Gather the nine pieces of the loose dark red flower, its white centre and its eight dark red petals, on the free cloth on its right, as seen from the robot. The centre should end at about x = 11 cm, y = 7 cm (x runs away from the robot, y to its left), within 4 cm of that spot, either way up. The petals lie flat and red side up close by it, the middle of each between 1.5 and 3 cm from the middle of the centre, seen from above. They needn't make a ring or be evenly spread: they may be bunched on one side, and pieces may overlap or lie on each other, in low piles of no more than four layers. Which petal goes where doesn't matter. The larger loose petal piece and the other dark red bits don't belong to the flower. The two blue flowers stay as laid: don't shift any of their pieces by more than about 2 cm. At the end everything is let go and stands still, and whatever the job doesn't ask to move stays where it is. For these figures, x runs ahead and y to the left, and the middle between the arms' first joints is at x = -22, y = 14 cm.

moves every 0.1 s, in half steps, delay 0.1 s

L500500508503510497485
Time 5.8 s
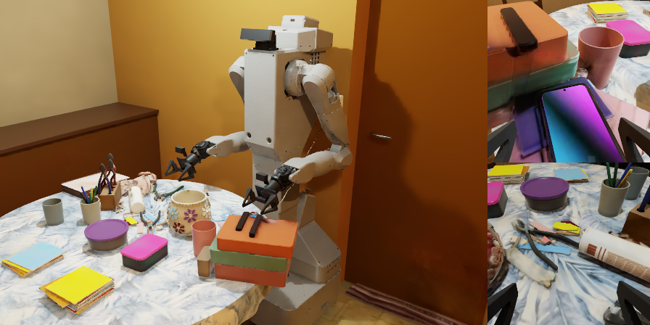C520 R418686704439537430425500566089e528675819 L507686623438536431426499567089e612674743

L498504521507522493485
L500504535509540486492
L505504541509550483500
L503506548509556481500
L505506550510560478500e604470376
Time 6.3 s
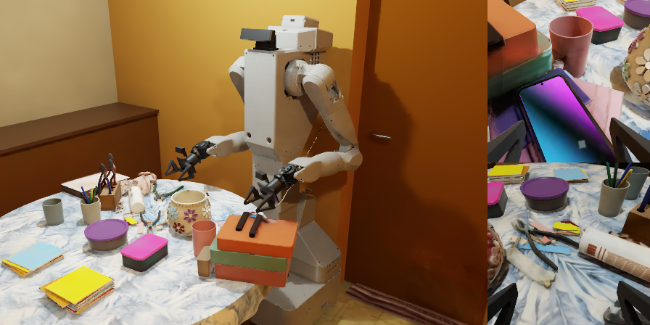C520 R418686704439537430425500566089e528675819 L506686628425544450444499583074e622673733

L503506554508564476500e600464358
L503506554507568475500e596454340
L503506557504574472500e590446322
L504508561504578469500e580436306
L507510564502584466500e570424291
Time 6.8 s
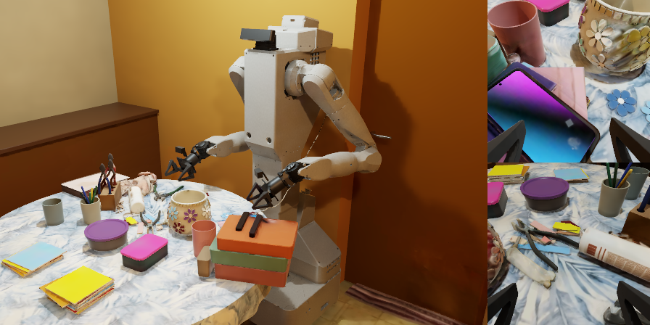C520 R418686704439537430425500566089e528675819 L505686638418555485482500598074e638667708

L511514563499588463500e556416279
L514514563495592462500e540408270
L518516562493596460500e521402267
L521518559488598460500e503400271
L524520554484600458500e484402280
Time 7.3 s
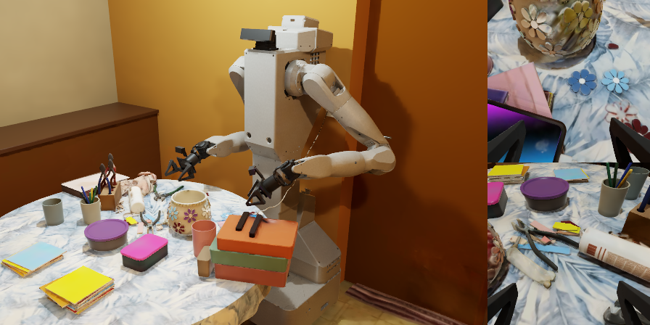C520 R418686704439537430425500566089e528675819 L503688648425565514518500598074e643660684

L527520548479600459500e466410296
L528518540478594464500e454424321
L530518527480580466500e456436356
L530520527477582469500e448448374
L527518524477578472500e440460389
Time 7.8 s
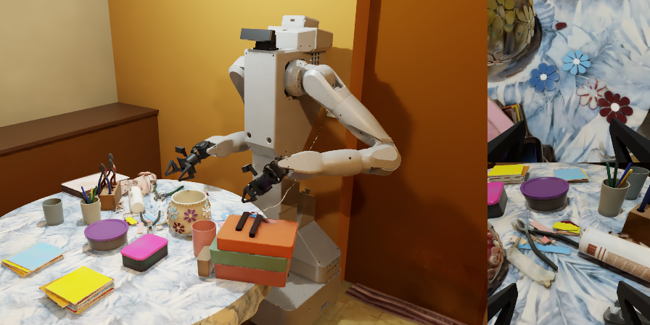C520 R418686704439537430425500566089e528675819 L503690657447576537558502581074e639651660

L523516517479566476500e445470412
L519516518476570479500e437478422
L513518520474574480500e430488431
L507518523472576484500e425496438
L505518523471578486500e421498445
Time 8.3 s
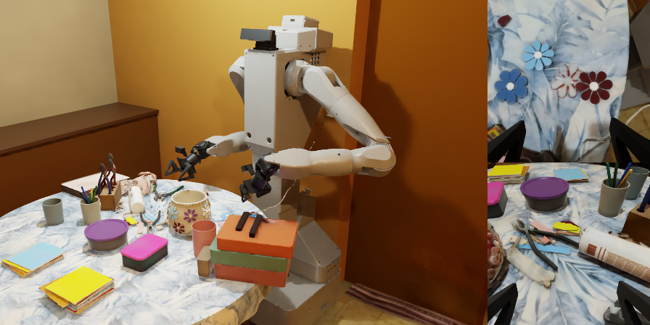C520 R418686704439537430425500566089e528675819 L507693662473586543586501551074e629648647

L500520524469578490500e422500449
L499520525469578493500e424500455
L497520524470576497500e431498460
L495518521473572500500e439496466
L494518517476564503500
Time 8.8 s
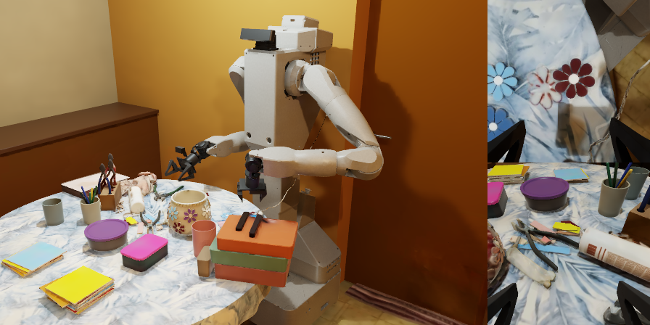C520 R418686704439537430425500566089e528675819 L508699668500595532600501498074e616647639

L492516515478556506500
L496518517481552506500
L502524523483552505500e474486477
L501526518484552509500e480480475
L497522508482554513500
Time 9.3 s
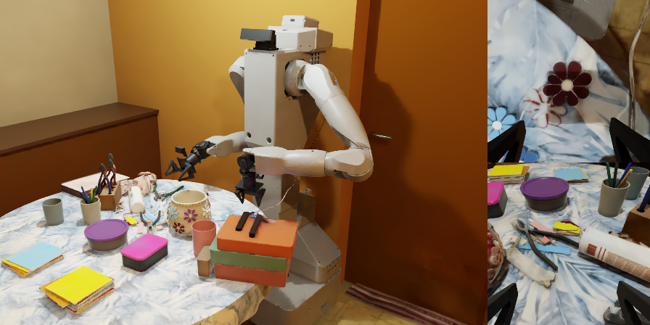C520 R418686704439537430425500566089e528675819 L508705673507599513586501450074e608647635

L497518500484546512500
L503520506488538508500
L507518510494528505500
L507514507497518503500e501486489
L504508502497510503500e498484486
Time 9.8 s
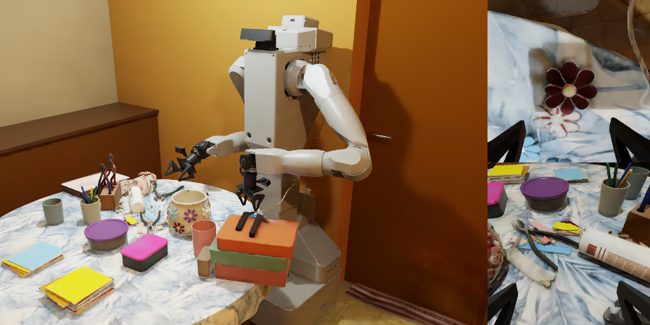C520 R418686704439537430425500566089e528675819 L507710675500600501564501423074e606645633

L500502494497506503500
L500500494
L504502502
L506502503
L506502503
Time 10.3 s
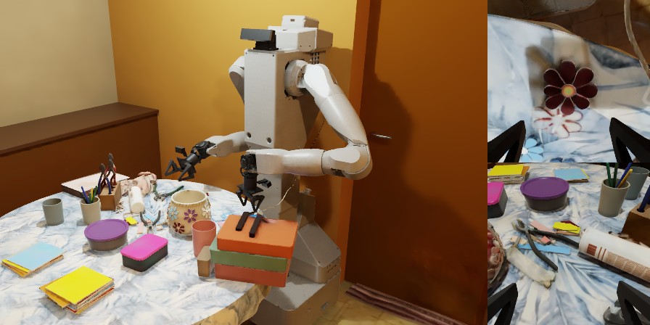C520 R418686704439537430425500566089e528675819 L506710674499600500560501420074e606644631

L504502502
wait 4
L507516505500502500500
L514532509
L518536514500502497500
L518530511
L507518505500502500500
L503510503
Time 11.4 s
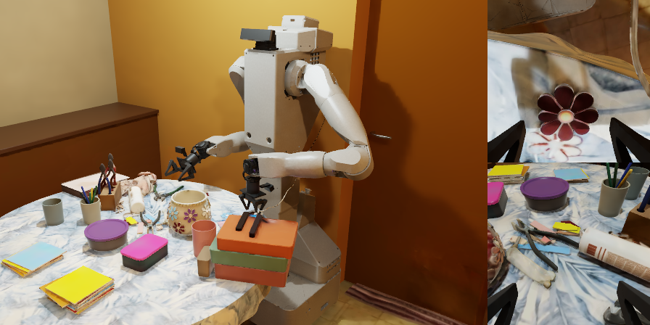C520 R418686704439537430425500566089e528675819 L510717676499600500559500419074e608645633

L501512501
L501514501
L501514501
L501510501
L499506501
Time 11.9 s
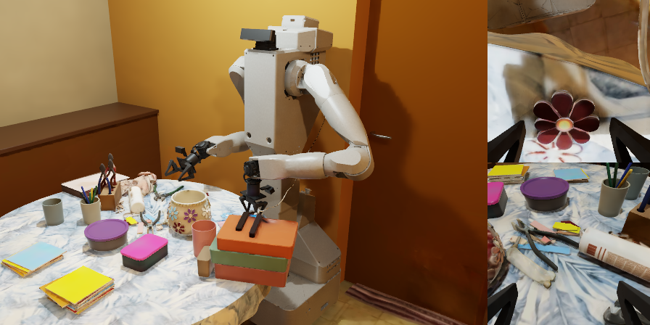C520 R418686704439537430425500566089e528675819 L510719676499600499559500419074e608645633

hold
hold
hold
hold
L501502501500500500485
L500504500500500500485
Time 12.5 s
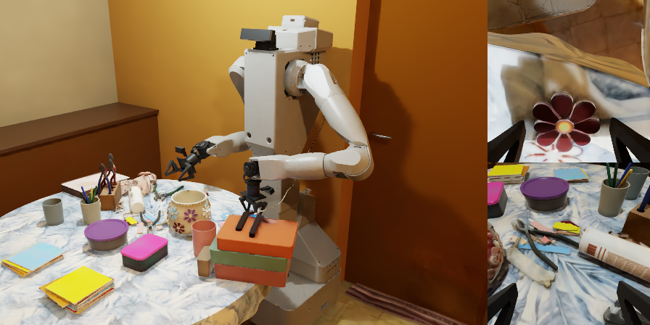C520 R418686704439537430425500566089e528675819 L510719676499600499559500419071e608645633

L501504501500500500481
L500500500500500500490
L500500500500500500494
hold
hold
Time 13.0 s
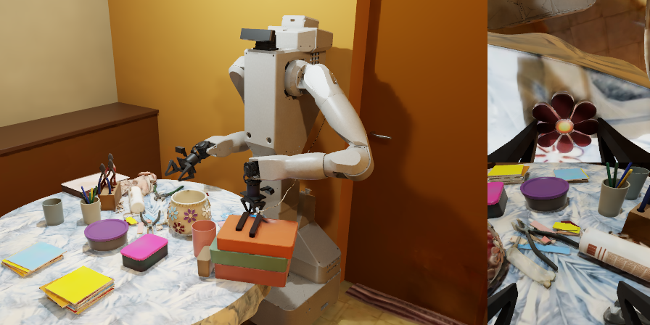C520 R418686704439537430425500566089e528675819 L510719676499600499559500419051e608645633

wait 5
L500486500
L500470500
L468464515
L435468527
L390478548
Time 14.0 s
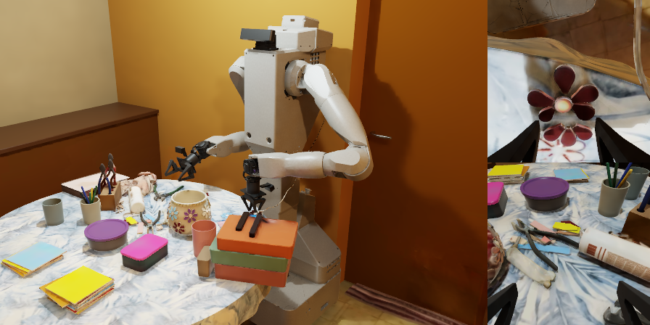C520 R418686704439537430425500566089e528675819 L509716678501600499558499419048e605646633

L368484569
L359494574e346548529
L347500579e333540536
L362504568e347528531
L377508560e364518529
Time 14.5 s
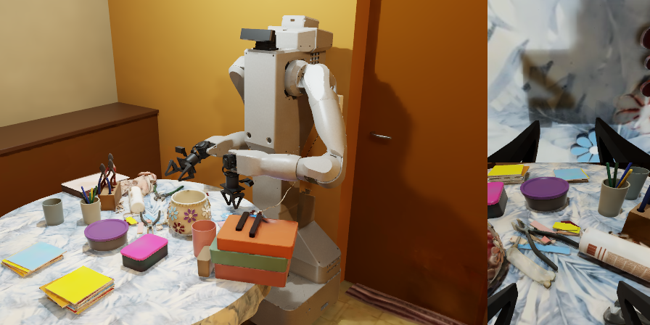C520 R418686704439537430425500566089e528675819 L485715689500600500559500419048e581655638

L409508545e397506520
L439506528e432498511
L471506510
L492510497
L497510494
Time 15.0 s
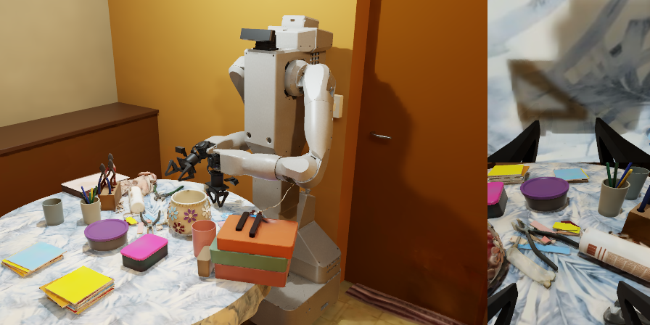C520 R418686704439537430425500566089e528675819 L470718697499600500558500419048e563656641

L499508499e489484485
Le489484485
L496496496
L499498496
hold
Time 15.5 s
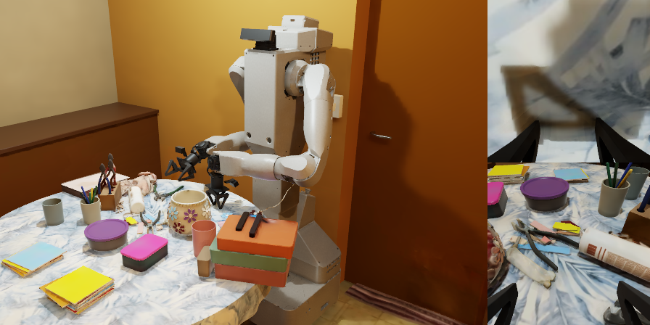C520 R418686704439537430425500566089e528675819 L470719697499600500558500418048e562655640

hold
L500484500
L500470500
L526468484500500500519
L550470466501500501519e545464454
L588484439500500500512e585454442
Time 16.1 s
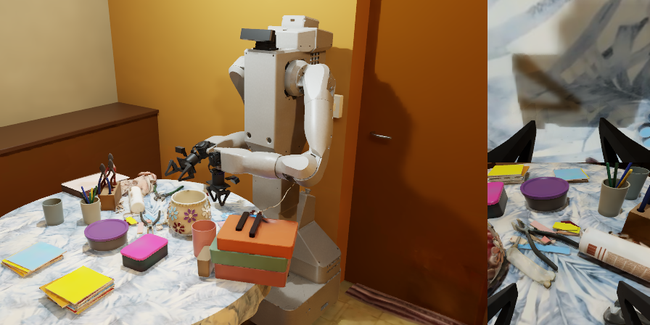C520 R418686704439537430425500566089e528675819 L473715697498600501558501418060e565653638

L607494422
L617502415
L629510419e643452467
L615516433e628460481
L603520444e614466491
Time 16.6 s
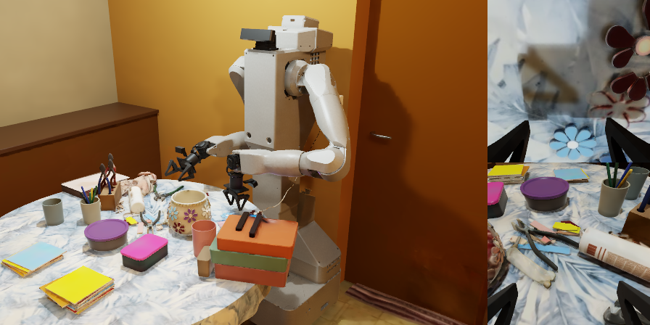C520 R418686704439537430425500566089e528675819 L494714682498600500558501419066e586644628

L573520461e579478498
L542516478
L510510496
L497510503
L499510501
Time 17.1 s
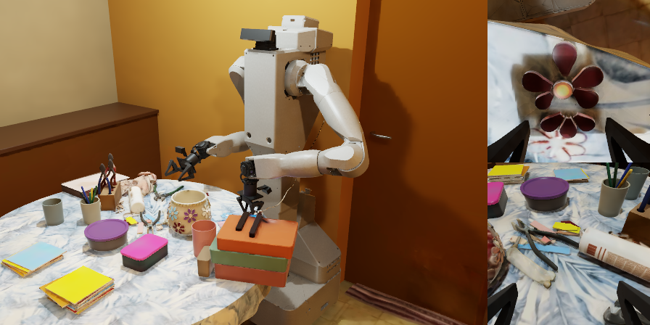C520 R418686704439537430425500566089e528675819 L507718675499600500559500419066e602640627

L500510503
L498506504
L498502504
L498500504
hold
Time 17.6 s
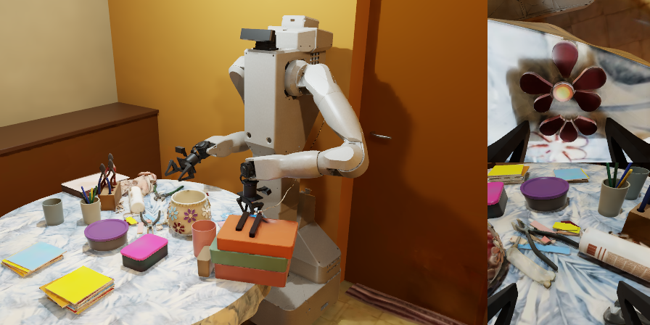C520 R418686704439537430425500566089e528675819 L506719675499600500559500419066e601640627

hold
L500500503500500500483
L499500501500500500483
L499500501500500500482
L499500501500500500493
L500500500500500500488
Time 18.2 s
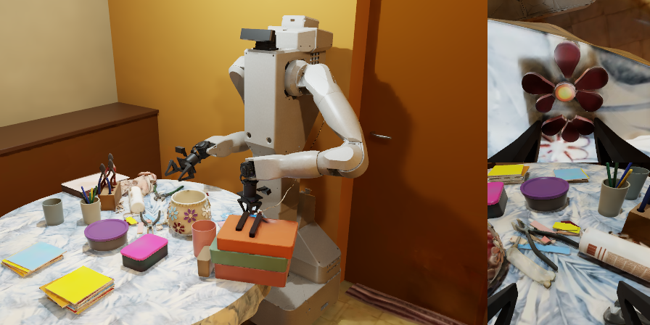C520 R418686704439537430425500566089e528675819 L506719675499600500559501419041e601640627

L500500500500500500492
L501500499500500500481
L500500500500500500486
L500500500500500500493e504508507
L500500500500500500494e504508507
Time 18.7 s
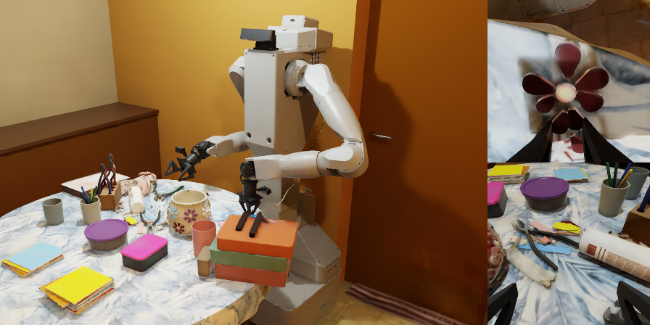C520 R418686704439537430425500566089e528675819 L506719675499600500559501419026e601641627

L501502501500500500494
L503502500499500499494
L500500497500500500495
L501500499500500500495
L499484499500500500495
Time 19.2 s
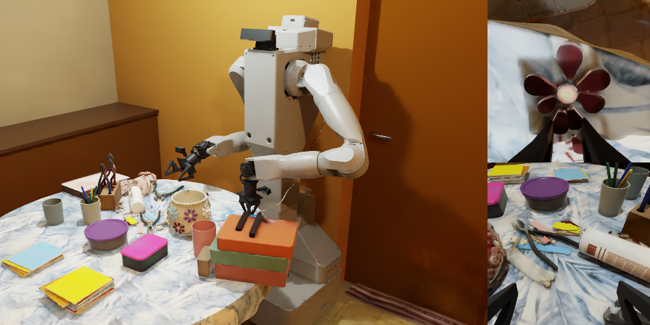C520 R418686704439537430425500566089e528675819 L506719675499600500559501419024e601641628

L499470499500500500505
L473468511500504500500
L445470520499510501500
L413480538500516503500
L393484551503518503500
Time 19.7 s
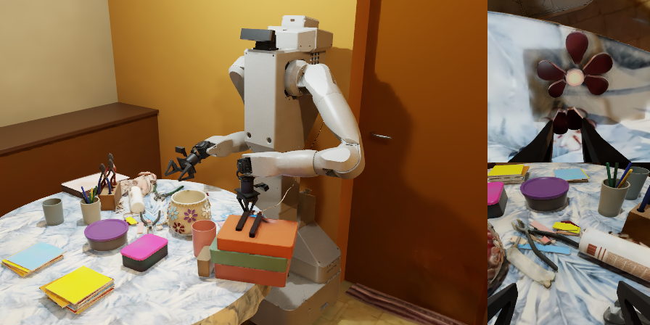C520 R418686704439537430425500566089e528675819 L502715677501600499555499417024e595642628

L385492555503520503500
L386496552500520503500
L387502554500520503500
L388506555501520501500
L407508546501516501500
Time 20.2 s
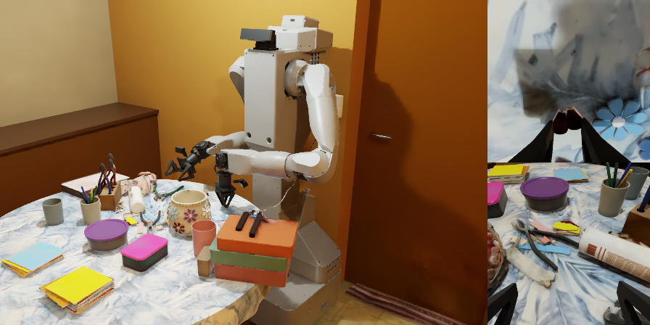C520 R418686704439537430425500566089e528675819 L477715689499600500542500409024e570649633

L427508536501512501500
L456508523500508500500e447496510
L475512512e467492503
L486508502
L489506497
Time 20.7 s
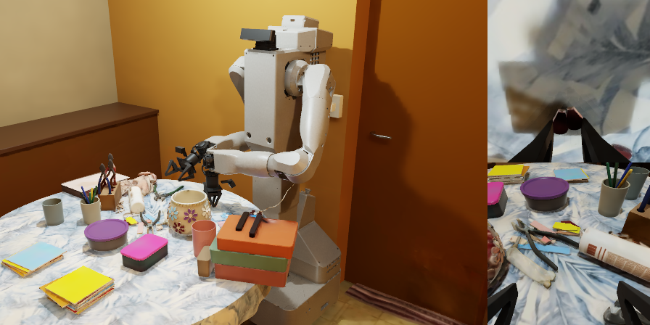C520 R418686704439537430425500566089e528675819 L465718696500600500533500406024e555650637

L496508498
L499508499
L499504501
hold
hold
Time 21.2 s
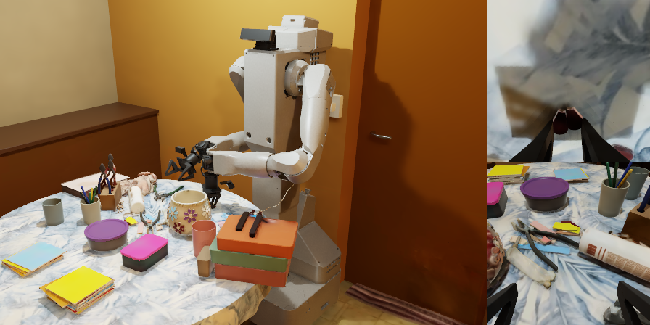C520 R418686704439537430425500566089e528675819 L464719695500600500534500406024e554650638

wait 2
L500500500500502500514
L500500500500502500514
L499486499500500500510
L499472499
L531468493500494500492
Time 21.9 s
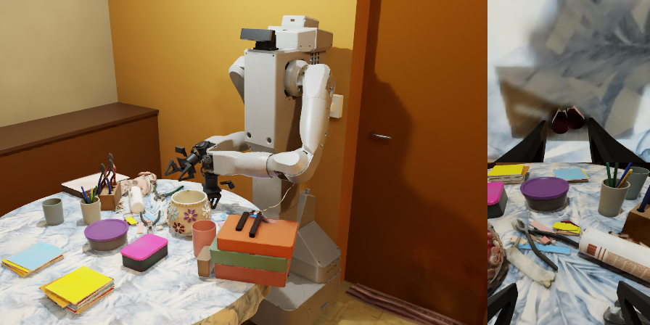C520 R418686704439537430425500566089e528675819 L464719696500600500534500406036e556650637

L562470485500488503492
L606486471500480500495
L635498467499476499500
L648504466500474497500
L652504468500472497500e652480481
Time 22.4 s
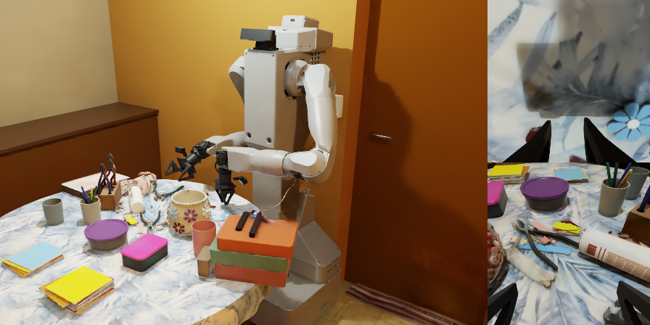C520 R418686704439537430425500566089e528675819 L481713692498600500546501411028e572648632

L659510467500472497500e662474488
L666516466500470497500e673464497
L646516470500474497500e654464503
L627516474499476499500e634464508
L592516482500484497500e596474508
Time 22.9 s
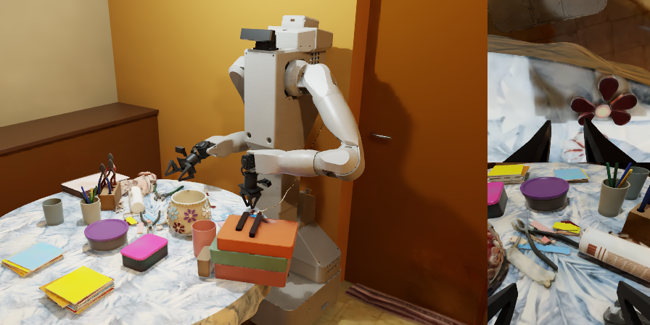C520 R418686704439537430425500566089e528675819 L510715686498600500561501421028e600644630

L559516490500490497500
L519508497
hold
hold
hold
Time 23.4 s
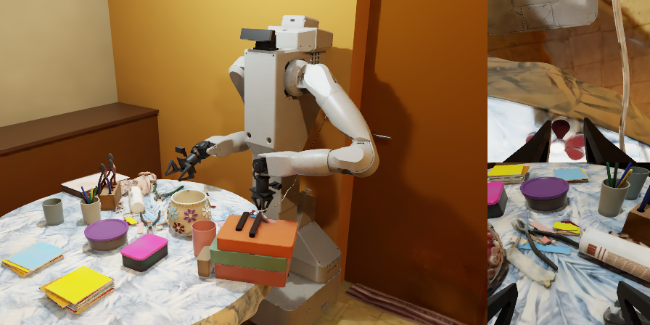C520 R418686704439537430425500566089e528675819 L520718684500600499566499425028e612641631

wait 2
L496500501
L493500501
L493502501
L492504500
L496510498
L497512497
L499508499
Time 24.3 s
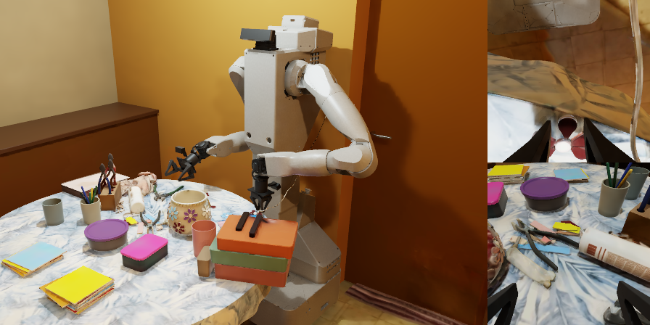C520 R418686704439537430425500566089e528675819 L519719684499600499566500425028e611641631

L500504500
hold
hold
L500504500500502500491
L501506499500500500491
L503504500500500500483
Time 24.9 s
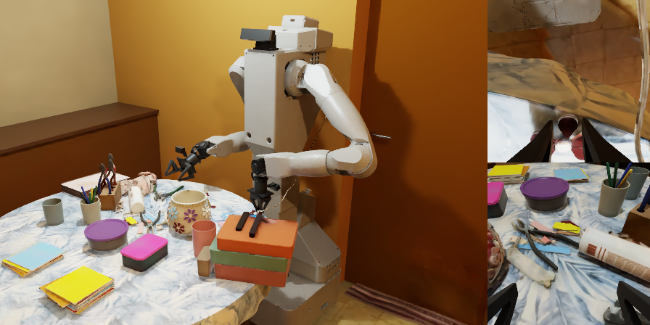C520 R418686704439537430425500566089e528675819 L518719683499600499567500425019e611642631

L503502503501500499489
L503502500501500499494
L503502500500500500494
L503502500500500500494
L503484500
L503466500
L469462507500506500490
L433468509499514501490
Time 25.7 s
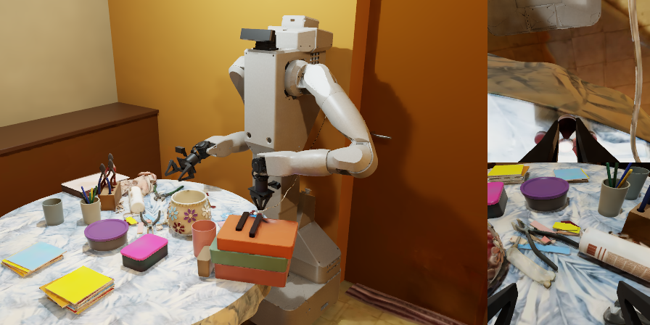C520 R418686704439537430425500566089e528675819 L519717685500600500566500425014e609642631

L387478519498522504490
L367482532501526504490
L358490531500526503490
L350492531500528503490e349528512
L344498533500530503490e343520518
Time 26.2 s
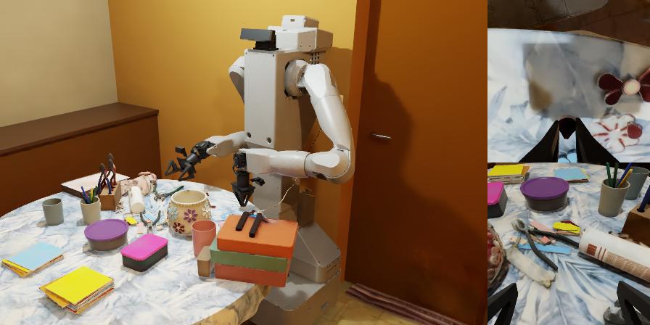C520 R418686704439537430425500566089e528675819 L496714689500600500553500415014e587648632

L340502535500532503490e340512523
L361506531500526503490e362506523
L383506528500522503490e383500523
L420506519500514503490e421496515
L456504511500508503490
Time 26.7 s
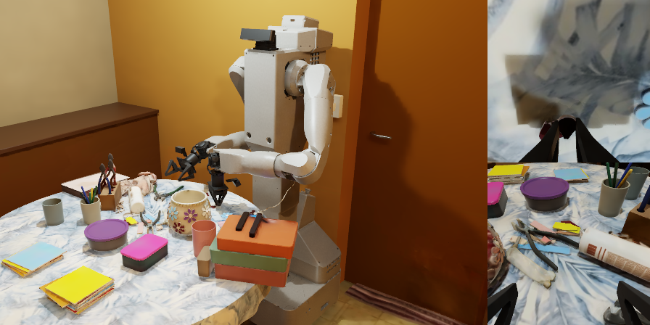C520 R418686704439537430425500566089e528675819 L469716695499600500536500407014e561651636

L484506501
L497512497
L499508499
L500506500
hold
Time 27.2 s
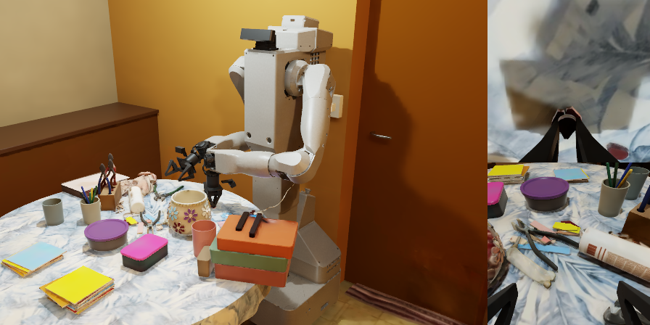C520 R418686704439537430425500566089e528675819 L465717696499600500534500406014e556651637

hold
hold
hold
L499498499500500500514
L497498500500500500514
L499488499500500500512
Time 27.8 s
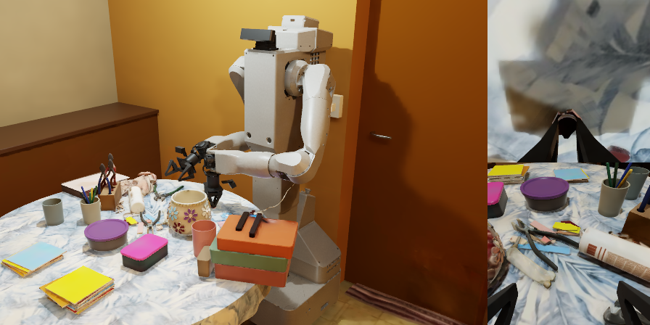C520 R418686704439537430425500566089e528675819 L465718696499600500534500406025e557651637

L500478500
L512478495500488500531
L520478490501476501531
L541488479501462499519
L556498479502454496500
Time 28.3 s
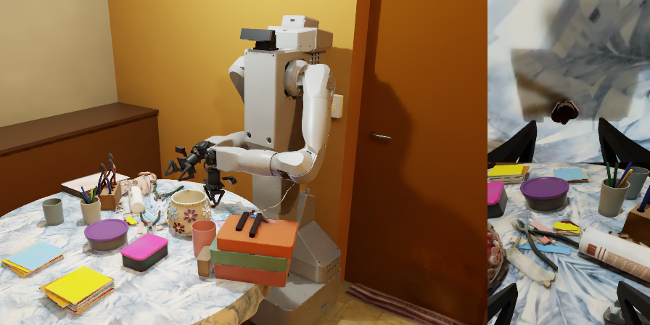C520 R418686704439537430425500566089e528675819 L467713695498600500544501410055e559650636

L562500482503450497500e560498486
L560500483503450497500e560492483
L556498479501452499500
L551496476500452500500
L558502480501452499500
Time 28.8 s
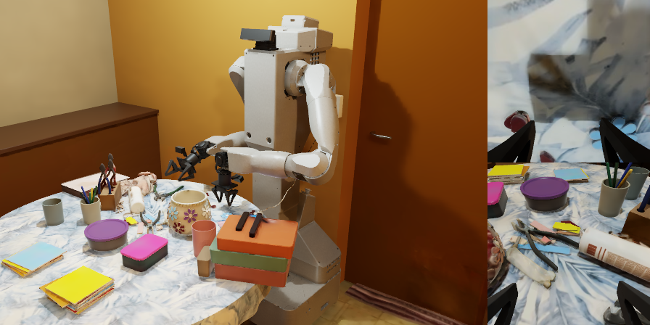C520 R418686704439537430425500566089e528675819 L480712689498600501580503440056e575650633

L560504483503452497500
L560506483503450497500e563488492
L559504482503450497500e561484490
L555502477501452499500
L554500476501452499500
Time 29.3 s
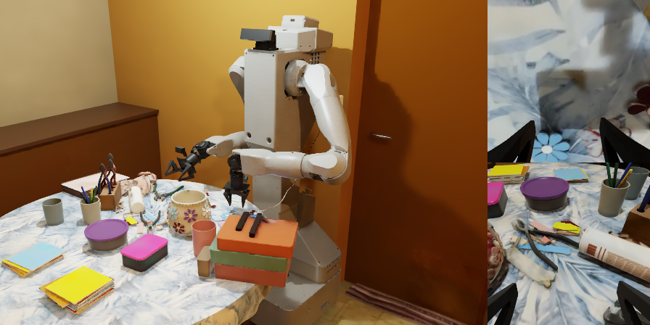C520 R418686704439537430425500566089e528675819 L493713685499600503597502475056e589649633

L559506482503452497500
L560508483503450497500
L562510485503450497500
L559510484501452499500
L560512483503452497500
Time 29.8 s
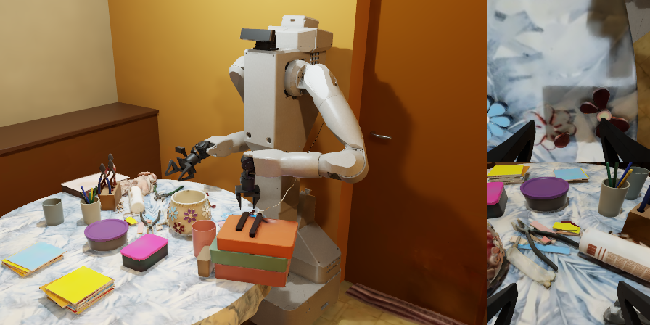C520 R418686704439537430425500566089e528675819 L505714680497600503598503518056e605648635

L562514485503450497500
L552514488503460497500
L544512495503472497500e553510535
L527510500503482497500e538516536
L517510504501488499500
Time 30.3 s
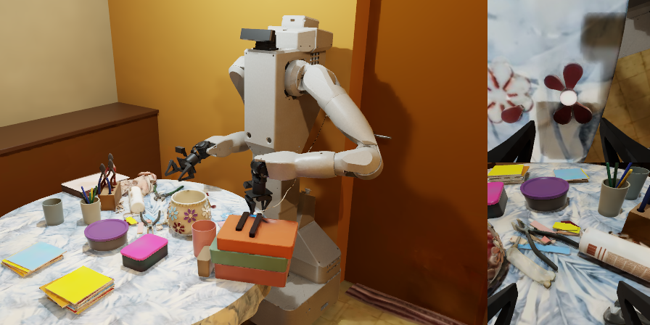C520 R418686704439537430425500566089e528675819 L515716675496600503587502549056e619647639

L515518511503494497500
L508518509
L501514501e509520527
L500512500e510524532
L502510509
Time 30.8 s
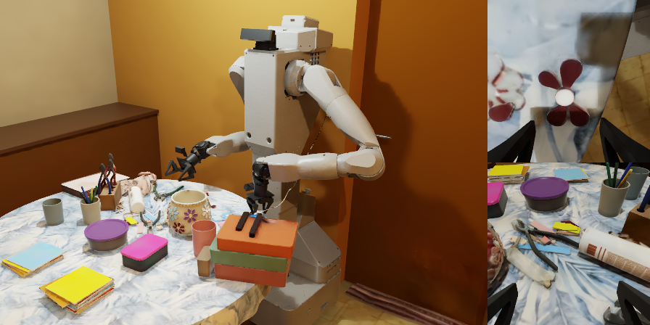C520 R418686704439537430425500566089e528675819 L516718673495600501585504553056e622650644

L509510519
L503502506
hold
L501500504
L498500507501500499491
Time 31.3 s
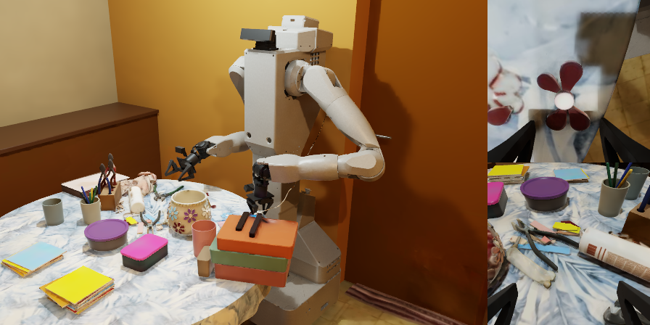C520 R418686704439537430425500566089e528675819 L517719675496600503585502553056e623651647

L495498510500500500491
L494498508500500500484
L496500504500500500490e503520524
L496500501500500500480e507522531
L498504504499500501486
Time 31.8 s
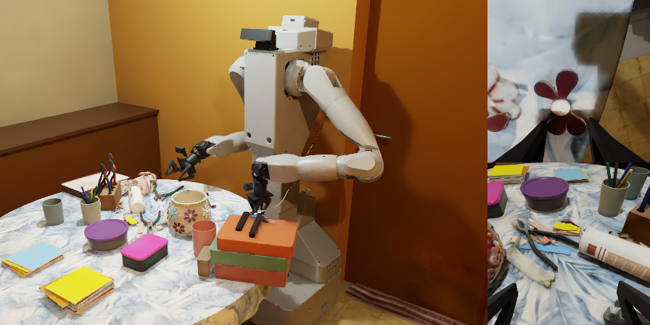C520 R418686704439537430425500566089e528675819 L516719676497600503585501553034e622653648

L506506513501502499493
L507506507501500499495
L507504505501500499495
L507504505501500499495
L506504503501500499505
L504504504
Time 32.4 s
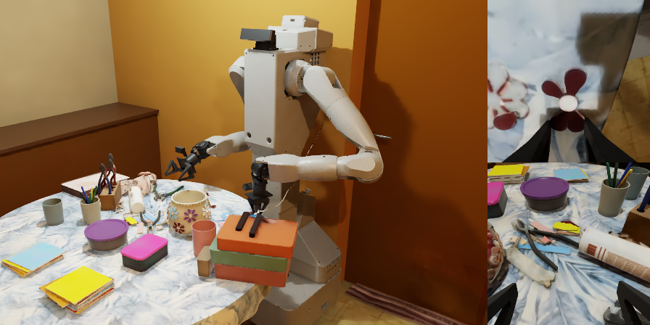C520 R418686704439537430425500566089e528675819 L515719676495600503585503553029e622655650

L504504504
L504504504
L506488503
L506470503
L471466513500502500500
L430466515497504503500e434538508
L380474525497508506500e389562517
L358480543498510507500
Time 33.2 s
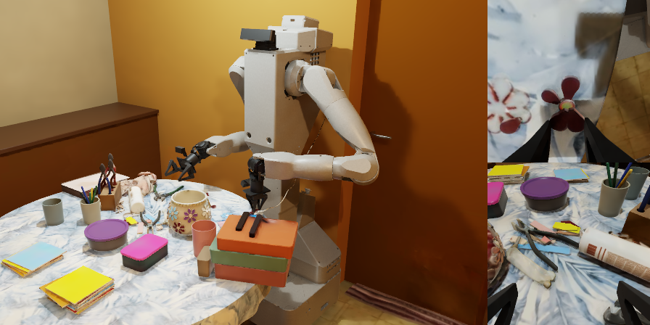C520 R418686704439537430425500566089e528675819 L508714681499600503586500551029e613659651

L350492549500512506500e348556519
L338496544498512507500e339550525
L358500537498510504500e360538527
L378504535498508504500e380528525
L414504527498506504500e417518521
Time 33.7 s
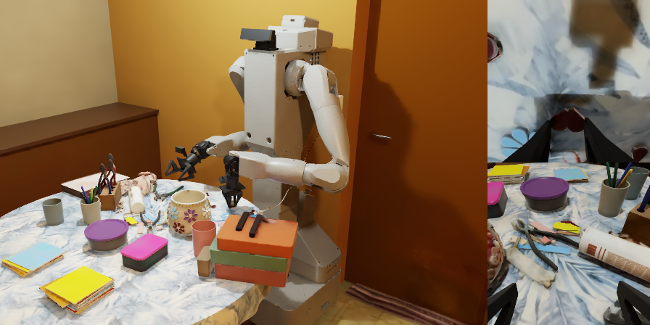C520 R418686704439537430425500566089e528675819 L484716690499600505590499544029e590668655

L446504511
L480508496
L493514490
L496508493
L496506496
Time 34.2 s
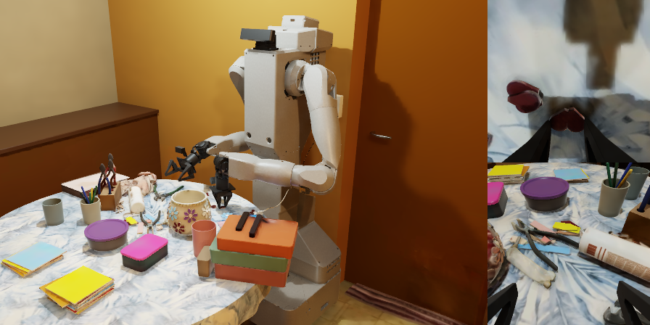C520 R418686704439537430425500566089e528675819 L475718694498600505591500542028e580671659

L496504493
L495504494
L496504493
L496504493
L499504493
L499504493
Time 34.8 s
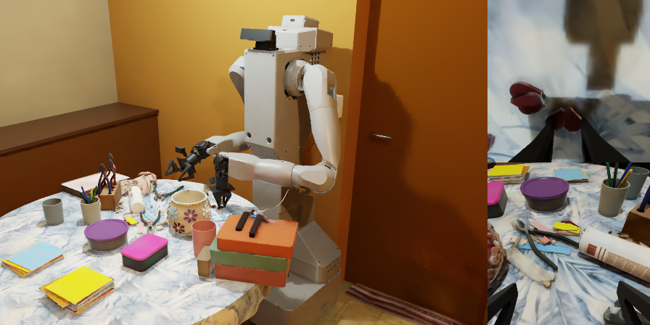C520 R418686704439537430425500566089e528675819 L475718694497600505591500542024e580671659

L499504493
L499504493
L499486493
L499470493
L525466488499514501514
L545466481496526504513
L582480471493540501509
L604492468493548501500
L612500469494550500500e593436430
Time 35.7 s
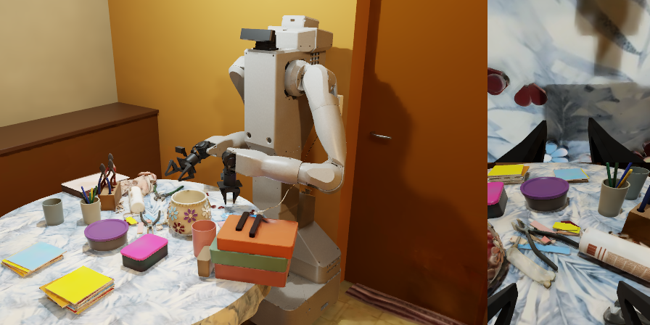C520 R418686704439537430425500566089e528675819 L487713692498600503598501521036e588666652

L615506466493550501500e593426430
L595508468492542500500e575434443
L571504465493534501500e563446459
L540506472494520503500
L516506482497510503500
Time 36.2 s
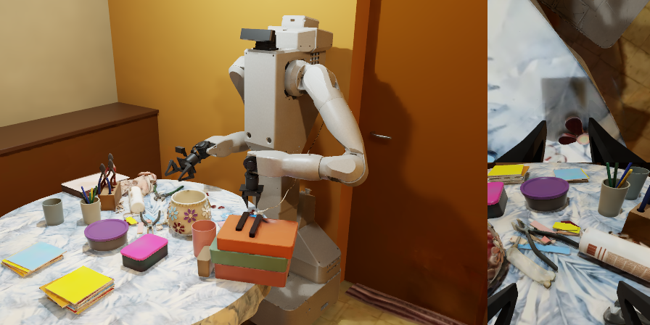C520 R418686704439537430425500566089e528675819 L510717688501600500599499486037e606654641

L502506493
L496510496
L493510495
L496510496e493492490
L494502497e495492488
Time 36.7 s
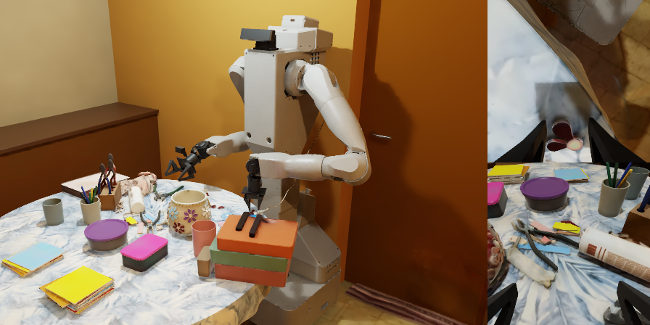C520 R418686704439537430425500566089e528675819 L512719687501600500598499482037e608652640

L493500495
L494500497
L493500495
L493500495
L494500497
L494500497
L493500495
L493500498500500503485
L494500500500500503485
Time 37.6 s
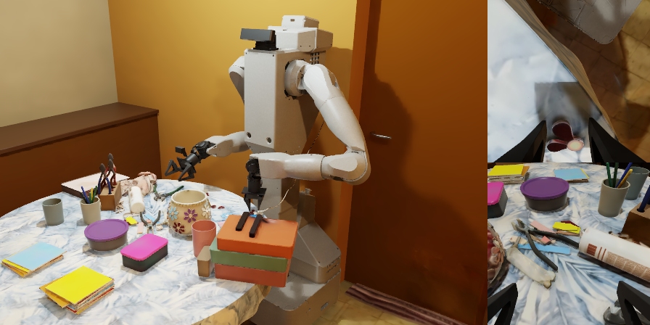C520 R418686704439537430425500566089e528675819 L511719687500600500598500481034e607652639

L499500499499498501478
L501500499500498500487
L503500500499500499493
L501500499499500499494
L501500499500500500494
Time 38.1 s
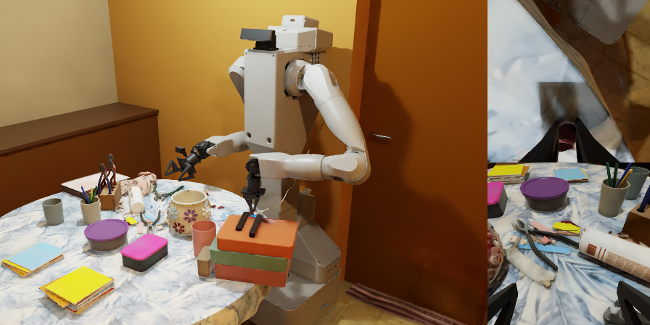C520 R418686704439537430425500566089e528675819 L510719687498600500598502482014e608652639

L501500499500500500494
L500482500
L500466500
L473462509500498500490
L443468517500496503490e437512490
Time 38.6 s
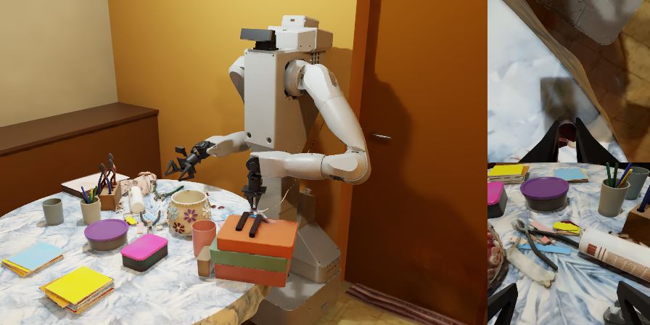C520 R418686704439537430425500566089e528675819 L512717688501600500598499482014e606652639

L404478531500494506490e400526499
L386480538500492506490
L380488544498490504490
L380492549501492504490
L380498549501492504490e372516519
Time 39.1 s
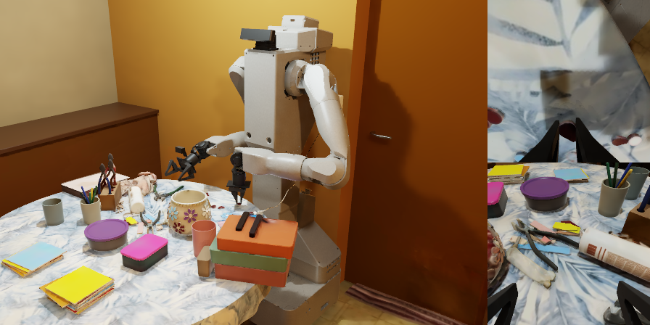C520 R418686704439537430425500566089e528675819 L492714695501600499599499489014e586658641

L382502548500492503490e369506516
L398500530498494504490
L417496521498494507490
L454504518
L474510510e464486493
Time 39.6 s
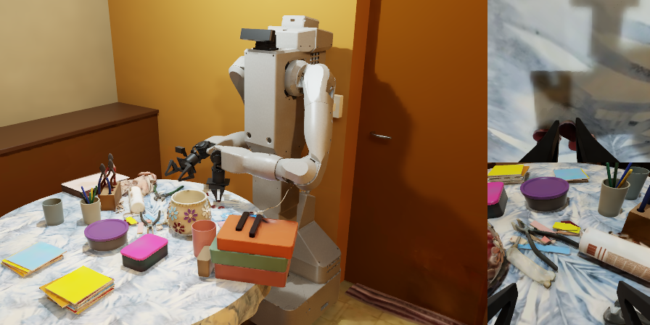C520 R418686704439537430425500566089e528675819 L470716705499600500600501495014e563661646

L486512505e474480483
L488506492
L481500488
L492504494
L494502497e492490491
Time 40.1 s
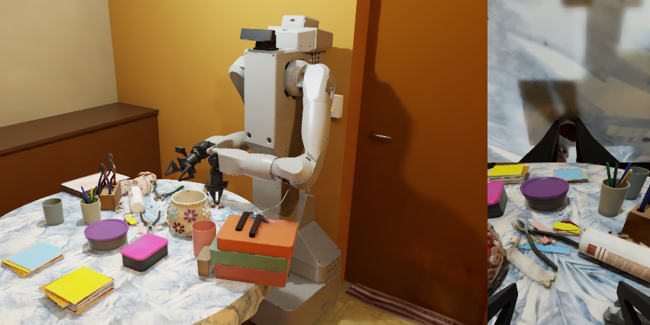C520 R418686704439537430425500566089e528675819 L469719705500600500600500495014e559659646

L496498498e492490491
L494498500
L494498500
L494498500
L496498498
L496498498
L496498498
L496498498
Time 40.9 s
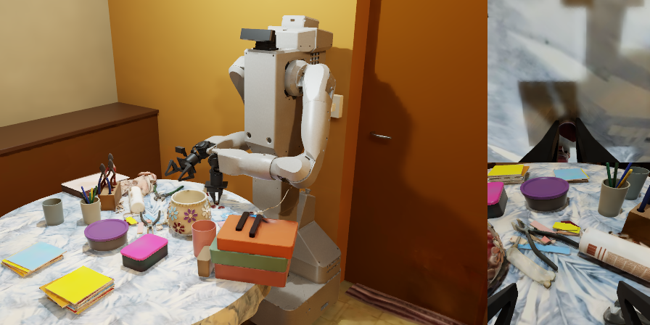C520 R418686704439537430425500566089e528675819 L468719705499600499600501495014e558658645

hold
hold
L501498501501500499514
L501498501501500499514
L500484500500500500512
L499468499
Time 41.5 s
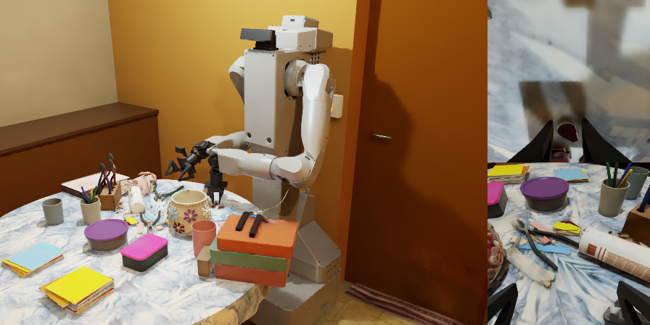C520 R418686704439537430425500566089e528675819 L468719705499600500600501495026e558657643

L513466491500512500511e497472467
L525472483500524500511e509464457
L547484466497538500507
L556490460499544501500
L566496459500548500500
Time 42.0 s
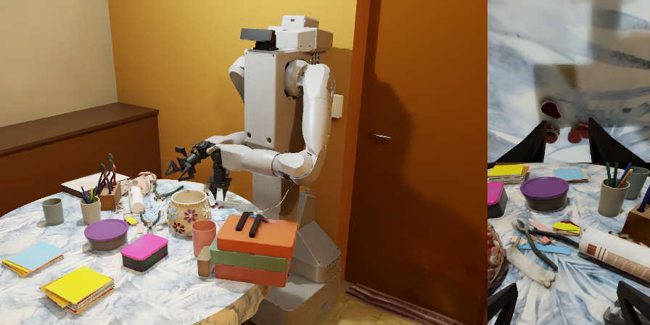C520 R418686704439537430425500566089e528675819 L474713703499600500597501476036e561652637

L564496458500548500500
L562494458499546499500
L561496461497546500500e566478475
L560498462499548501500e574486484
L567504466501546499500
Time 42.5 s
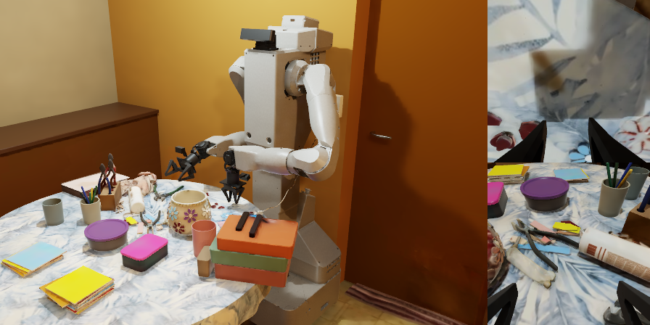C520 R418686704439537430425500566089e528675819 L489712693497600499575501434036e576643628

L574510468502546496500
L567506464499548499500e582484493
L559502458499548501500e589492503
L565512465500546500500
L572522481502536496500
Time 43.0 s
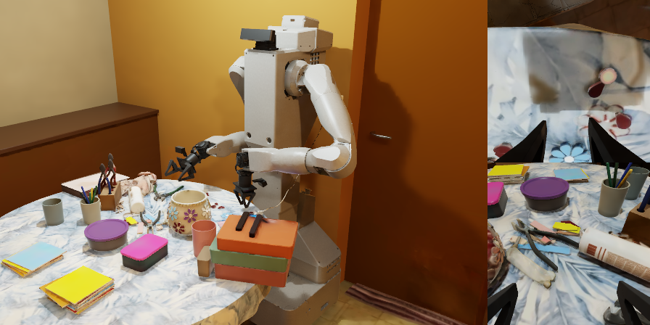C520 R418686704439537430425500566089e528675819 L503714685497600499545500411036e591640625

L548512481500526497500e558494507
L518504481499516501500e542506513
L514508495500510500500
L522520510503506497500
L508518503
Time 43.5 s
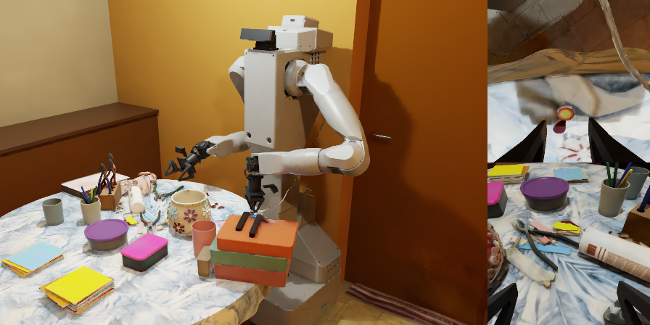C520 R418686704439537430425500566089e528675819 L512718682499600500527500404036e603639626

L501512499
L500512500e505514512
L501506501e507512510
L504506504
L504502504
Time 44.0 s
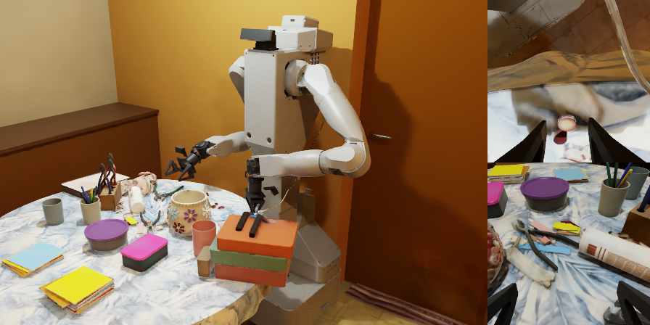C520 R418686704439537430425500566089e528675819 L512719682498600500528500404036e604640628

hold
hold
L503502500501502499482
L504502502501500499482
L504502499499500499479
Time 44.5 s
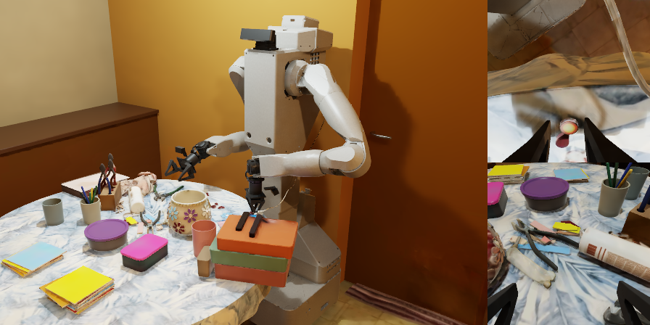C520 R418686704439537430425500566089e528675819 L512719682498600500527501404023e604640628

L501502499499500499491
L501502499500500500495
L501502499500500500495
L503502500499500499495
L501484501
L501466499500500500504
L467462514501498501500
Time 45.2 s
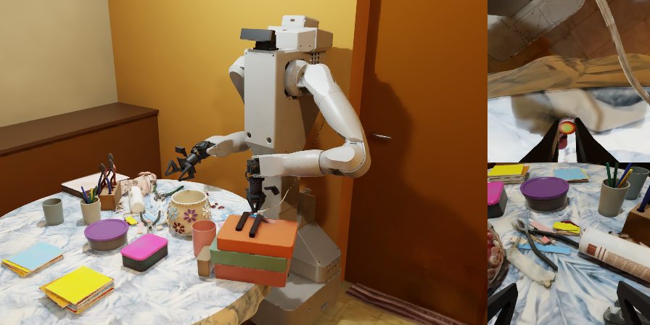C520 R418686704439537430425500566089e528675819 L513719682500600500527500404014e602641628

L434466522500494503500
L388478540498492504490
L364484558501492504504
L352496564501492501500e350554536
L341502566501490501500e339550546
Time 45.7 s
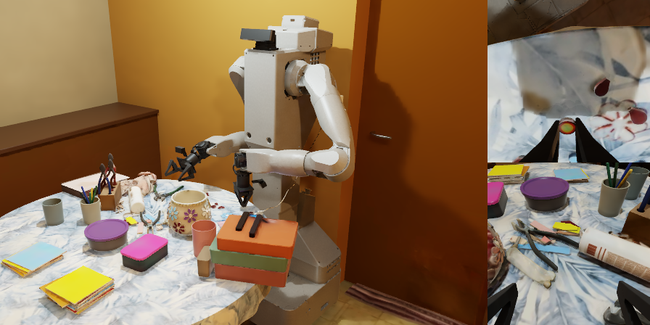C520 R418686704439537430425500566089e528675819 L497714689500600500532500405014e587646630

L355504561500490503500e355538545
L370506556500492503500e372530543
L403508545501494501500e403518533
L435508529e437510522
L470506514
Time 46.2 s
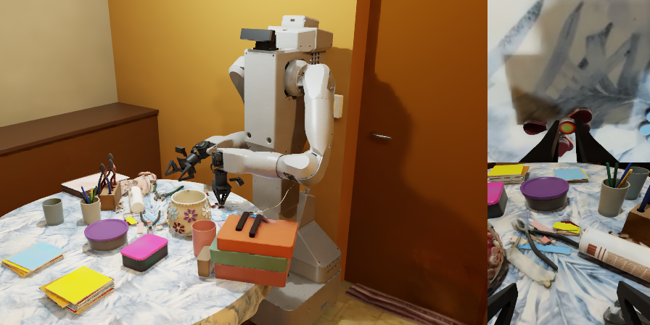C520 R418686704439537430425500566089e528675819 L471716700499600500538500407014e563653637

L493508498
L500508497
L499506499
hold
hold
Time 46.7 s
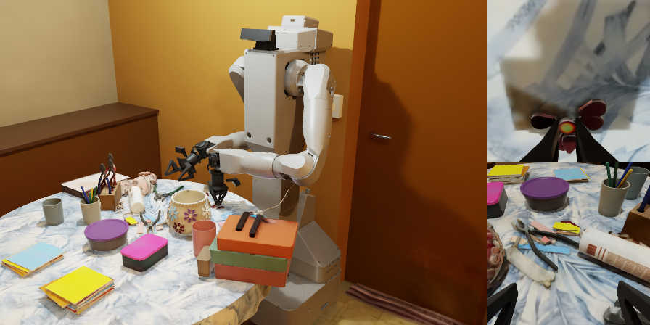C520 R418686704439537430425500566089e528675819 L471718699500600500538500408014e560653638

hold
hold
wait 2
L500498500501500501514
L500498500501500501514
L501488499499500501511
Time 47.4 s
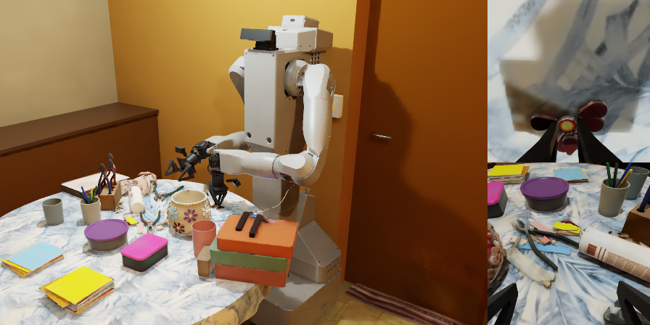C520 R418686704439537430425500566089e528675819 L471718699499600500538501408021e561653638

L500478500
L526474490500502500505
L552474474500504500505
L589484452500506500500
L609492439499508499500
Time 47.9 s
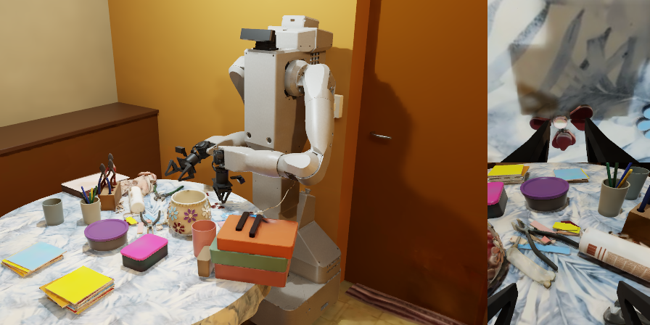C520 R418686704439537430425500566089e528675819 L479713696498600500536501407031e569650634

L622504435499510499500
L628510436499510499500e639454466
L610514446500510500500e621462479
L596518457500508497500e603468488
L567518472
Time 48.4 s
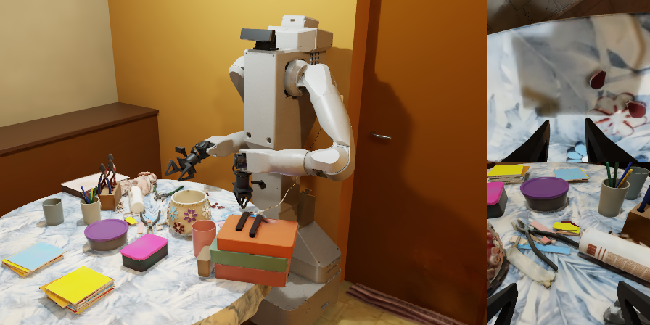C520 R418686704439537430425500566089e528675819 L501715685498600500529500404031e590643628

L538516485
L508512500
L503514503
L500514503
L500512500
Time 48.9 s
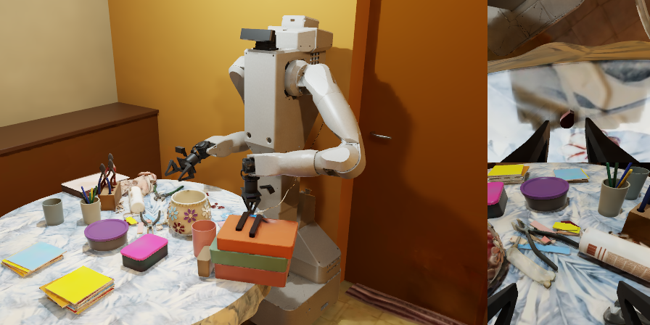C520 R418686704439537430425500566089e528675819 L508718682499600499528500404031e599641627

L500506503
hold
hold
hold
L499502501501502501484
L500502500501502501484
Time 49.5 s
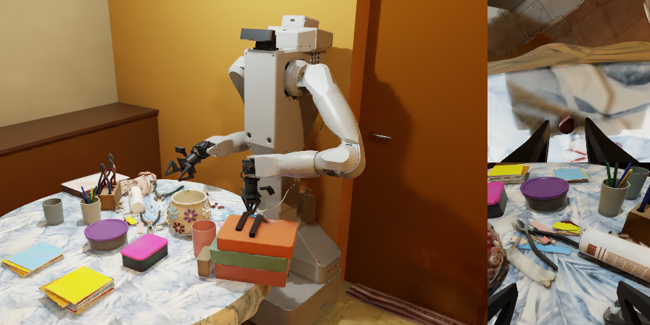C520 R418686704439537430425500566089e528675819 L507719682499600500528500404028e599642628

L503502500500500500482
L501502499499500499492
hold
hold
hold
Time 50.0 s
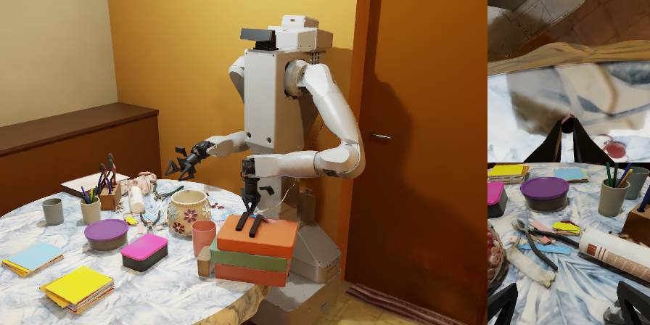C520 R418686704439537430425500566089e528675819 L507719682499600500527501404010e598642628

L501484499
L501466499
L472462514500492503490
L445464531500484503490
L411478554501474504504
L393486573504472504500
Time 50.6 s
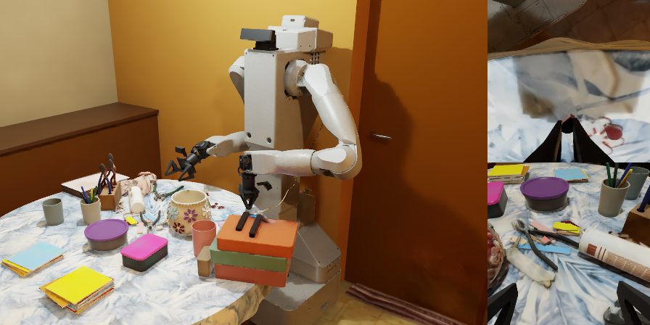C520 R418686704439537430425500566089e528675819 L503715685501600499535499406010e593643628

L387496575503470503500
L388504579501468501490e384558557
L406510569501472501490e400542547
L422510560503478503504e415528540
L447508540503488503500
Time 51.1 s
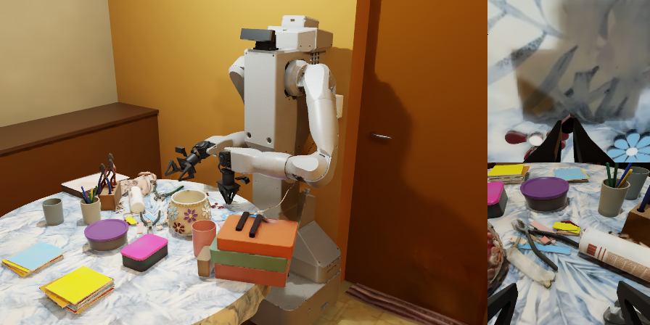C520 R418686704439537430425500566089e528675819 L481716699499600499557500418010e572654637

L472506520501494501500
L487512504500496500490
L494514503e489494497
L498510504501500501504e490492492
L496506501
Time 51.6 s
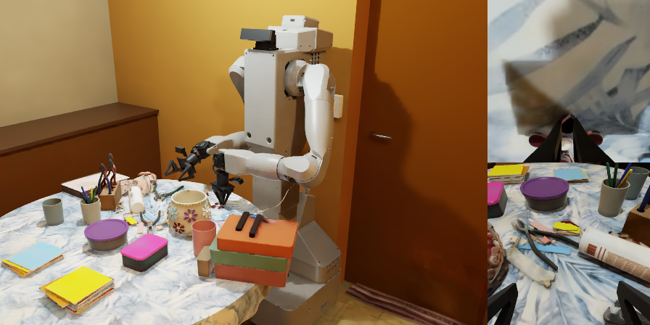C520 R418686704439537430425500566089e528675819 L476719702499600499561500420010e565656640

L493500498
L494500500500498500490
hold
L496500501501500501504
L496498501
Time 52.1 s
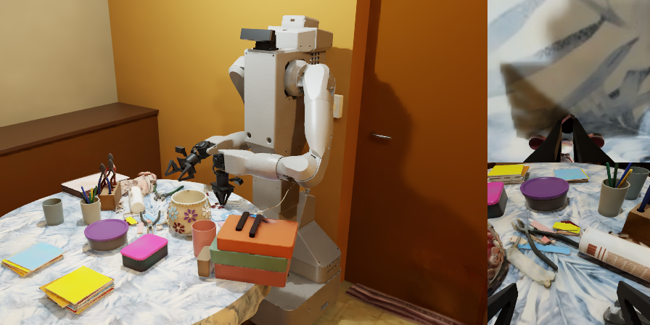C520 R418686704439537430425500566089e528675819 L476719702500600499561500421010e564655640

L496500501
L494498503501500501490
L494498503
L494498503501500501514
L496498501501498501511
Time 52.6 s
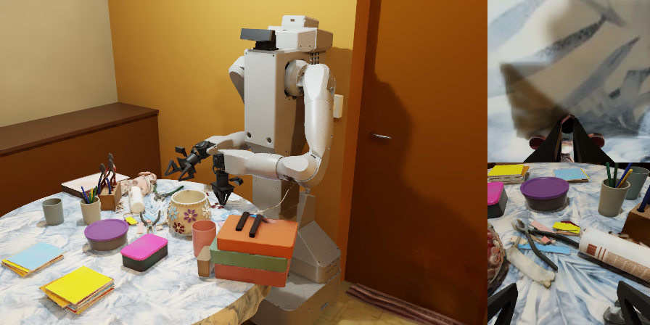C520 R418686704439537430425500566089e528675819 L476719702500600500561500421010e564655640

L496484498501498501510
L497468500
L521462476500492500518
L539464448499484501518
L571482411497474500511e590458448
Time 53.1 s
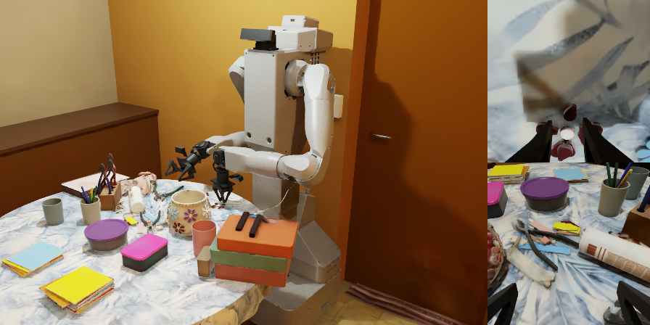C520 R418686704439537430425500566089e528675819 L477714701498600501563502422031e567654638

L589496393497468497500e613450446
L598502384499464499500
L602506380499462499500e638446464
L590510397499466499500e620452475
L584516414500472497500e603460485
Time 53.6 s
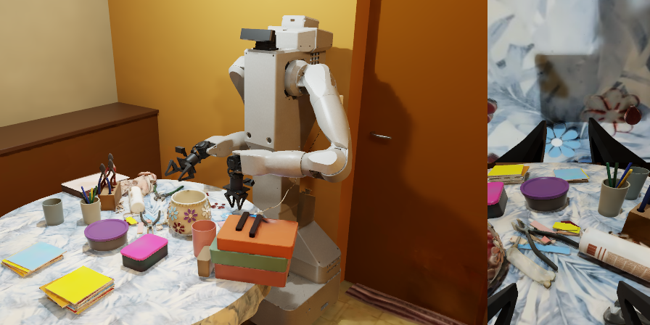C520 R418686704439537430425500566089e528675819 L495714677498600499581501442037e589644629

L558516442500482497500e570474494
L534514472500490497500
L507510496
L500512503
L500510503
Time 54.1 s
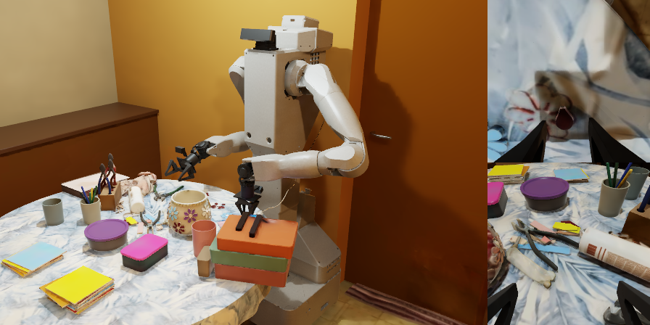C520 R418686704439537430425500566089e528675819 L504718669499600499586500449037e601640627

L500508503
L498504504
L498500504
hold
hold
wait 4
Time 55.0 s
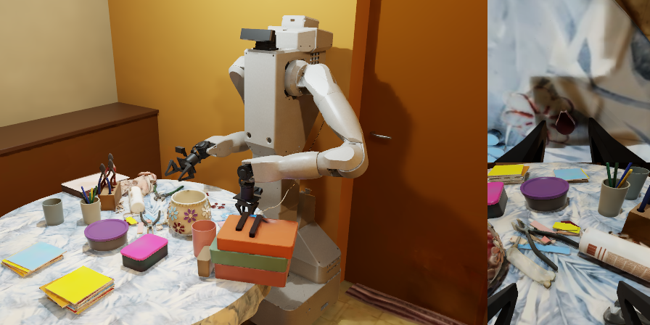C520 R418686704439537430425500566089e528675819 L503719669499600499586500449037e601641628

hold
hold
L501502501500500500482
L501502501500500500482
L503502500500500500479
L504502499500500500490
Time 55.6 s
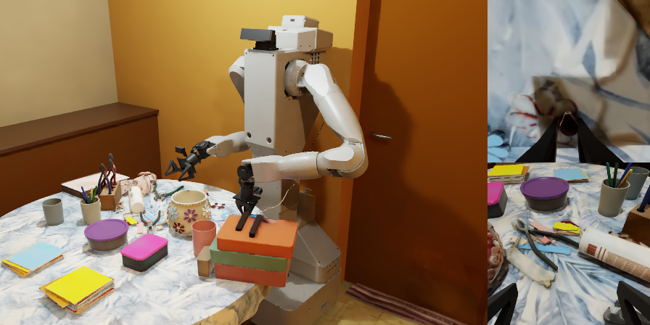C520 R418686704439537430425500566089e528675819 L503719669498600500586501449015e601641628

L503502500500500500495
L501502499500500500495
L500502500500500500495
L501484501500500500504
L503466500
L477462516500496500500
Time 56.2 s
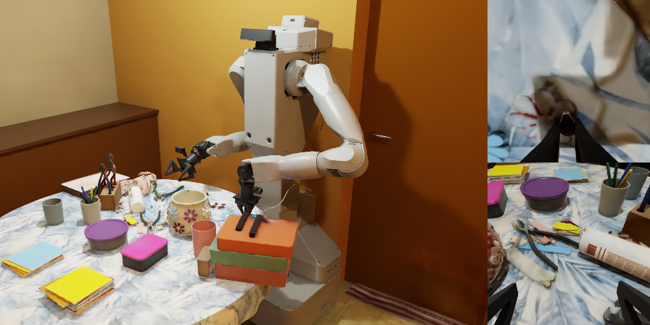C520 R418686704439537430425500566089e528675819 L503719670499600500586501449013e600641628

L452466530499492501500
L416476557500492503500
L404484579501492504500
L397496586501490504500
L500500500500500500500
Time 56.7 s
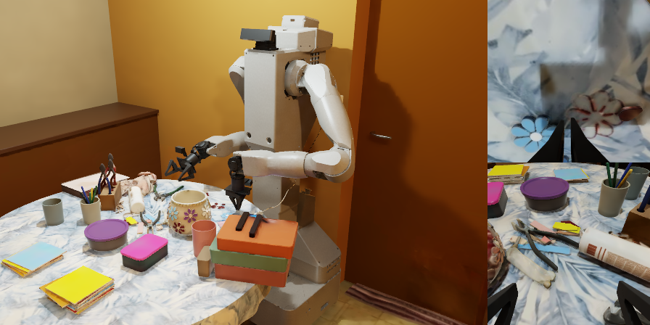C520 R418686704439537430425500566089e528675819 L491714680500600499590500455006e589646630

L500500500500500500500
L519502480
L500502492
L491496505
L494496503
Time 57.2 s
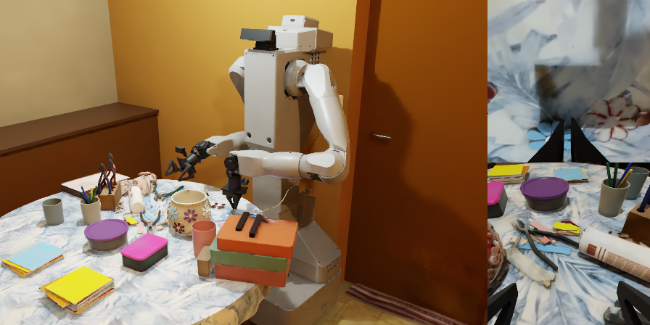C520 R418686704439537430425500566089e528675819 L490714682501600499590499457006e585648631

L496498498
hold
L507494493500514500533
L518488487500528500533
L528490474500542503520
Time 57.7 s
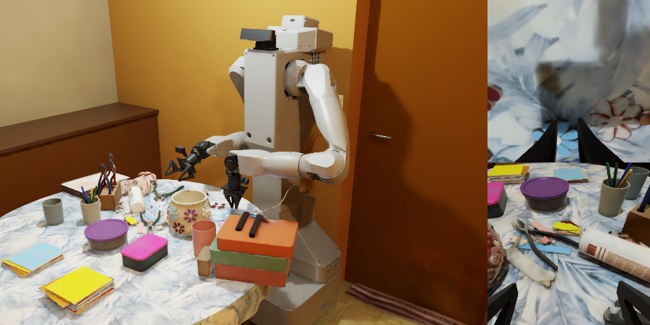C520 R418686704439537430425500566089e528675819 L490713682500600500585500448035e586647630

L536494462499548501500
L542502460497552500500
L539502462499552501500
L537506464499552501500
L542508462499552501500
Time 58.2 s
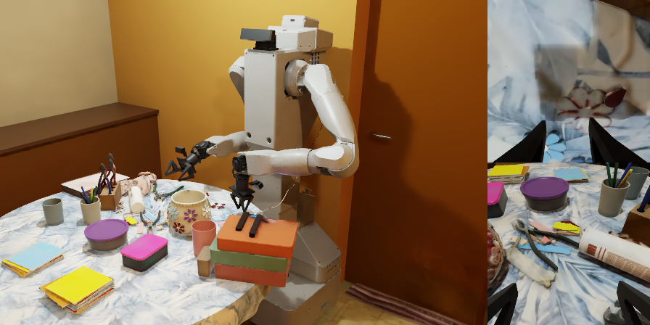C520 R418686704439537430425500566089e528675819 L499714677498600501557502418037e593639625

L533510468499540501500e540484496
L525508474499528499500e534492502
L518512487499518499500
L514514498501512499500
L506514497
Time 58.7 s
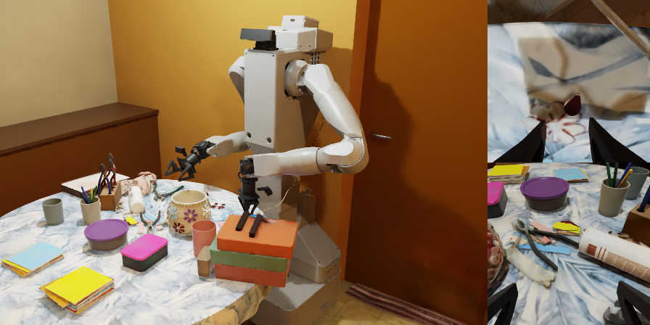C520 R418686704439537430425500566089e528675819 L504716671498600500532501405037e600635624

L503518497
L503518497
L506516500
L501508501
hold
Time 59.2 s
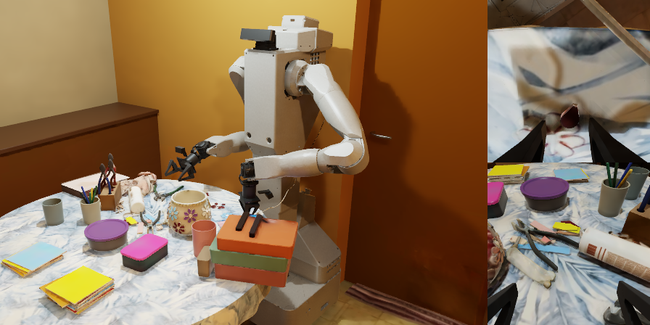C520 R418686704439537430425500566089e528675819 L505719670498600500531501405037e601636624

hold
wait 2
L508502500500500500493
L514502501500500500493
L514504501
L513506499
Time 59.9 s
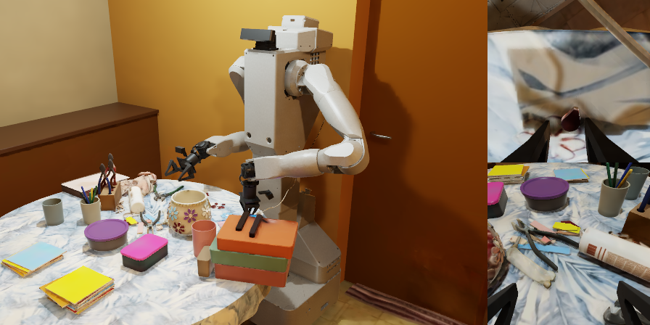C520 R418686704439537430425500566089e528675819 L506719671498600500530501405030e601636624

L506504497
L506504500
L504502502
L504502502
L506502500
L504502502
L503502500
hold
hold
L503502500
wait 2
L503502500500500500489
L506502500500500500489
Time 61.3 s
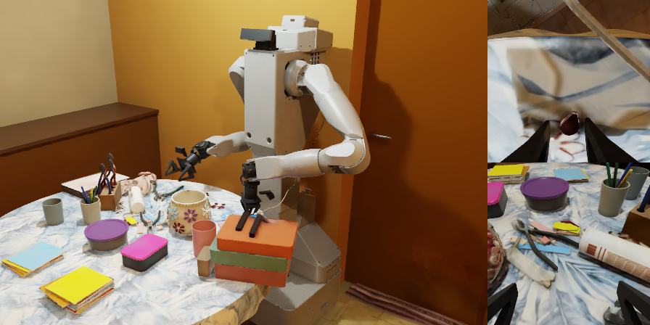C520 R418686704439537430425500566089e528675819 L506719670497600500530501405026e602636624

L503502503501500499483
L501502501499500499489
L501502501500500500494
L501502499500500500495
L500502500500500500495
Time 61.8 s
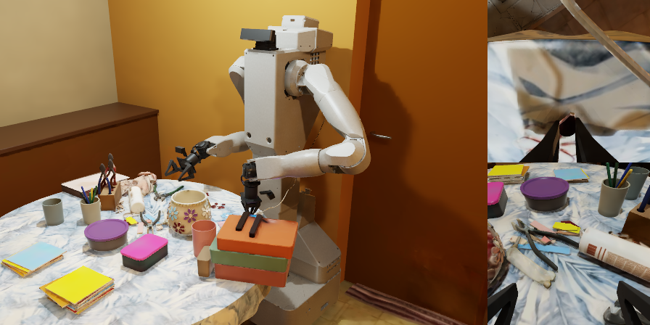C520 R418686704439537430425500566089e528675819 L507719671497600501530501405014e602636624

L501502499499500499495
L501502499499500499504
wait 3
L501482499
L500464500
L478460512500490500500
L448460520498480504500
L419470538500468506500
L409478555501462504500
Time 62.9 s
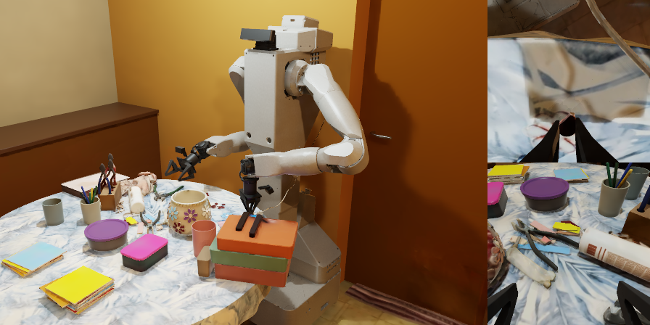C520 R418686704439537430425500566089e528675819 L505715674500600500541500409014e598637625

L406488561501458504500e415564537
L409492566501460504500e414564542
L413500568501458501500
L413504568501458501500
L424502553503468503500
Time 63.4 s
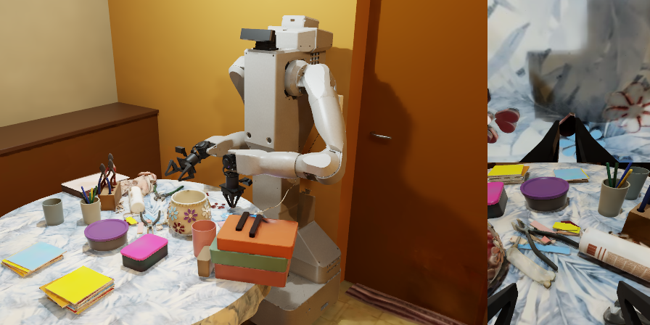C520 R418686704439537430425500566089e528675819 L485714687499600500572500430014e580650632

L440502541503478503500e439518522
L462504521500486503500e457500506
L470502506497490503500
L477498499498494504500
L483498496
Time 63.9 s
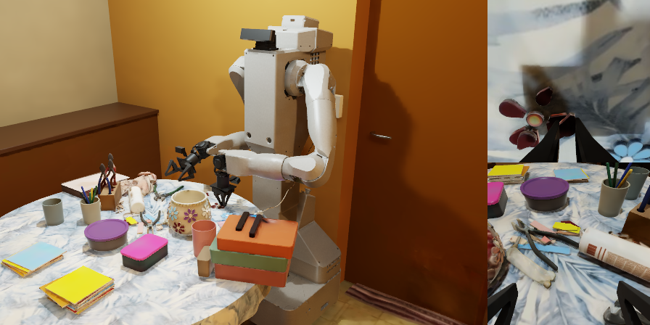C520 R418686704439537430425500566089e528675819 L477717695500600501582501443014e569654638

L489496497e485484487
L489496497e484482485
L488492492
L489492494
L489492497
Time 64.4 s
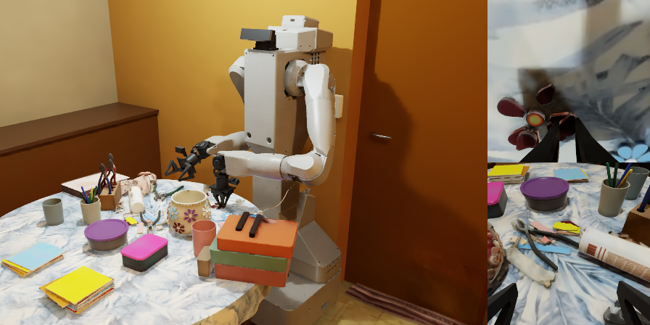C520 R418686704439537430425500566089e528675819 L476718694499600500582501443014e568653636

L489490497
L489492497
L493494498
L494494500
L496496498
L497496497
L500498500
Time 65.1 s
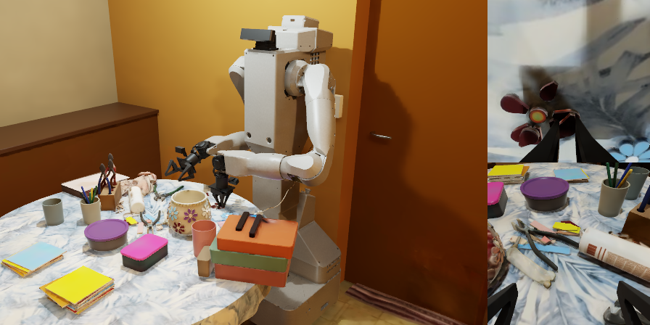C520 R418686704439537430425500566089e528675819 L475718694498600500582502443014e567653636

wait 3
L499502501
L496504504
L496504504
L496504504
L500502503500500500514
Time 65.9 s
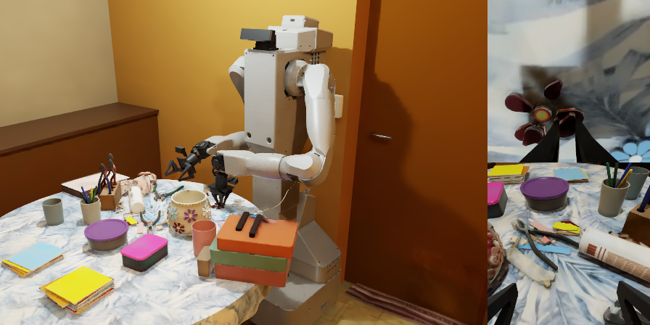C520 R418686704439537430425500566089e528675819 L474718695498600500582502443014e566652636

L501500501500500500512e492492494
L500488500500500500509e491488490
L500476497
L496446498500500500535
L499426499500500500535
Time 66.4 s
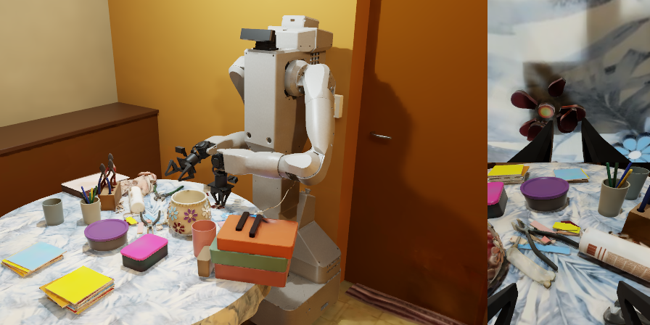C520 R418686704439537430425500566089e528675819 L474715695498600501582502443031e565651635

L499432499500500500522
L499448496499500501505e483464472
L500478497e487472480
L500492494
L497496497
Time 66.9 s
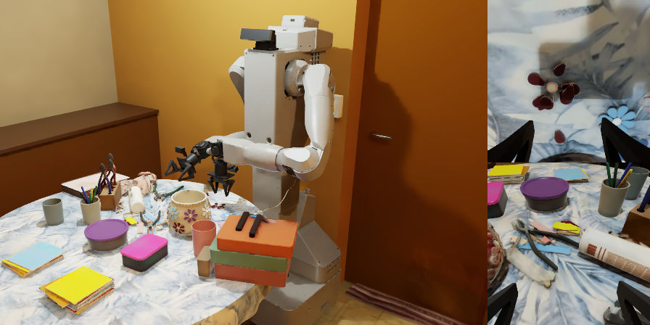C520 R418686704439537430425500566089e528675819 L474702695498600500582502443059e562645631

hold
hold
hold
hold
hold
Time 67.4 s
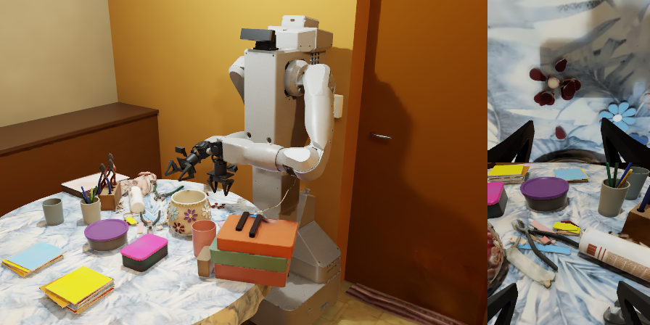C520 R418686704439537430425500566089e528675819 L474702695498600500582502443059e562645630

hold
hold
hold
hold
hold
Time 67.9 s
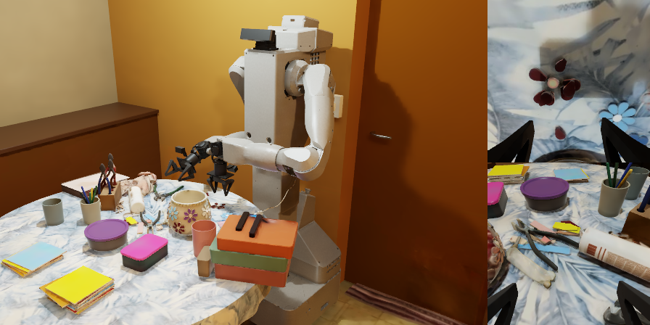C520 R418686704439537430425500566089e528675819 L474703695498600500582501443059e562645630

hold
hold
hold
hold
hold
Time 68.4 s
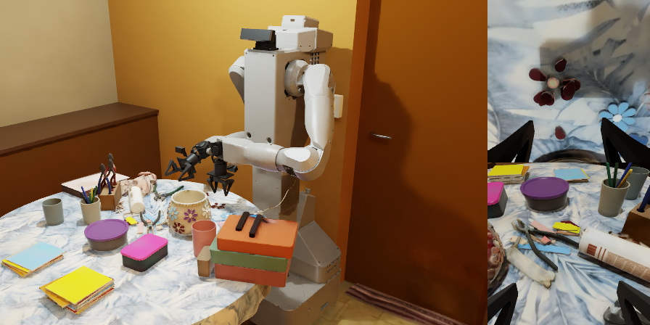C520 R418686704439537430425500566089e528675819 L474703695498600500582501443059e562645630

done
